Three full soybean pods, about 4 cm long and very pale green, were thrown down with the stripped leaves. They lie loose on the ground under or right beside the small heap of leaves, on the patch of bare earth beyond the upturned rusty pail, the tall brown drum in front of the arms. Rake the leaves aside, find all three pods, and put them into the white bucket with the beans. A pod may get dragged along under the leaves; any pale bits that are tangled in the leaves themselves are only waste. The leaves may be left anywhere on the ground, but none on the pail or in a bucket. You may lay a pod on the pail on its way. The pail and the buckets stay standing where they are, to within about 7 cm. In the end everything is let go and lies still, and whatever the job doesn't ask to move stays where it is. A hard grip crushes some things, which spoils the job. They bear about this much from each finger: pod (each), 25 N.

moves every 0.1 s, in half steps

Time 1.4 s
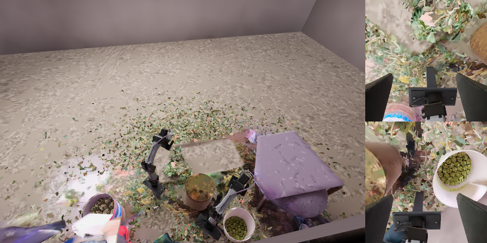C549 R606854377527588538581500442087 L460856478526589537582500443087

L503518497
L505536495498500501500
L513576486497500503494
L518604481497500503494
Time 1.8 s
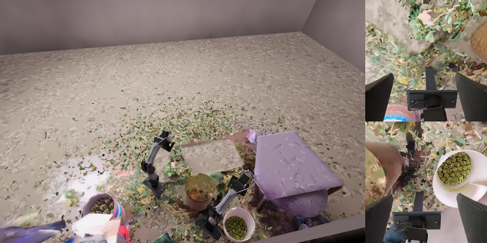C549 R606854377527588538581500442087 L462866477526590534582499442083

L519628472495500505491
L517638471494498508494
L517644471494498508491
L516644473494496508494
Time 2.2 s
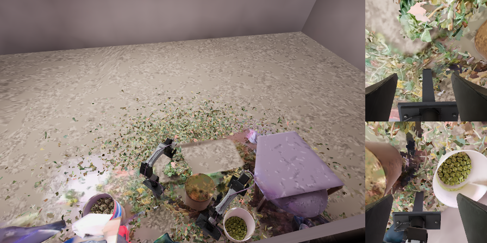C549 R606854377527588538581500442087 L466892473523593530580499441072

L516644473494496508491
L518642473494496508494
L518646475492496508492
L518652473490496509495
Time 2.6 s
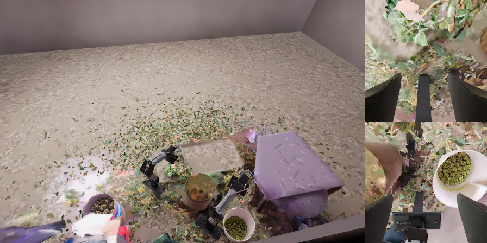C549 R606854377527588538581500442087 L470917469521594527580499440062

L515656471490496509491
L515654469490496511494
L513654470489496511491
L513654470489496511494
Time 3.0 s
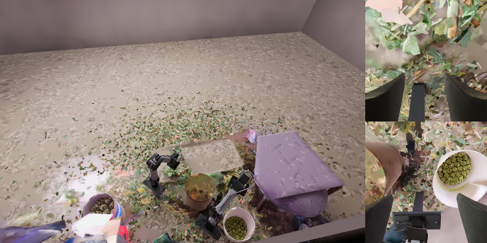C549 R606854377527588538581500442087 L474941465519595523580499440053

L511652472490496511492
L511648472490496511495
L506636476492496510500
L502624483494496508500
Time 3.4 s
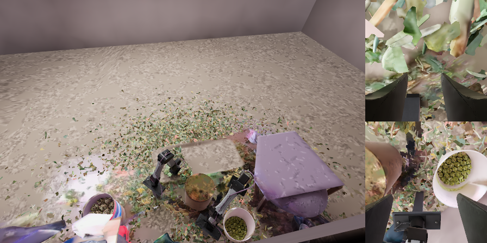C549 R606854377527588538581500442087 L476970459513598517580499440046

L506606498
L513596511
L517590516
L514590515
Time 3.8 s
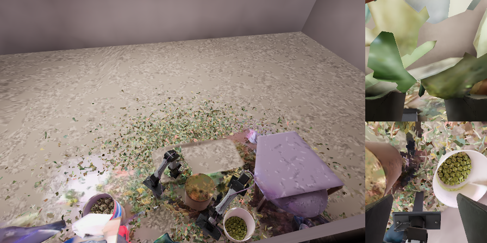C549 R606854377527588538581500442087 L475987458512598515581499441046

L517576526
L523564539
L545536577508500498500
L561524604508500498500
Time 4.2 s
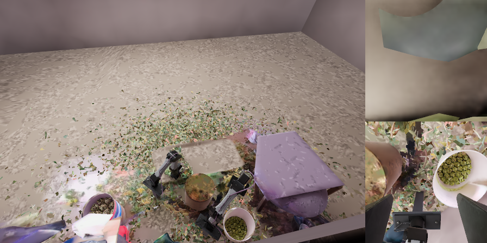C549 R606854377527588538581500442087 L477995461510599513581500441046

L587514618509502496500
L606510619511502493500
L613506592509502496500
L618504570509502496500
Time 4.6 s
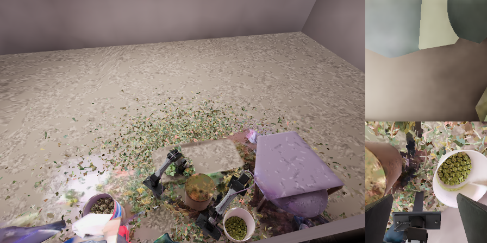C549 R606854377527588538581500442087 L489997474510599513581500442045

L628502555509502496500
L632502544507500496500
L631504542507498494500
L632504544507496494500
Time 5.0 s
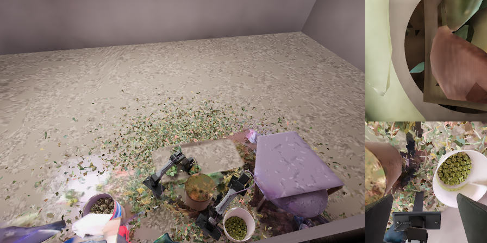C549 R606854377527588538581500442087 L511997481510599513579500439045

L613502543507494494500
L597502538509494494500
L539502529505494497500
L492504525506492498500
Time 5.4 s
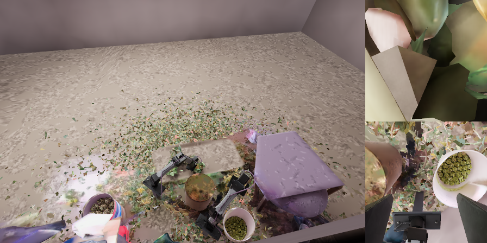C549 R606854377527588538581500442087 L523997485512598515580499440045

L441506518502492501500
L401506518499490504500
L377498518498490507500
L388480530500492500500
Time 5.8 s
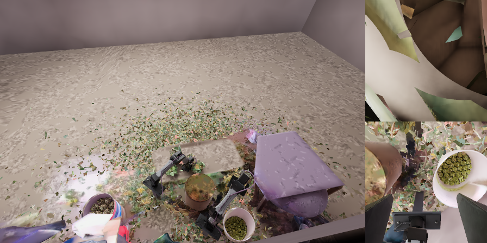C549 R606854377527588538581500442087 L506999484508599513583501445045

L392476529500494500500
L396478528500496500500
L399480518
L404478513503504497500
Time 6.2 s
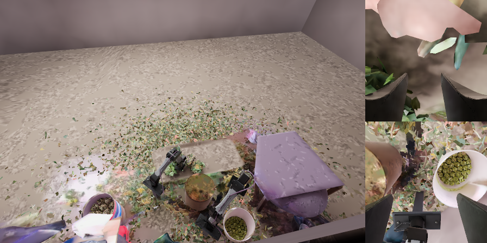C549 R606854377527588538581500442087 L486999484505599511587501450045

L402478503503506497500
L395482495503506497500
L392484491501508498500
L389486486502506499500
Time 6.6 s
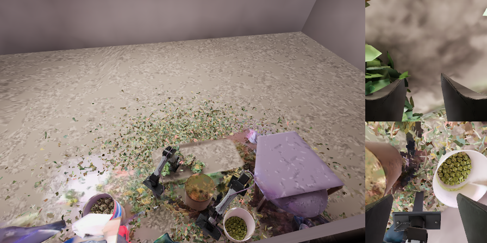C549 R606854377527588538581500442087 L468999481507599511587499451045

L389488488504508499500
L392486489504508499500
L410484497506510498500
L427484505508512498500
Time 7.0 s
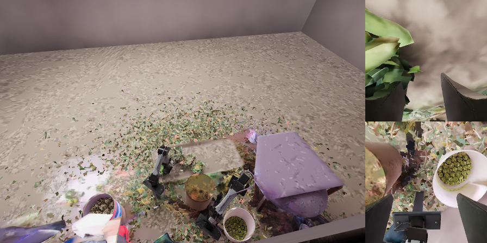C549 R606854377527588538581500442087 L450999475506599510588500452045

L478478518513512494500
L518472528516512492500
L577456548526512487500
L619444559532510481500
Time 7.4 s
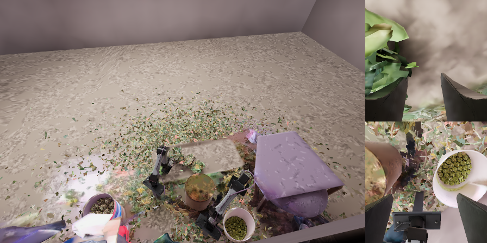C549 R606854377527588538581500442087 L452995477510598517585501447045

L645436563536506478500
L644436559533500477500
L609448545526496481500
L580458543521494486500
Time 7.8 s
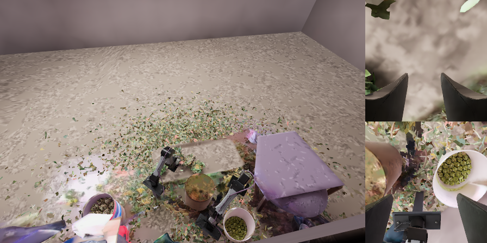C549 R606854377527588538581500442087 L473988482521593529582500442045

L546470540516492490500
L529476540513492493500
L525476539513494494500
L522478538513498494500
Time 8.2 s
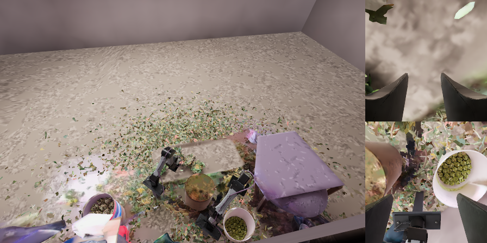C549 R606854377527588538581500442087 L474988483521593531583499445045

L524478537513498494500
L522478538511500495500
L521480532509500496500
L514486521505500497500
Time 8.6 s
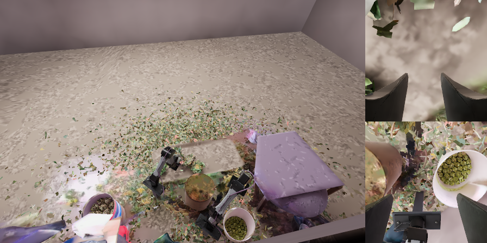C549 R606854377527588538581500442087 L477986486523591535584500445045

L504496507
hold
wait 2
L510512508
L522522519499498502500
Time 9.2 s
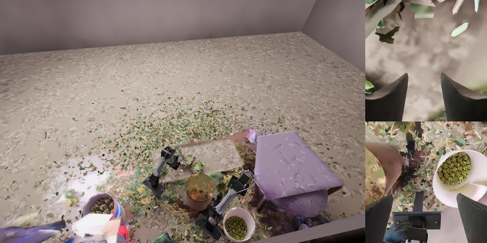C549 R606854377527588538581500442087 L479984490524590537584500445045

L541542539495496503500
L551568542489494507500
L543578545487494507500
L538574548491494506500
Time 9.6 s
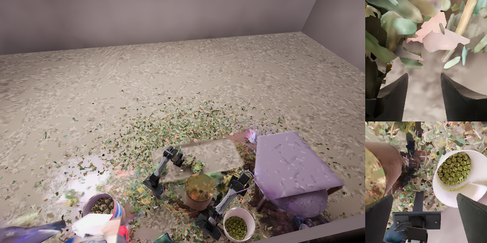C549 R606854377527588538581500442087 L491990500523591536583501445045

L497558559493494504500
L440558563489490505500
L395558565486490508500
L380558571486492510500
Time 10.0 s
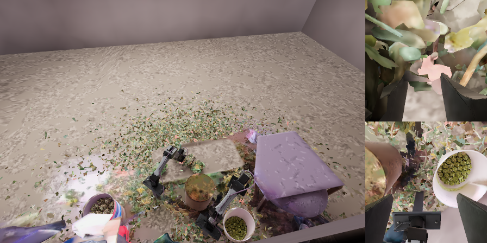C549 R606854377527588538581500442087 L493988517525589539584500446044

L370568563484494510500
L369578551483498513500
L385570551486500510500
L397564550487502507500
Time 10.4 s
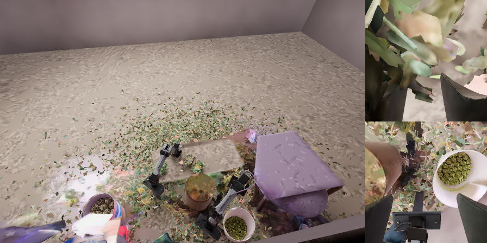C549 R606854377527588538581500442087 L479990532521591536586500449044

L426552511489504507500
L459542478495508503500
L501526417494512502500
L524508374496514499500
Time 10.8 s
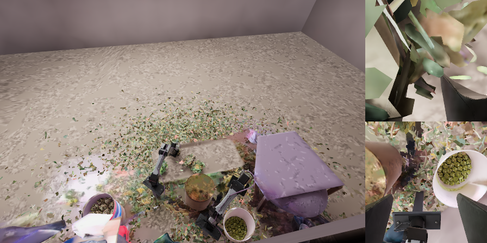C549 R606854377527588538581500442087 L473993530520591536586501449044

L543478352496516499500
L564446367503516495500
L552446406505510495500
L529464430503504497500
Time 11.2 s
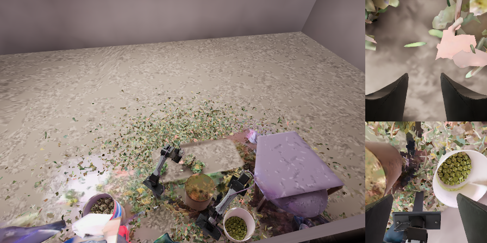C549 R606854377527588538581500442087 L484986510527589536580500439044

L505490455
L488502472
L488504485
L489502490
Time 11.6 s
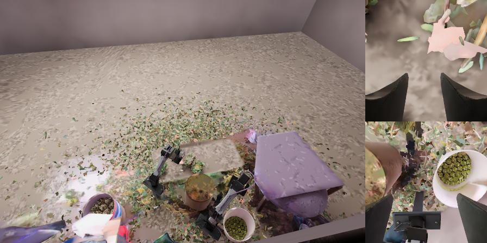C549 R606854377527588538581500442087 L484985507526590536580501440044

L489502490
L489502490
L492502492
L497500495
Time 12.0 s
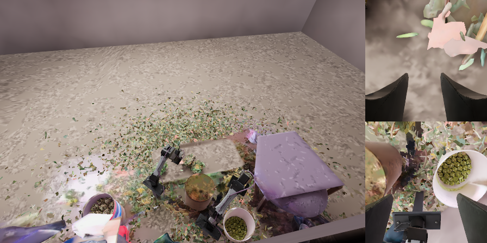C549 R606854377527588538581500442087 L484986506526590535580501440044

hold
hold
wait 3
L507516502498502501500
L514532505498506501500
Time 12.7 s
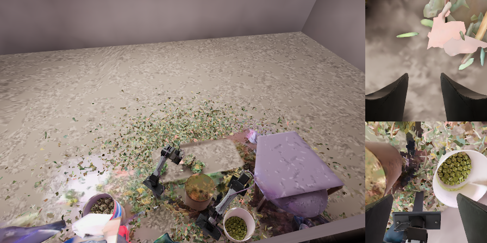C549 R606854377527588538581500442087 L484985506526590536580501440044

L534560510497512503500
L548590510493520504500
L571584494489526507500
L589562485491530506500
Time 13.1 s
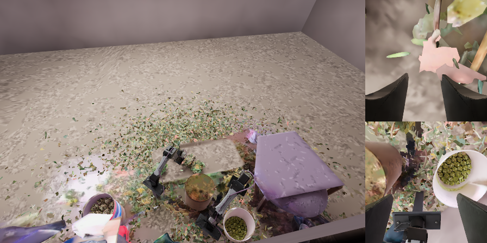C549 R606854377527588538581500442087 L490993509526591533578501437044

L612534493497530503500
L623522503500530500500
L620526499498528501500
L615530496496528501500
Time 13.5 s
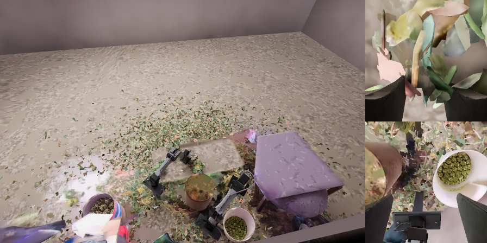C549 R606854377527588538581500442087 L512993511530591529567501426044

L602532494496528501500
L593530492498530501500
L543530489499540502500
L495530489500548506500
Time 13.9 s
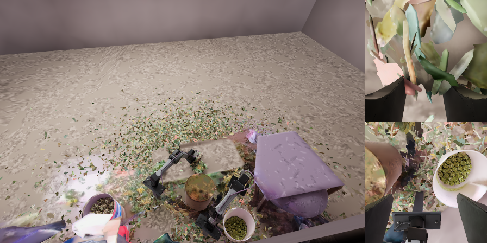C549 R606854377527588538581500442087 L525993512534590526556503417045

L440530493500564515500
L403526501501576518500
L377520504504584522500
L384498516508590516500
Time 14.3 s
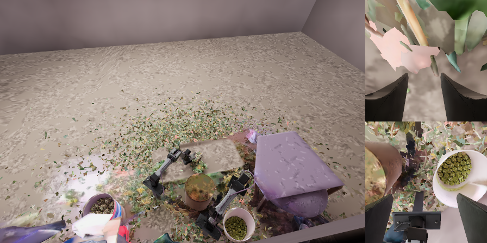C549 R606854377527588538581500442087 L509998511530594514528506404045

L403480526511594511500
L412474527513598509500
L414492525511598510500
L411512522509598510500
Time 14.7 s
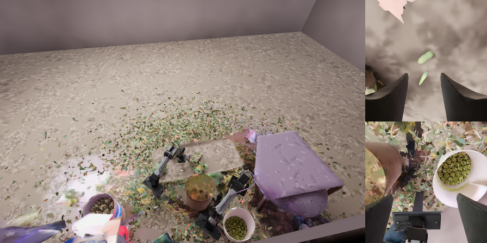C549 R606854377527588538581500442087 L492995516526596506486510402045

L432524516508582506500
L453532508505568505500
L480530493501546502500
L493530481496532499500
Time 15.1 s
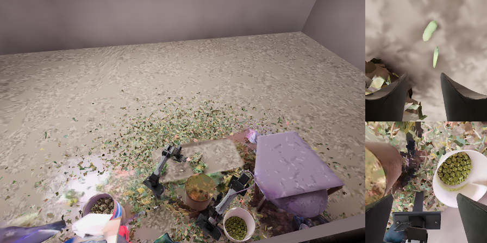C549 R606854377527588538581500442087 L485995520524597505458515410045

L497530480493518498500
L496530478491512498500
L496532476491508498500
L496532476491506498500
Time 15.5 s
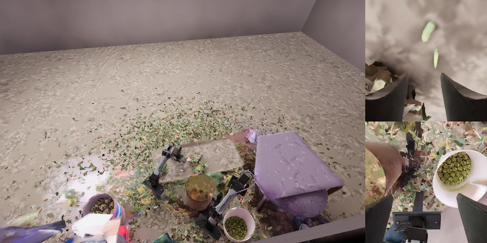C549 R606854377527588538581500442087 L485995520525597504454515412045

L494528479491504498500
L496520486494502500500
L499508498
L504498507
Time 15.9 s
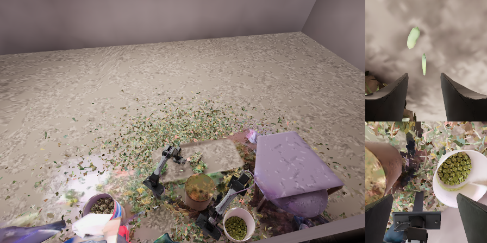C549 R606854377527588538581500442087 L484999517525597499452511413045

L504496509
L502496506
L501498504
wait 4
L499504498
L497508497
L497514495
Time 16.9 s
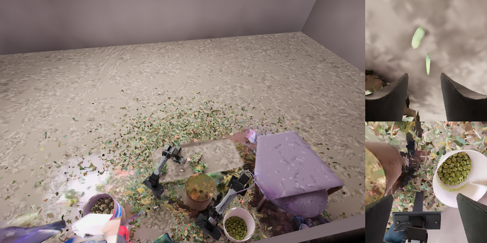C549 R606854377527588538581500442087 L484998518525597500452512413045

L497522495498498501500
L497526495
L499524498
L500518500
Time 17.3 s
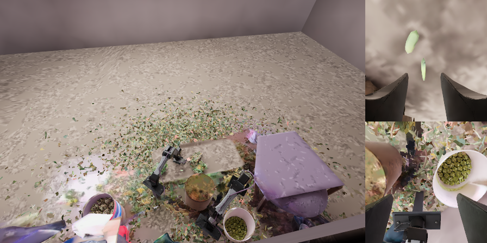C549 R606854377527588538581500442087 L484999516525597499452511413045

L501514502
L501512502
L501512502
L501510502
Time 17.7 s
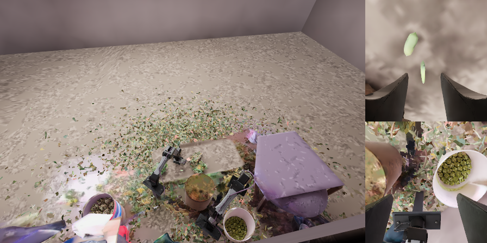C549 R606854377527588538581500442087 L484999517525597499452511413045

L501510502
L500512500500498500488
L499512498500498500488
L499512496500498500466
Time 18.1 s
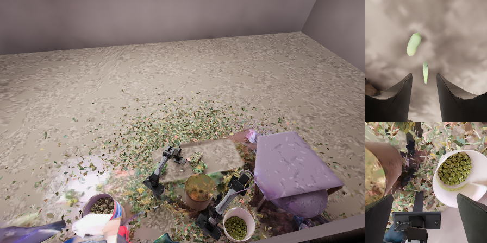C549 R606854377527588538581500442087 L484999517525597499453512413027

L499512496500500500473
L498510494500500500487
L499508496
L499508496
L499508496
L497486497500500500506
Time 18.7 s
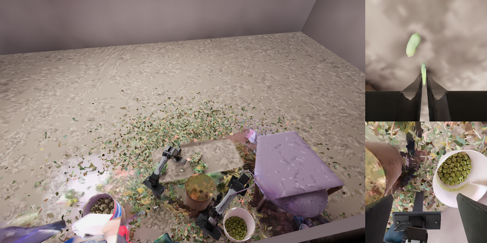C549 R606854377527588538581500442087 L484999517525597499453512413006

L495466495
L491438496
L489410497
L495384512
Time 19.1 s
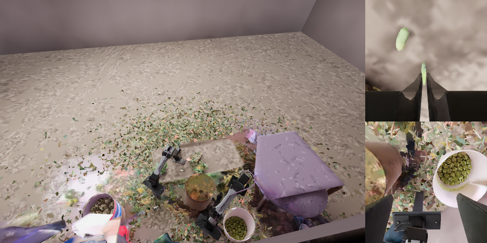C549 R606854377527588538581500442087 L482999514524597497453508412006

L502370522507500496500
L501378520505502497500
L497388511
L497424503
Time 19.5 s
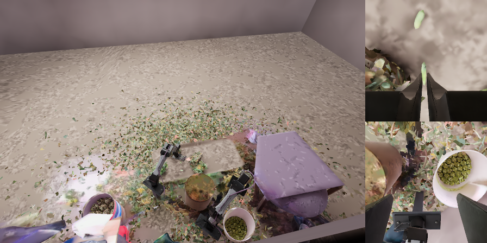C549 R606854377527588538581500442087 L481984517524597499454510412006

L498450501
L499468498
L498474494
L501472498
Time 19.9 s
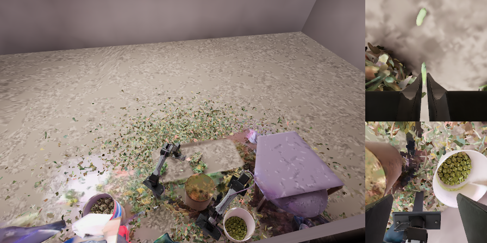C549 R606854377527588538581500442087 L481982517524597499454510412006

L501472496
L503474503
L503480505
L503490503
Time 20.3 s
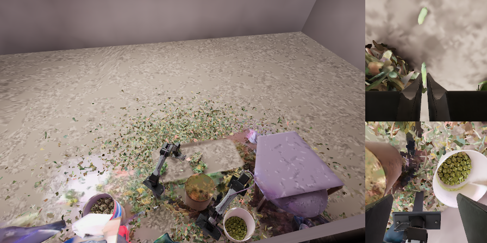C549 R606854377527588538581500442087 L482979518525597500453512413006

hold
L499502496
L497502497
hold
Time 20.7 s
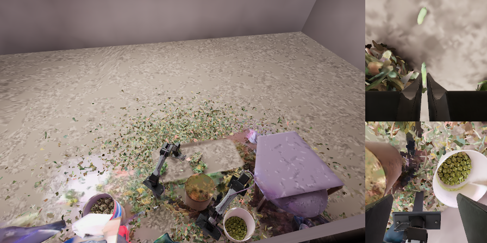C549 R606854377527588538581500442087 L481979517525597499453512413006

hold
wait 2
L506488490502496499500
L511474480502492499500
L528440455500482500500
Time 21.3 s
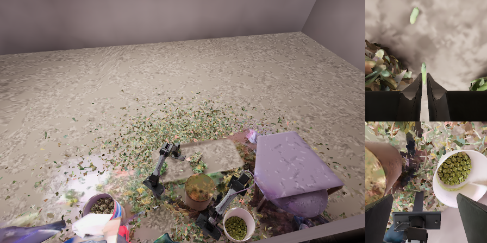C549 R606854377527588538581500442087 L480977514525597498454510412006

L543408445504472499500
L561384426504466499500
L563378419504460501500
L556382415502456501500
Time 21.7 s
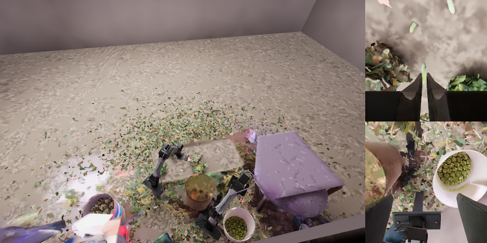C549 R606854377527588538581500442087 L490957502527596503464513407006

L546388409499452504500
L542392408497450505500
L544392410499448504500
L545390412501448504500
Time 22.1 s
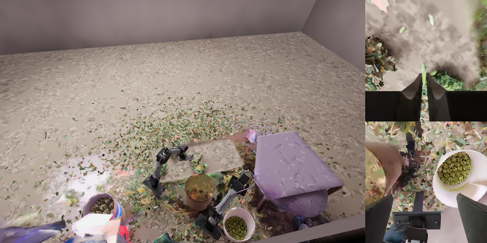C549 R606854377527588538581500442087 L498937485524597506482511402006

L547390411503446503500
L548388415505446503500
L559380424506446500500
L568374428511446495500
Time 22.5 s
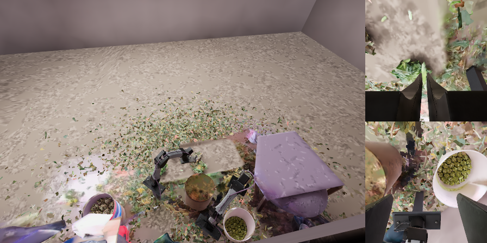C549 R606854377527588538581500442087 L503919467517598507500507400006

L575376424513444493500
L577396409511444493500
L581412398511442493500
L584442387511442493500
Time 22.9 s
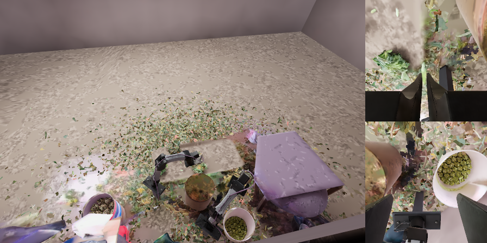C549 R606854377527588538581500442087 L513902449516598512519509402006

L586468380511442495500
L585500376510442497500
L585520374508442500500
L585526376510442497500
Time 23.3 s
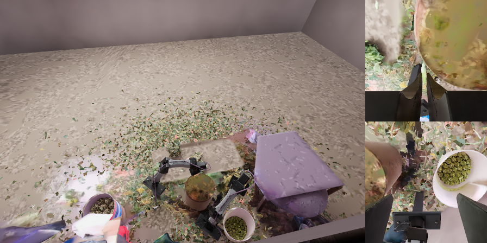C549 R606854377527588538581500442087 L523899428512598516535510407006

L587526376509444496500
L571544409511452493500
L558562439510462491500
L537568476509472496500
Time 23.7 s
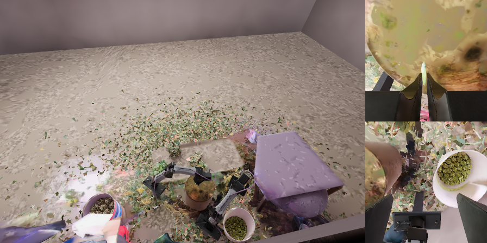C549 R606854377527588538581500442087 L533904408510598518553510416006

L526570497510480497500
L512568505511488501500
L504566507512492505500
L503550510512494505500
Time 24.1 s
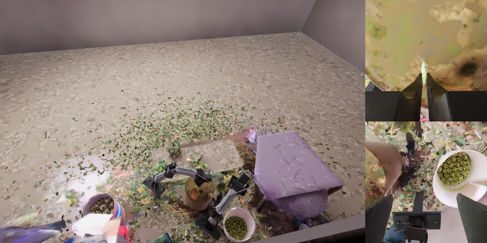C549 R606854377527588538581500442087 L535910408511598519557509419006

L504538509511494503500
L504534509509494504521
L506532509509494504521
L506530507509496504513
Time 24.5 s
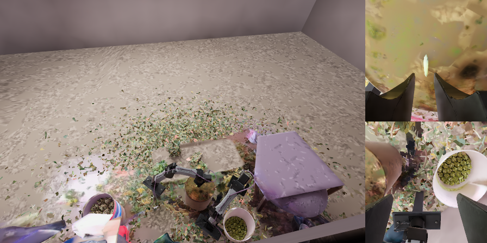C549 R606854377527588538581500442087 L534911408510598519558510419026

L506530507509496504500
L506526507509496504500
L503516503507498502500
L504490501504504499500
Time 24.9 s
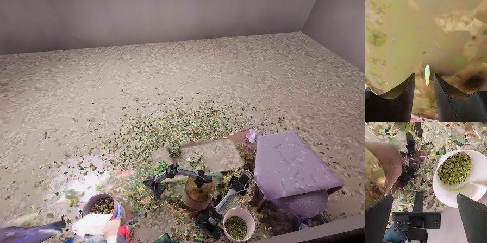C549 R606854377527588538581500442087 L535914409508597523559514420026

L504468499502508499500
L502436506502518499500
L506406513503528497500
L494414549503538495500
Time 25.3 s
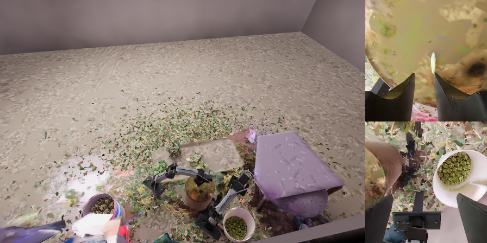C549 R606854377527588538581500442087 L533909410506597524555516418026

L483432585502544493500
L461446624503550497500
L445452645504554499500
L439462644504560501500
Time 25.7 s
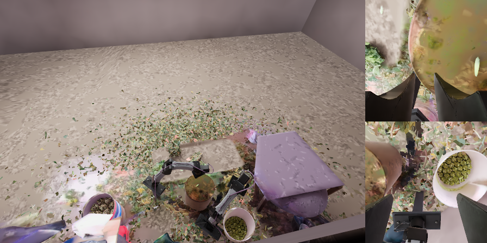C549 R606854377527588538581500442087 L528903430512596525538518409026

L437470639502564501500
L438490632503568503500
L439504630502570501500
L443530619501572504500
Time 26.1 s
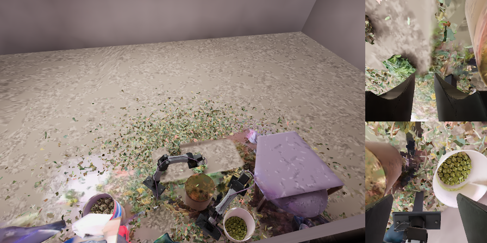C549 R606854377527588538581500442087 L520905452516596524519521404026

L447546611501572504500
R487508506498502501500 L453568597501572502506
R476516511497504503500 L457578588500572500506
R442538524493508506491 L459588581500570500506
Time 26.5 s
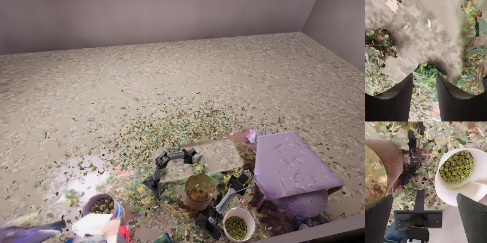C549 R603857379525590537582501443085 L510919474521595521489524404032

R416552533493514506491 L461598581501570502500
R394562536492520508488 L463612578499570504500
R389564536492528508493 L460618577497570505500
R390568537492534508489 L464614576499568502505
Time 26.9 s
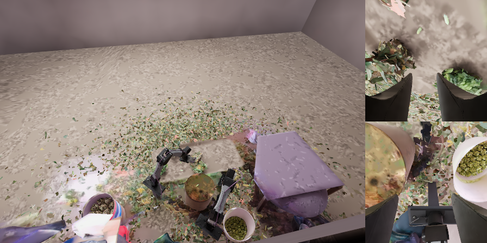C549 R585869386519594529582501442071 L502938490523596517464525410034

R391570541492536508493 L469610579500568500505
R391570543492538508489 L471610578500568500505
R391576548490538509493 L472610580499568498500
R391584550486536510489 L488604588502564493500
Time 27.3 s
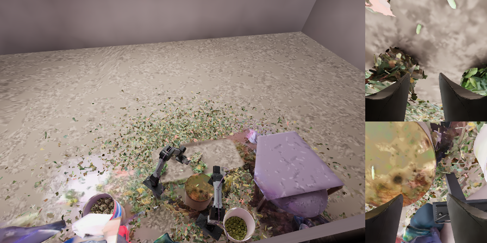C549 R565880394516596521576502435057 L491960502520598509441519422040

R389586550486536510492 L501598597507562488500
R389584550488534509489 L515608581507552488500
R389586550490534509493 L522620560505544488500
R401590547491528506494 L530624535503532489500
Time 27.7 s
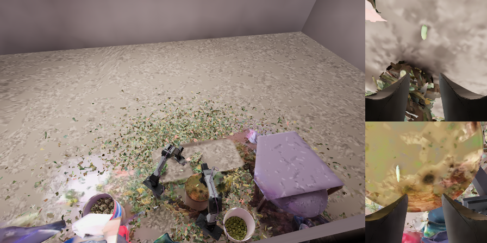C549 R546895403513598512568500427045 L489982513522597506426521436040

R410596544493524506500 L537622521503522487500
R436578531497518503500 L535586516501514487500
R457562518496514501500 L533556514501510487500
R479532506498510501500 L534516518503508487500
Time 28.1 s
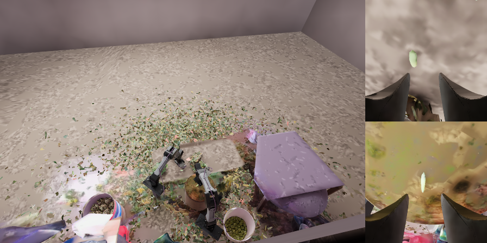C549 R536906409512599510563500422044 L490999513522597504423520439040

R490518501498508499500 L535496522503508487500
R495510497 L532488518501508487500
R495510497 L529490515501506487500
R495510497 L522494506499506490500
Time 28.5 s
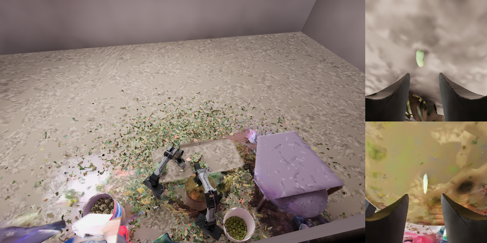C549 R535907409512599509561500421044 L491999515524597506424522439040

R495508497 L522494505499506490500
R498508499 L520494505500506492500
R500504500 L514496505500504494500
R502502499 L509498504
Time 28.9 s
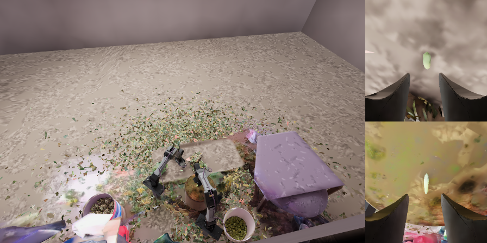C549 R535908409512599508561499420044 L494998515527596505423525441040

hold
hold
hold
hold
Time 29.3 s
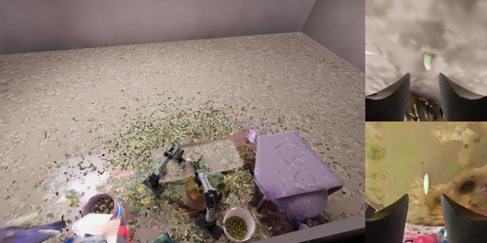C549 R535908409512599508560499420044 L494998515528596505423525441040

R504508499 L499504498
R506516498 L499508496502502499500
R505522497 L498514494
R506522498 L497520488
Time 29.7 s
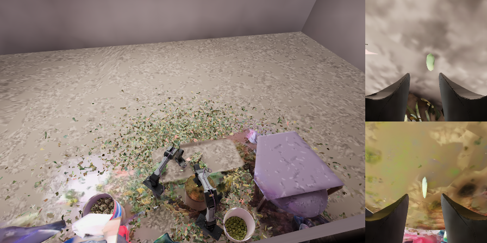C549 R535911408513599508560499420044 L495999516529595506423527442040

R506520500 L494524487
R506518500 L497522488
R506516500 L498516494
R504516501 L504510501
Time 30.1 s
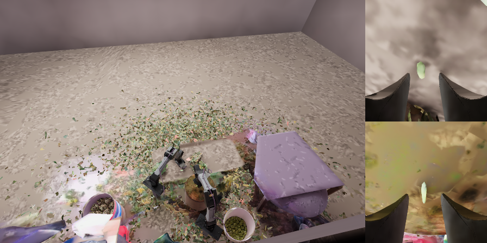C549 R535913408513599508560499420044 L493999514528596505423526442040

R504514501 L505508503
R504512501 L501512498
R504510501 L498514494
R504512501 L498516492
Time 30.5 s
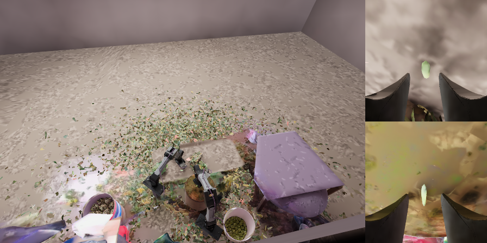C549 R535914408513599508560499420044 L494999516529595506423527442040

R504512501500500500488 L497516490499502502492
R504512501500500500488 L497516488499502502492
R505512503501500502466 L494516487499502502471
R502512501501502502472 L494514487497500503475
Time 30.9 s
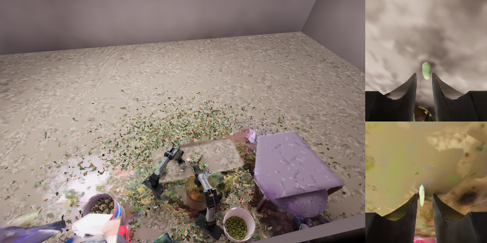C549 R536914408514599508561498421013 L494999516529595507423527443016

R501512504501502504486 L496512486497500503487
R499512502 L497508490
R499512502 L497508490
R499512502 L497508490
R499502502 L496486491
R499490502 L493466489
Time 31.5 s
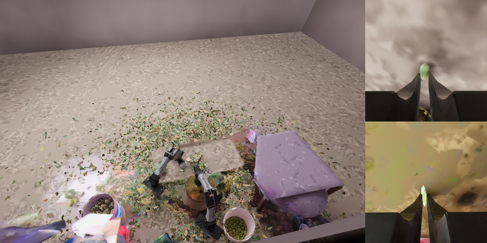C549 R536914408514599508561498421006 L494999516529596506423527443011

R497474503 L489438490
R497458503 L488408495
R496442509 L497382511
R495432520507502504500 L505364528511500493500
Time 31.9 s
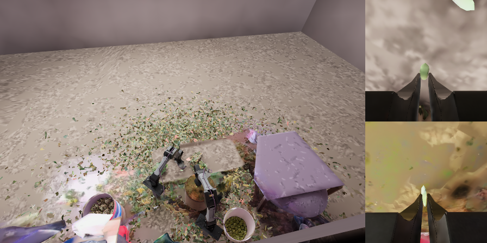C549 R536911406515599505561495421006 L491996511526597502422522442011

R493430520510502506500 L504366530511500493500
R494434518510502506506 L500378523509500494500
R496448516510502506500 L498414515505500497500
R495460514510502506500 L495444512
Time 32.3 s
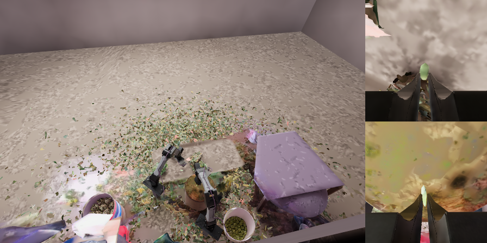C549 R536905407514599506561496421005 L493983513527596504422524443011

R497468511507502504500 L492462510
R497468511507502504500 L494466510
R497468513507500504500 L494466510
R497470513507500504500 L493464512
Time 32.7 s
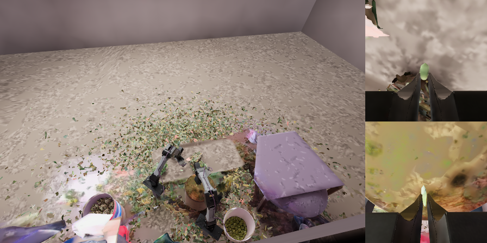C549 R536904408514599507561497420005 L492983512527596503421524443011

R496478509507500504500 L496466516505498497500
R497484503 L500472516505498497500
R498488501 L502486508
R499488502
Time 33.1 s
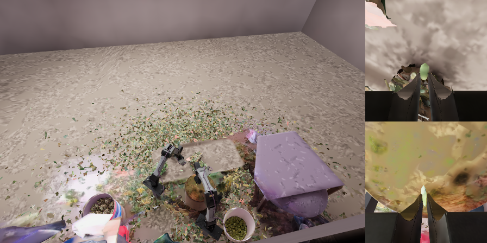C549 R535903408513599508561498420005 L492978514528596506422526443011

R501488502 L499504496
R500492500 L499504498
hold
hold
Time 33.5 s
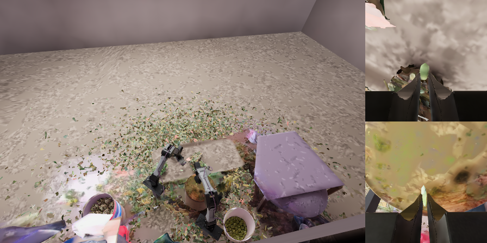C549 R535901409512599509561500420005 L491979514528596505422526443011

hold
hold
R513502486 L506490490500496500500
R526504472 L509476481500492500500
R560506437498502501500 L520440458500478500500
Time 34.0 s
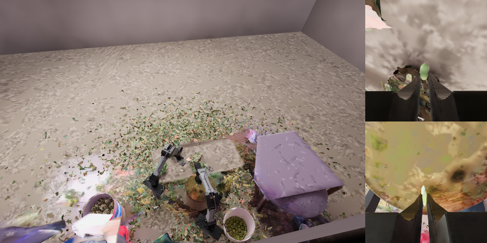C549 R537900406512599510560501420005 L491978511527596504423525441011

R587514409 L535404445502466499500
R607516389494502500500 L548378431504454499500
R609518382494500500500 L546370426504446499500
R609522380494496500500 L534374418501438502500
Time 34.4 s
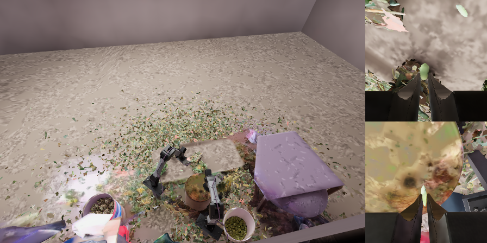C549 R555899389512599510554502416005 L499958499528595510434527430011

R607526381492494502500 L527382414499434504500
R606534379492492502500 L525382417501432504500
R604542377492488502500 L525382417503430503500
R598552377490484503500 L527380421502430501500
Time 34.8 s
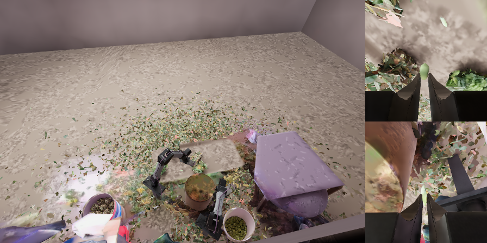C549 R575902369513599510548502412005 L504938483521597514453523415011

R594556380491482504500 L534376427506430500500
R592564380491480506500 L547364436511430495500
R588568379491478506500 L556356438514430492500
R584570380492476508500 L558362431514428490500
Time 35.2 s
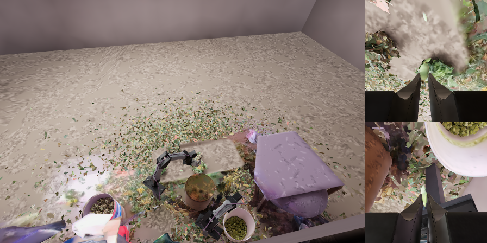C549 R594909350516598508544500410005 L509919467512598518477520405011

R581572383492476510500 L558372423514428490500
R574590389493476514500 L562396405514428490500
R566606398496476516500 L567416395514426490500
R540636423498478515500 L570456382513426493500
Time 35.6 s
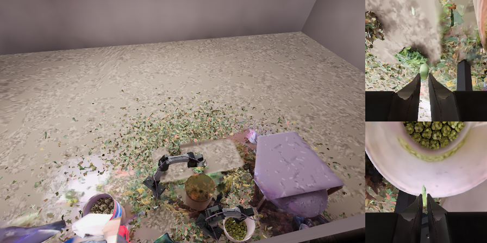C549 R610919333517598505544497410005 L516901451507597523501523403011

R517658446500480515500 L571488376511426495500
R485672473501484518500 L569510372511428495500
R466678488501488520500 L571518369513430493500
R454680498503492520500 L569522372513432493500
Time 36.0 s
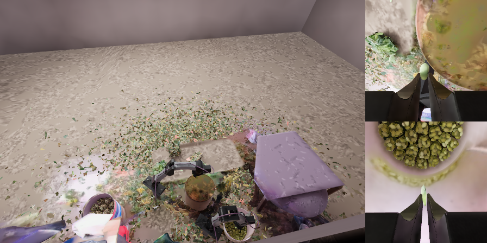C549 R619947326518598505550495414005 L527899425497597525531525408011

R448678499503494520500 L566528375511434487500
R444622500503496520500 L552526422511450487500
R442564501503498520500 L531520467511466489500
R459524501503498512500 L516510498511478493500
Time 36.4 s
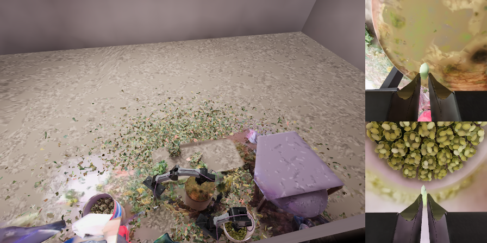C549 R616963326513599505551498414005 L533902410496597525549524416010

R469518502502498508500 L511508511509486496500
R468518502503498510500 L509508512510492499500
R465518501503498510500 L507508513510494499500
R467516500503498510500 L507508513508496500500
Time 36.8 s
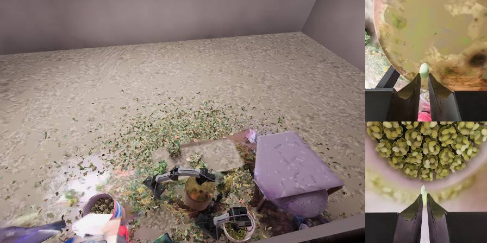C549 R614965326511599506552499414005 L534902411496596527553525419010

R477512500502500508500 L504508509506498500500
R492506500 L503504505
R496502501
hold
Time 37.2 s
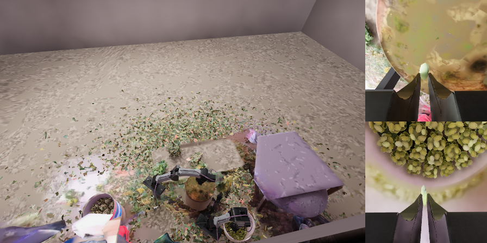C549 R612966326509599507552501415005 L534903412496596529554527420010

hold
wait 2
R500542500498500499500 L500512494500500500500
R500584500 L501522489502498499500
R487588499 L502540483506496498500
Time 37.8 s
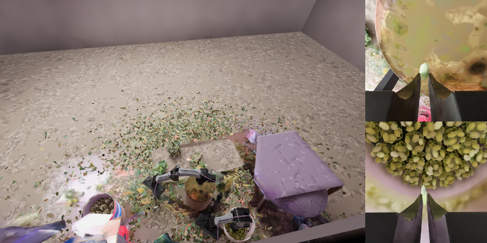C549 R612974326510599507552501415005 L535904412497595530555526421010

R487568499498500507500 L499554480508492498500
R515542500 L494548479506494500500
R525536500498500494500 L490532484
R520522499 L494522491
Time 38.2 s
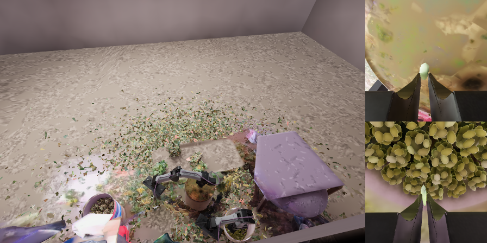C549 R610983326508599507552502415005 L536912410496595532557528423010

R516510500 L490522494
R518502499497500497516 L490512494
R521500501497500495516 L488504495
R520500499498500494511 L490500494
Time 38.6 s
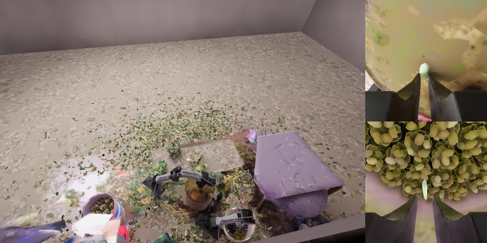C549 R610983326508599507552502415020 L536914410496595532558529423010

R518500497 L490500494
R514500498 L490500494
R510500499 L490500494
R506482498 L490500494500500500516
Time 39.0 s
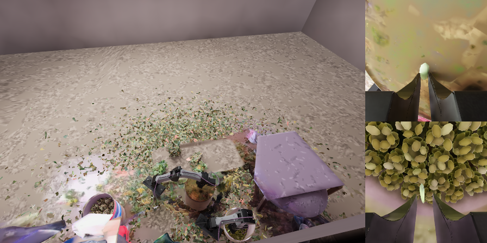C549 R612983326510599507552501415021 L536914410497594533558529424012

R502464499 L490500494501502502516
R504414501 L494488493496502493511
R510370499 L501478487491502482500
R517342502500500492500 L499448490484506463500
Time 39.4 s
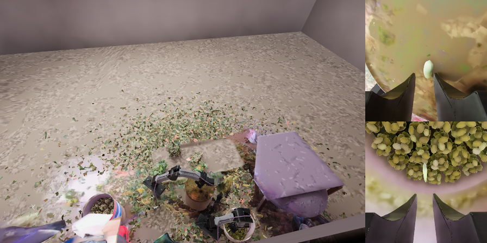C549 R611969326506600507552503415021 L535914411503594534559526424025

R517336502499500490500 L500418492479510445500
R511336501500498492500 L483406523483514451500
R517336502501498489500 L467412554486518464500
R517338516502496485500 L450448600493520483500
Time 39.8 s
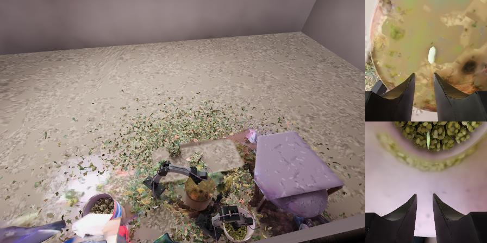C549 R609942326504600506552503415021 L533902415530592526560503420025

R510338528502496483500 L438478626497524497500
R478360558502494485500 L432490634499530502500
R455380580502498485500 L434486633498536501500
R429408599503502489500 L439496628499540498500
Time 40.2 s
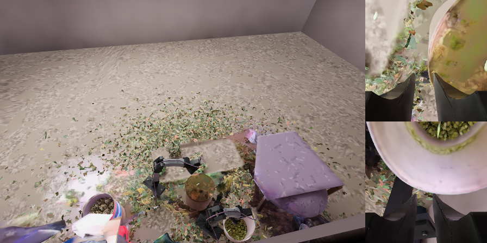C549 R604922334506600507558502419021 L522902435530593523557502418025

R419424606503508489500 L440510624499542496500
R411436610504512491500 L442544610499544496500
R408438613504516493500 L446568601499546496500
R406442614504520493500 L455592580499546498507
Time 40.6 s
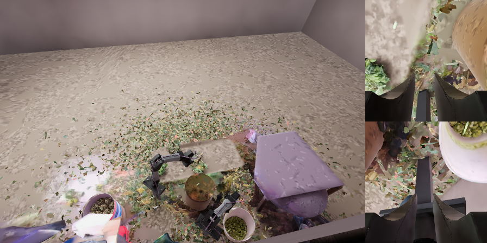C549 R586911355507599507566500425021 L510911459534592520546502411027

R405444616506524492500 L462606568499544498507
R402456615506526492500 L468626558496542499507
R398470616505526495500 L463638555494540502500
R395486613503524497509 L465638555494538502505
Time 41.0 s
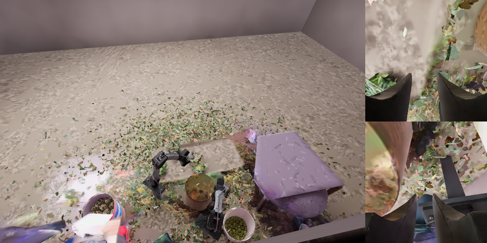C549 R568905375509599508567500426022 L504932471537592515534502406035

R393496613503524497509 L467634554496538499500
R393504613503522497511 L469634556497538497500
R394508617505518495507 L467636556497538497500
R398508616507516496509 L472638551497536497505
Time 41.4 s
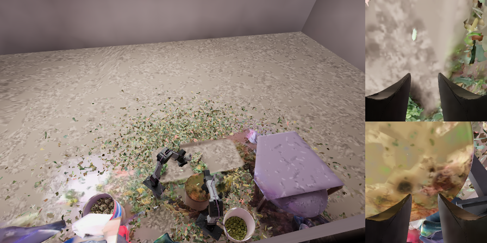C549 R549907393510599505565497424036 L497955481537593509522501403038

R400506613507514496506 L480638551497534495505
R424502588507512496505 L503636549500528492500
R446500562505512497500 L522634552503524489500
R477496531505510497500 L535630538503518489500
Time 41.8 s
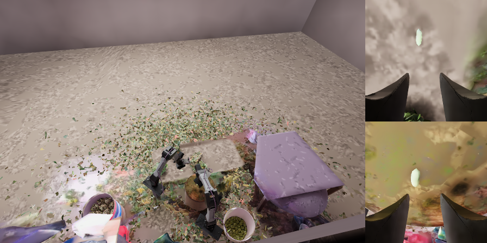C549 R536909407511599508563499423042 L494981486536593504513499401042

R491494515503508497500 L538628525501514489500
R499492504503506497500 L536596519501510489500
R499494504 L533568516501508489500
R501494504 L530530519503508489500
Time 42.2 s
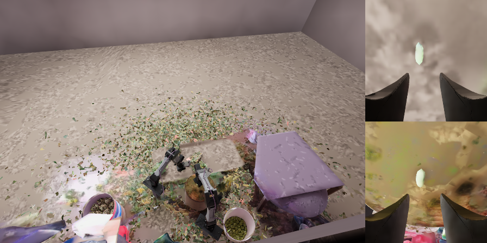C549 R535909408511599508562500421042 L494997487536593503511499401042

R501494502 L530510519503508489500
R501494502 L529502515501508489500
R500496500 L526502514502508491500
L524502512502508491500
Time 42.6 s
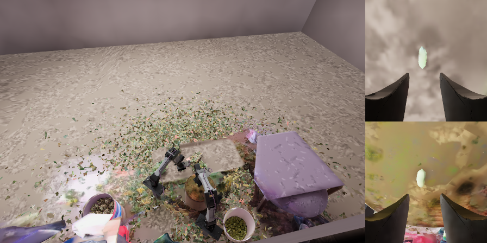C549 R535909408512599509561499421042 L496998488537593504511500401042

L523504508502508491500
L518502506500506494500
L513502503499504496500
L507500502
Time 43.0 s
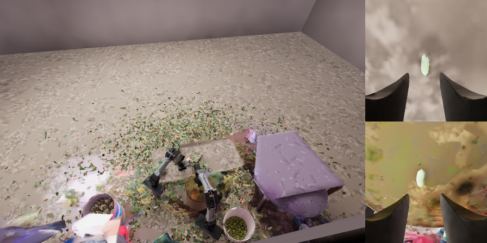C549 R535908408512599509561499420042 L498998489540591503508500400042

hold
hold
L497502497
hold
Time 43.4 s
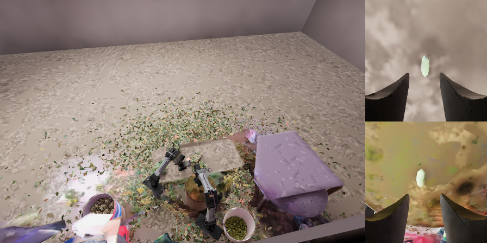C549 R535908408512599509561499420042 L499998489541591503508500400042

hold
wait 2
R504506507500504500500 L499504498
R510514514500510500500 L501508496
R513520517500512500500 L500514494
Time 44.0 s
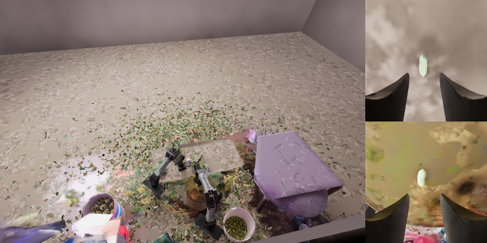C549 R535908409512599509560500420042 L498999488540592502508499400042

R517528516498514499500 L501518496
R514532515498510499500 L502518501
R513532511498508499500 L503516505
R510530508498506499500 L504512507
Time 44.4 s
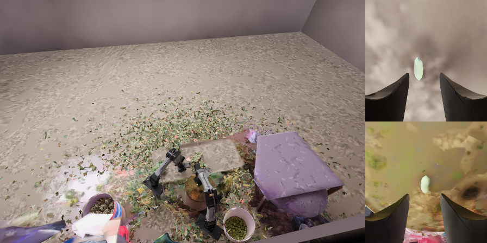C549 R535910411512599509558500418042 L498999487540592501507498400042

R511532501496506499500 L504510507
R512534499496506499500 L504508507
R513536494493504498500 L503508505
R514536490491504498500 L503506505
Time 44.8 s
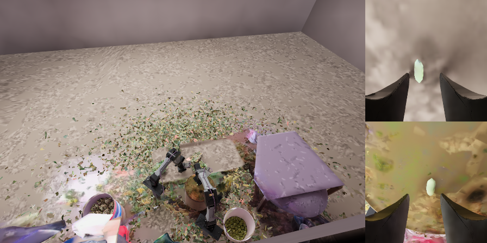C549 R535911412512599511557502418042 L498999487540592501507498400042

R515538486491504498500 L503508505
R513538488491504498490 L503508503501496498490
R515536486491504498490 L501508502501496498490
R513532486491504498469 L499508498500496500470
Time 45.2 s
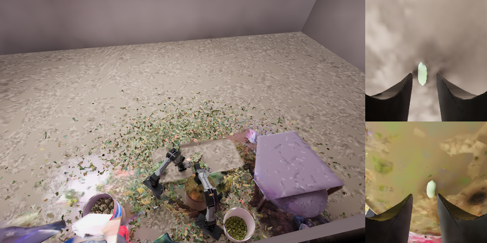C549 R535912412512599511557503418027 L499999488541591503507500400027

R515532486491504498474 L497508497500496500475
R513530486491504498486 L495506495500496500486
R513530486491504498500 L495506495
R511526487491502498500 L495508495
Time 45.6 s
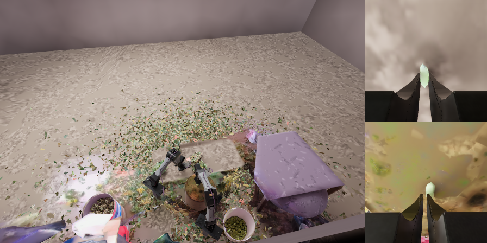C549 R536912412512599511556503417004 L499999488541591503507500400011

R511524487491502498500 L493506496
R511524487491502496500 L492506494499498502505
R511512487491502496500 L490486494
R510500489493502496500 L486464493
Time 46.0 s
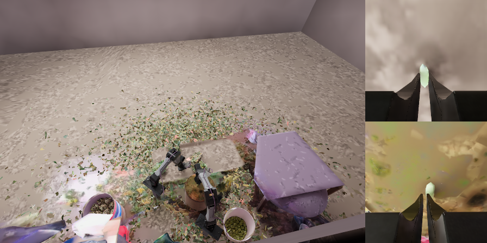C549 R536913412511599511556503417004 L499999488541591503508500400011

R510484491493502498500 L481436493
R511468493493500498500 L484408500
R506456498 L497384519507498496500
R498442517506498498500 L502376531511498493500
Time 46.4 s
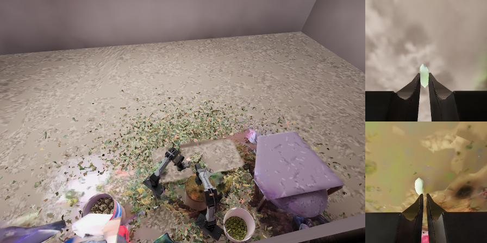C549 R537911409513599504555496416004 L496996484539592500508496400011

R497438519508498500500 L494386524507498496500
R497438519508498500500 L486396518
R496454518509498502500 L490428515
R496468516509498502500 L496452516507500496500
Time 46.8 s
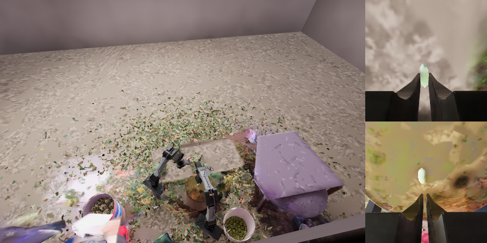C549 R537904410514599504555496416004 L495982486539592501509498400011

R497478511506498500500 L495470512
R497478511506498500500 L492476508
R497478511506498500500 L498472515505502497500
R495478514509498502500 L498472515505502497500
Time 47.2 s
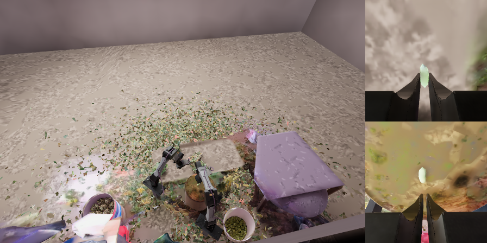C549 R537903410514599505555497416004 L494981485539592501509498400011

R496484509506498500500 L500474515505500497500
R497488505 L500484506
R499490504 L499496498
R501494502
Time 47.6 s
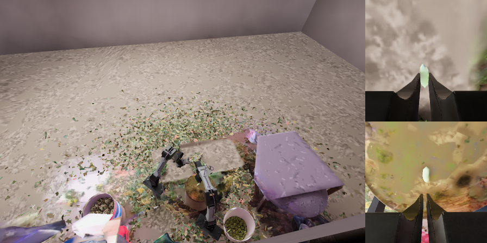C549 R537902411513599507555499416004 L495978487541591504508500400011

hold
hold
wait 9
R499504498500498500529
R499510498500496500529
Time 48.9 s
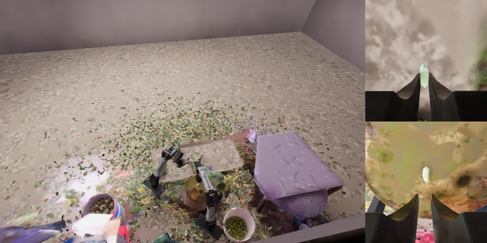C549 R537901411513599507555499417024 L495978487541591503508500400011

R501518498500494500516
R503520495
R503526489
R503530489
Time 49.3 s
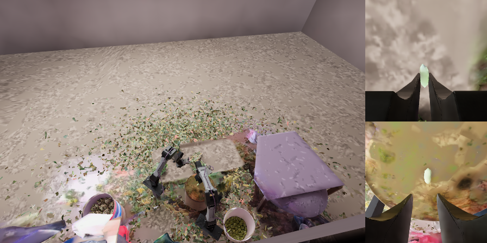C549 R537902412513599509557500418032 L495978487541591503508500400011

R503530489
R503530489
R501532489
R501530489
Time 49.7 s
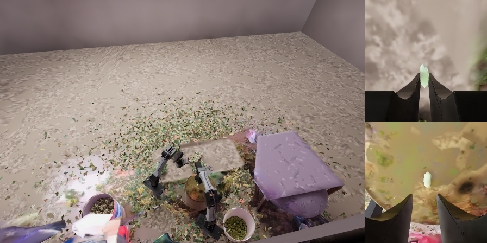C549 R537905412513599509558500418032 L495978487541591503508500400011

R501530489
R503532489
R503532489
R501534487
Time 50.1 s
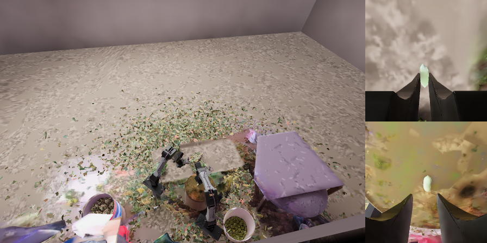C549 R537907412513599510558501418032 L495978487541591503508500400011

R501534489
R501532487
R503530487494500500500
R503532489494500500500
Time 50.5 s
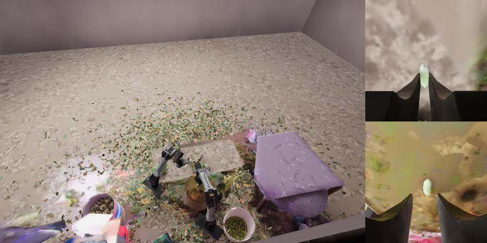C549 R537909412513599510558501418032 L495978487541591503508500400011

R501532489
R501532487494500500500
R501532487494500500500
R501532487494500500500
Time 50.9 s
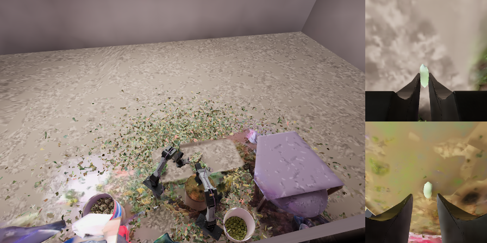C549 R537911412513599511558501418032 L495978487541591503508500400011

R503532487494500500500
R503532487492500500500
R503532487492500500500
R501534487492500500500
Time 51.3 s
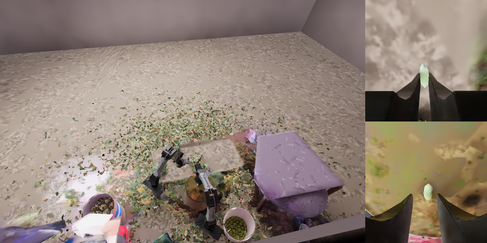C549 R537912412513599511558502419032 L495978487541591503508500400011

R503536487492500500500
R502538485492502500500
R502538485491502498500
R502538485491502498500
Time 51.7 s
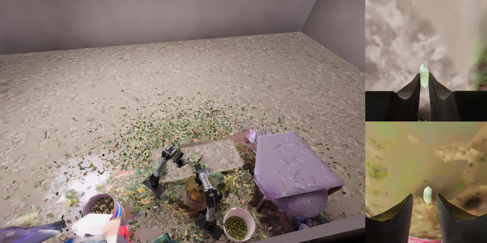C549 R537913412513599511558502419032 L495978487541591503508500400011

R501534487492502500500
R503534487492502500500
R502532485491502498500
R502532485489502499500
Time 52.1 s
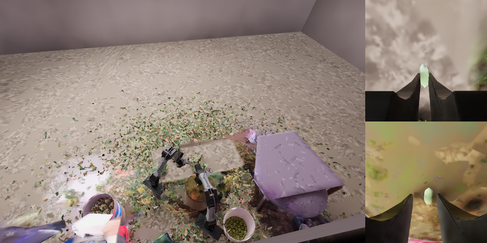C549 R537913412513599512558502419032 L495978487541591503508500400011

R502530485489502499500
R502530485491502498500
R501528487492502500500
R500500500500500500500
hold
R500498500
hold
R500502500500500500493
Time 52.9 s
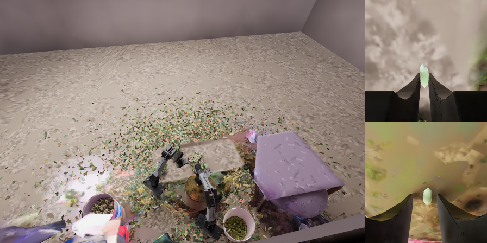C549 R537914412513599511558502419031 L495978487541591503508500400011

R500504500500500500493
R500502500500500500477
R500504500500500500481
R500504500500500500490
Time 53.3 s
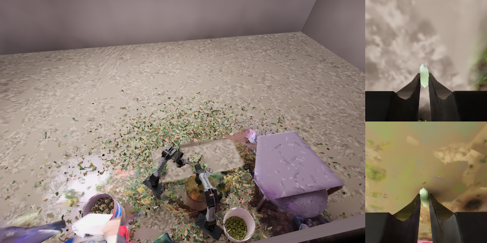C549 R537914412513599511558502419011 L495978487541591503508500400011

hold
hold
hold
hold
hold
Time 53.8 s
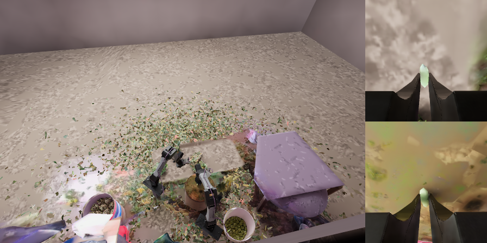C549 R537914412513599512558502419011 L495978487541591503508500400011

R499494498496502501490
R499486498492502500490
R499470502494502500504
R495458514
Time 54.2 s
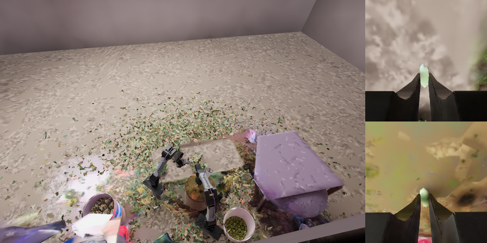C549 R538912410514599507558498419011 L495978487541591503508500400011

R495450520
R496448516
R496448518
R496448516
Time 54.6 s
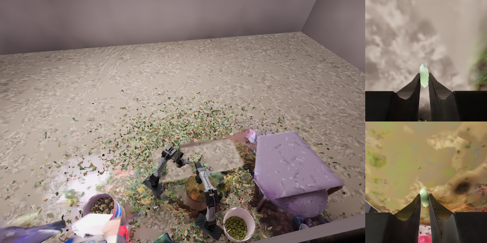C549 R538906410514599507558497419011 L495978487541591503508500400011

R496460516
R496474516505502503500
R497482513
R497484511
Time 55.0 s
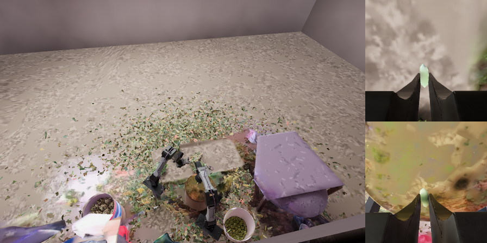C549 R537903411514599507558498419011 L495978487541591503508500400011

R497484511
R497486511
R497490511
R497496505
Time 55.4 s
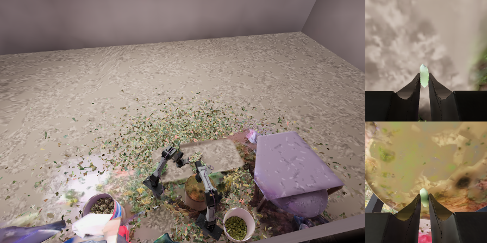C549 R537901412513599509558500419011 L495978487541591503508500400011

hold
hold
hold
hold
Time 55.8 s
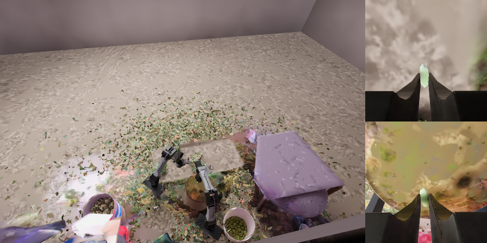C549 R537901412513599509558500418011 L495978487541591503508500400011

hold
hold
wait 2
R511500489500498500500 L503484495
R522500475 L507470488500498500500
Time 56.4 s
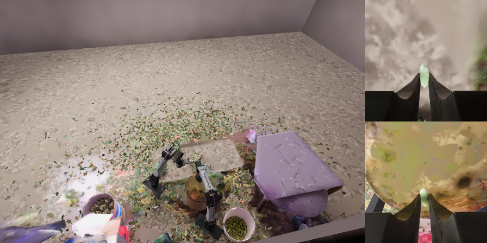C549 R538901412513599508557499418011 L494978486540592502509499400011

R551502437500492500500 L516428475500492500500
R574500404500486500500 L531386469503486497500
R591490383502480501500 L548352469509482496500
R596490377504476501500 L547342467509478496500
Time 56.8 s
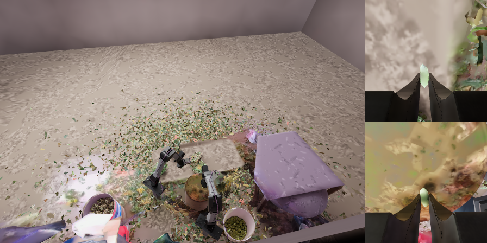C549 R551902398512599507557499418011 L498962478539592502513497401011

R596498371502472499500 L539346461508476498500
R594504372500470500500 L534352458508474498500
R593514374500468500500 L534354458508472498500
R593520376498466501500 L534354458508470498500
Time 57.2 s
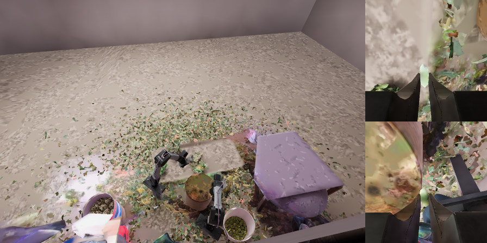C549 R568902378511599508560500420011 L502939467537593505521496402011

R591530376498462501500 L540348463508470498500
R592536378498460501500 L553338474513470493500
R588546379499456502500 L562336469516470490500
R587550382499454502500 L563342458516468490500
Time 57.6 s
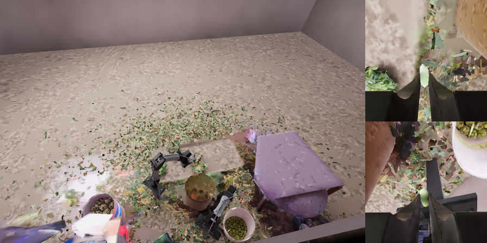C549 R587907358510599507563499422011 L508917457534594508531497405011

R583554385499452502500 L567366435514468490500
R584554389501452502500 L572384421511466489500
R583560391499450502500 L576418403511464489500
R579564392499452504500 L578440397511462489500
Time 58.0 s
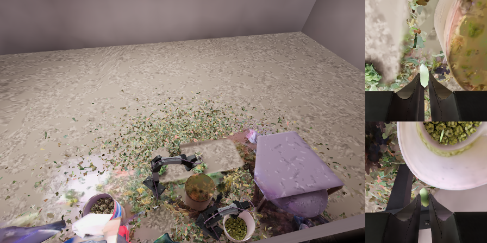C549 R604914338510599508569499428011 L518903439534593513539499408011

R569582403500454506500 L578468390510462491500
R564598415501456504500 L578490390509460494500
R542622441503462503500 L578502395509460494500
R519640462503468503500 L577502399508462492500
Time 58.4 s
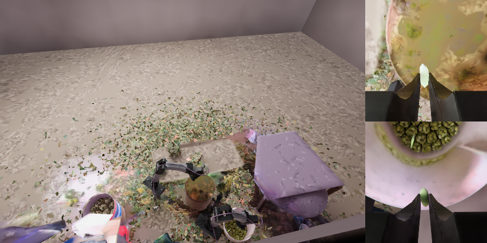C549 R619931323510599508577497437011 L529903416530594518549501413011

R488656487504476509500 L563516432508468490500
R471660499503482510500 L548532462508474490500
R462660506503486512500 L531538494508480490500
R458656507503490512500 L523538508508486492500
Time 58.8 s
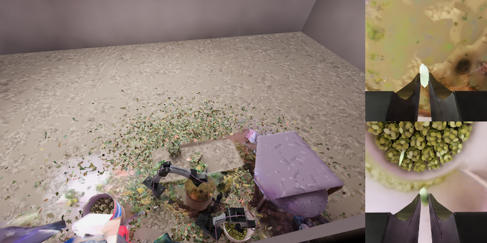C549 R621958322510599508581497442011 L535909407532593520557499418011

R461640508505492511500 L508538514509490496500
R459622509504492509500 L500540515510494499500
R465588507504494507500 L499530513509496502500
R473562507503494505500 L499518513509496502500
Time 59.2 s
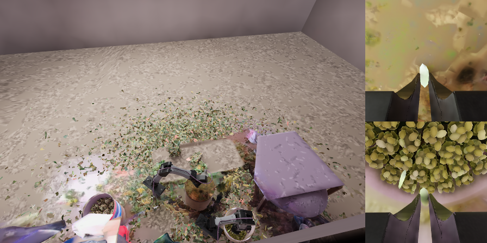C549 R616978322506599509582500442011 L535913407532592521559499419011

R487542506502494501500 L503510512508496500516
R498536507504494499500 L503506512508496500516
R498522507504494499500 L503492512508496500511
R493510506504494501500 L503476512508498500500
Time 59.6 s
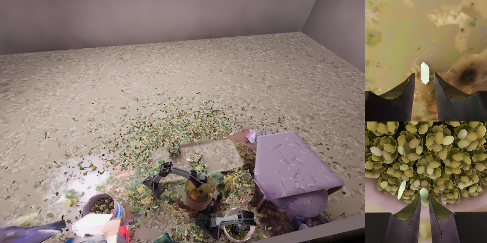C549 R616983322505599509582501442011 L535913408531592522559499419026

R495502505504494499514 L497438513508498498500
R498500507504494499511 L504402514506498492500
R495484505502494499507 L477390531505498488500
R495466505502494499500 L449390549504498484500
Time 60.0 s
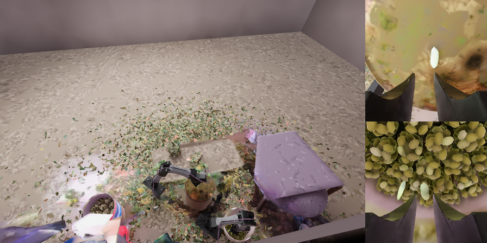C549 R616983322505599509582501443022 L530905409526594523559503420026

R495420505 L416396566504500484507
R502376506503496495500 L389416579506502490507
R514348505502496491500 L376434578505504497508
R516342506503498489500 L374442573504506499500
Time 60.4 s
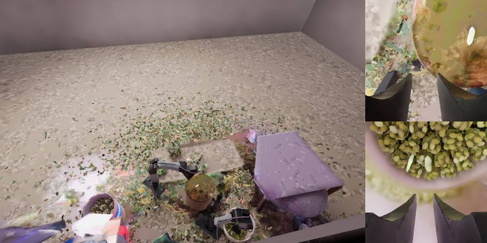C549 R615964322502600509582503443022 L512892421530592525562501422035

R508342506504500491500 L378444572503508497506
R510344506503504489500 L378444570503508497500
R514344513503508487500 L383448564502510499505
R511342520502510485500 L388452561502512499500
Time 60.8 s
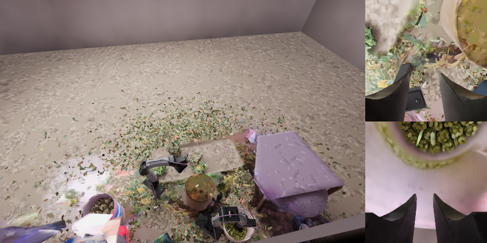C549 R613938322501600509581505441022 L491883433530592526564500423041

R486360547502512485500 L419464544502514499500
R463376572503512487500 L441476528502514499500
R434406594501514489500 L470488512502514501500
R424426603501518489500 L485494504502512501500
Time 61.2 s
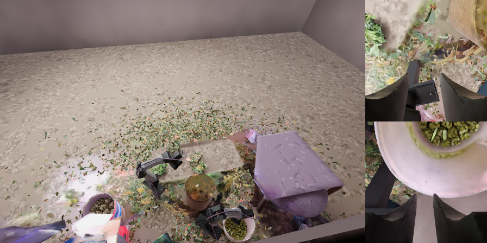C549 R605918334505599510581502441022 L483879438531592525562500422042

R412440606502522491500 L492496500502510499500
R399450603501528496500 L492496502502506499500
R397456602501530498500 L492496502
R401454603501534496500 L492496502
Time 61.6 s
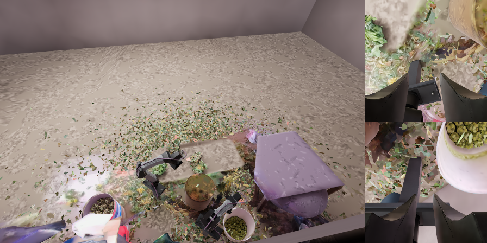C549 R588911353505599510580502440022 L483879438532592525560501420042

R406454608502536493500 L492496502
R405456610504538491500 L494498502
R403472609502538493504
R400482607503538495500
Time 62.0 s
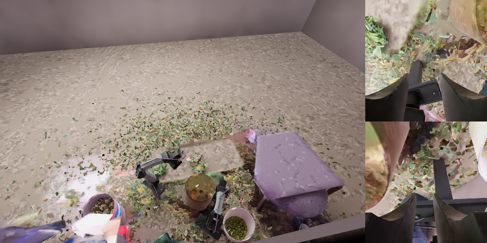C549 R570905372507599510577501436024 L482878438532591525559501420042

R400494607503536495508
R398502608505534495506
R398508608504532493509
R399512612506530492506
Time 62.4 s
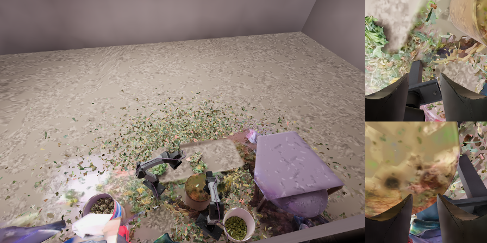C549 R552906389508599507571499429034 L482878438532591525559501420042

R404510612507528494508
R407510610507526494505
R429506583507522494505
R451504556507516494500
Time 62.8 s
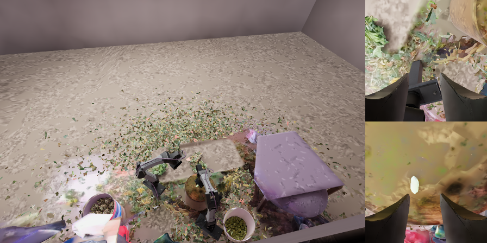C549 R537908406509599507564500423041 L482878438532591525559501420042

R478498527505512495500
R493496512505508495500
R499496504503504495500
R501496502502502493500
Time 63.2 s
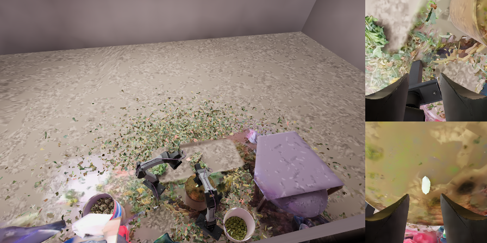C549 R535908408509599508561501421042 L482878438532591525559501420042

R501496502502500493500
R500498500502500493500
hold
hold
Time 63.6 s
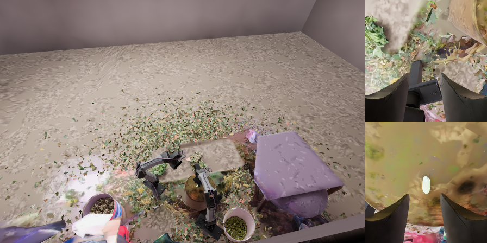C549 R535908408512599509561500421042 L482878438532591525559501420042

hold
hold
hold
hold
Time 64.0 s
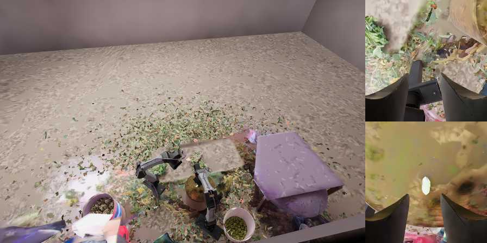C549 R535908409513599509561499421042 L482878438532591525559501420042

R499506498
R501514496
R502522493
R502528491
R504532484
R505530486
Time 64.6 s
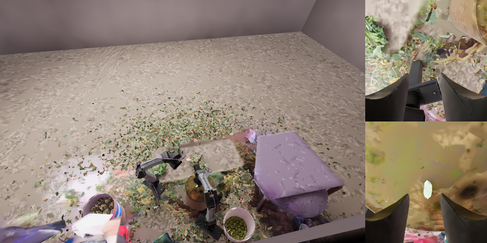C549 R535910409512599510561501421042 L482878438532591525559501420042

R505528486
R503526487
R503528487
R503528487
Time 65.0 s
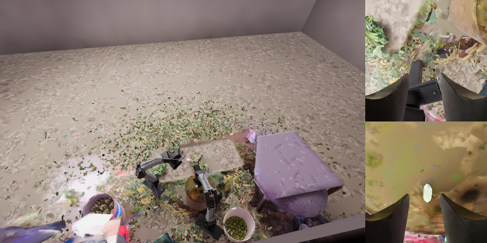C549 R535912409512599511561501421042 L482878438532591525559501420042

R503526487
R505526486
R505524486494500500490
R505522486494500500489
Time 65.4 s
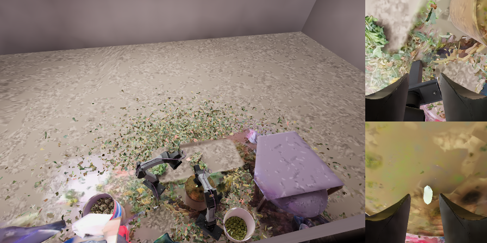C549 R535913409512599511561501421035 L482878438532591525559501420042

R503522487494500500469
R503522487494500500475
R503522487494500500487
R501518489
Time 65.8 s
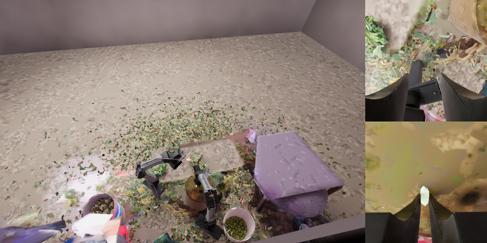C549 R535913409513599510561500421011 L482878438532591525559501420042

R501518489
R501518489
R501506489496500501504
R501494489
R501478489
R500462492
R498448494
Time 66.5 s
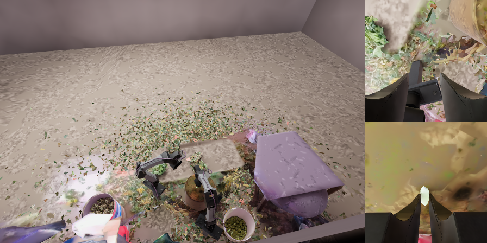C549 R536912406514599506561496421010 L482878438532591525559501420042

R495436514507500504500
R494432518509500504500
R495434514507500504500
R495448512509500504500
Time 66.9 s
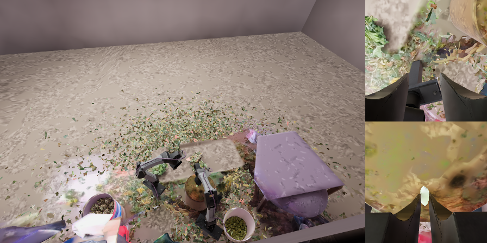C549 R536905407514599505561496421010 L482878438532591525559501420042

R495464512509500504500
R496472509507500504500
R496472507507500504500
R496474507507500504500
R496474507507500504500
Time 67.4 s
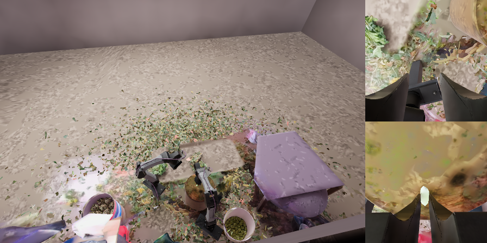C549 R536904407514599506561496421010 L482878438532591525559501420042

R496476507507500504500
R497480505505500503500
R499486502
R500492500
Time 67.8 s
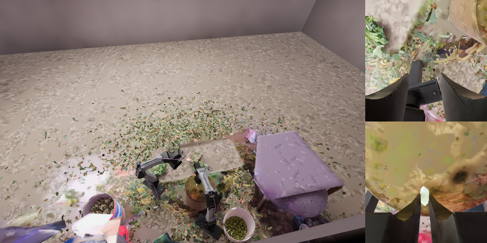C549 R535902408513599508561499421010 L482878438532591525559501420042

hold
hold
hold
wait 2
R513502488500502500500
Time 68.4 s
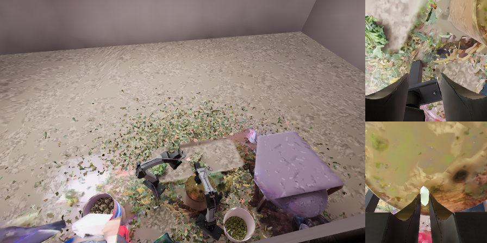C549 R535901408512599509561500421010 L482879438532591525559501420042

R526502474500504500500
R556506440498510501500
R585512415496516501500
R605516398496518501500
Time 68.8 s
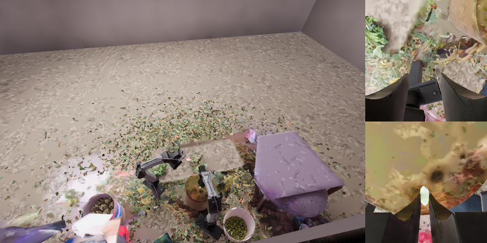C549 R545900398512599509554501416010 L482879438532591525559501420042

R610516392496518501500
R611520388494516500500
R609524388494514500500
R606534385494512502500
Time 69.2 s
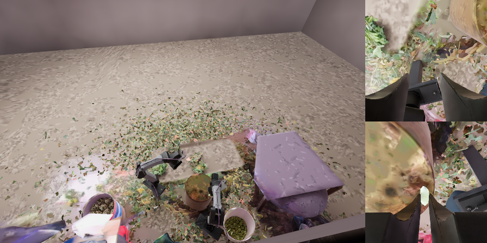C549 R565900380513599508538502408010 L482879438532591525559501420042

R604540385492510502500
R600550385493506504500
R596556386491504504500
R591564383491502506500
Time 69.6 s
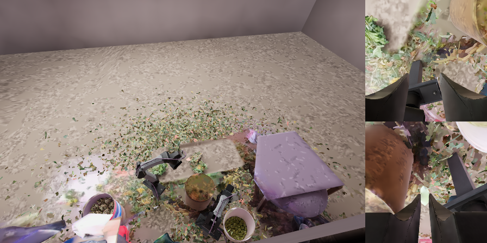C549 R582904364515599506524503403010 L482879438532591525559501420042

R587568384491500506500
R583570385492498508500
R580574388492498510500
R569596395493496514500
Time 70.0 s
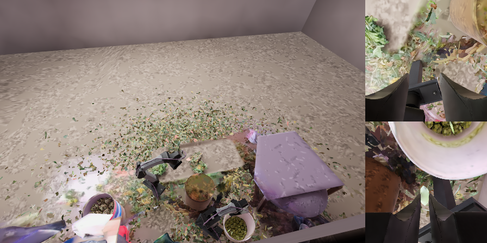C549 R604914344518598503509501400010 L482879438532591525559501420042

R557614404496496516500
R529640430496492518500
R506658453498490517500
R479670475499490519500
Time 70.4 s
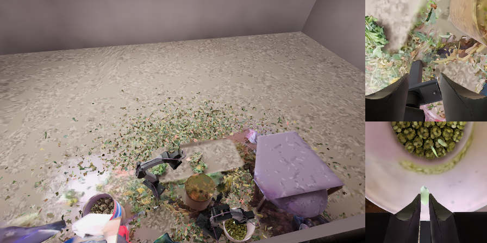C549 R615931333519598501507500400010 L482879438532591525559501420042

R463674487499492519500
R455674493499494519500
R451672494499494519500
R447656495499496521500
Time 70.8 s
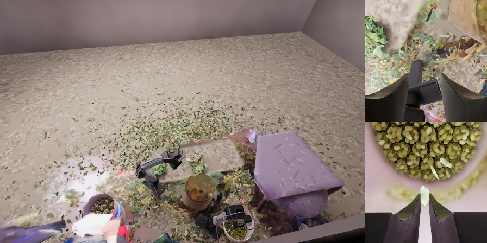C549 R617962332518598501509499400010 L482879438532591525559501420042

R445640494501496518500
R451606496500496516500
R460578496501498512500
R475558498500498508500
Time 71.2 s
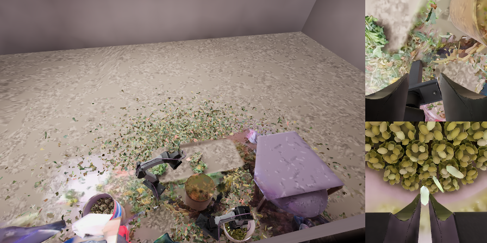C549 R613978332514599501510499400010 L482879438532591525559501420042

R484550500502498506500
R479536499500498508500
R475524498500498508500
R477518498502498506514
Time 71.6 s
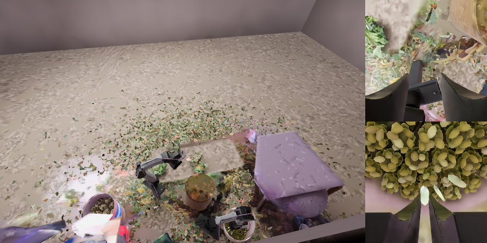C549 R614981332514599501510499400012 L482879438532591525559501420042

R477516498502498506511
R475516498500498508507
R472516497500498508500
R477512498500498506500
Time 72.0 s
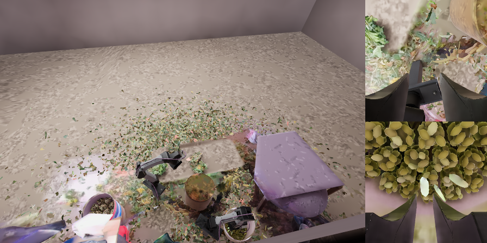C549 R612983331512599501510499401021 L482879438532591525559501420042

R485508500
R489484499
R489464499
R496412499
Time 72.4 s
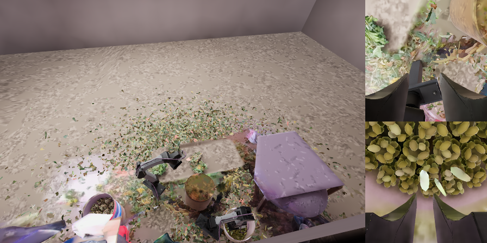C549 R608981331508600500511500401021 L482879438532591525559501420042

R511368501
R534338503503500481500
R540334504505500472500
R536334503505500464512
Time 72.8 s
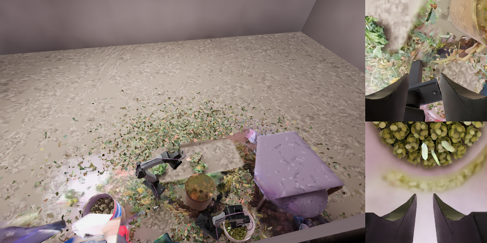C549 R611955331514599502511500401024 L482879438532591525559501420042

R535336505505500457512
R533342506505500455514
R530348504505500455507
R528384503503500464507
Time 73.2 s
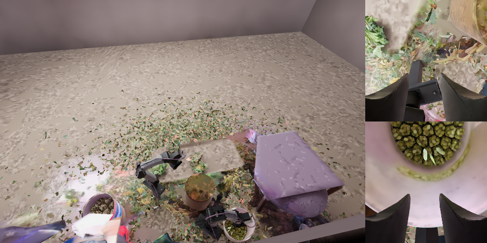C549 R614930332535594504511500401040 L482879438532591525559501420042

R534406503502500470500
R526442504501500481500
R518464504501500489500
R513476503502500491500
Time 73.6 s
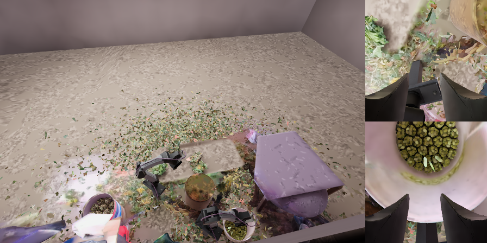C549 R616924332541591505511500401042 L482879438532591525559501420042

R513476503502500491500
R513478503500500492500
R513478503500500492500
R513480501500500494500
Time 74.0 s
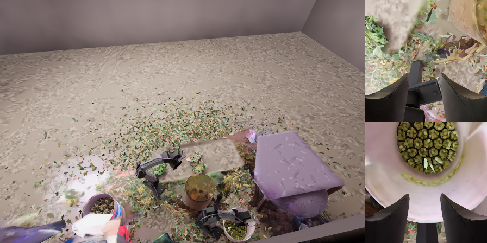C549 R617922332543590505511500401042 L482879438532591525559501420042

R508486500
R504494499
hold
hold
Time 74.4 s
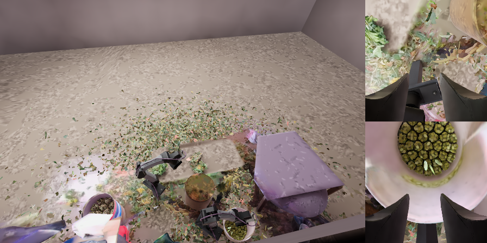C549 R618921332544590505511500401042 L482879438532591525559501420042

hold
hold
hold
hold
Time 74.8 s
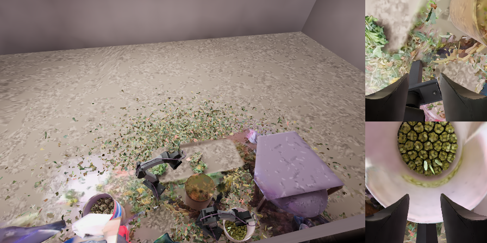C549 R618921332544590505511500401042 L482879438532591525559501420042

hold
hold
hold
hold
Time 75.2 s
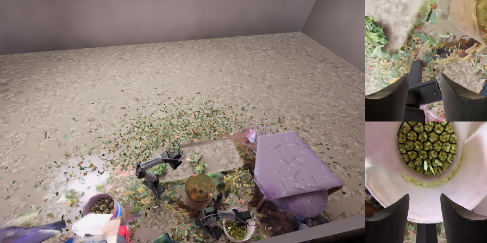C549 R618921332544590505511500401042 L482879438532591525559501420042

hold
hold
hold
hold
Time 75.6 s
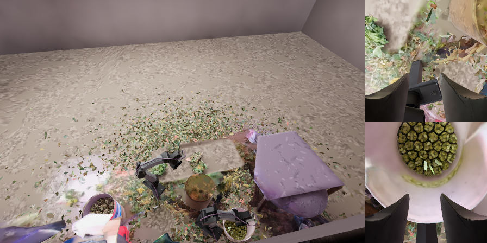C549 R618921332544590505511500401042 L482879438532591525559501420042

done
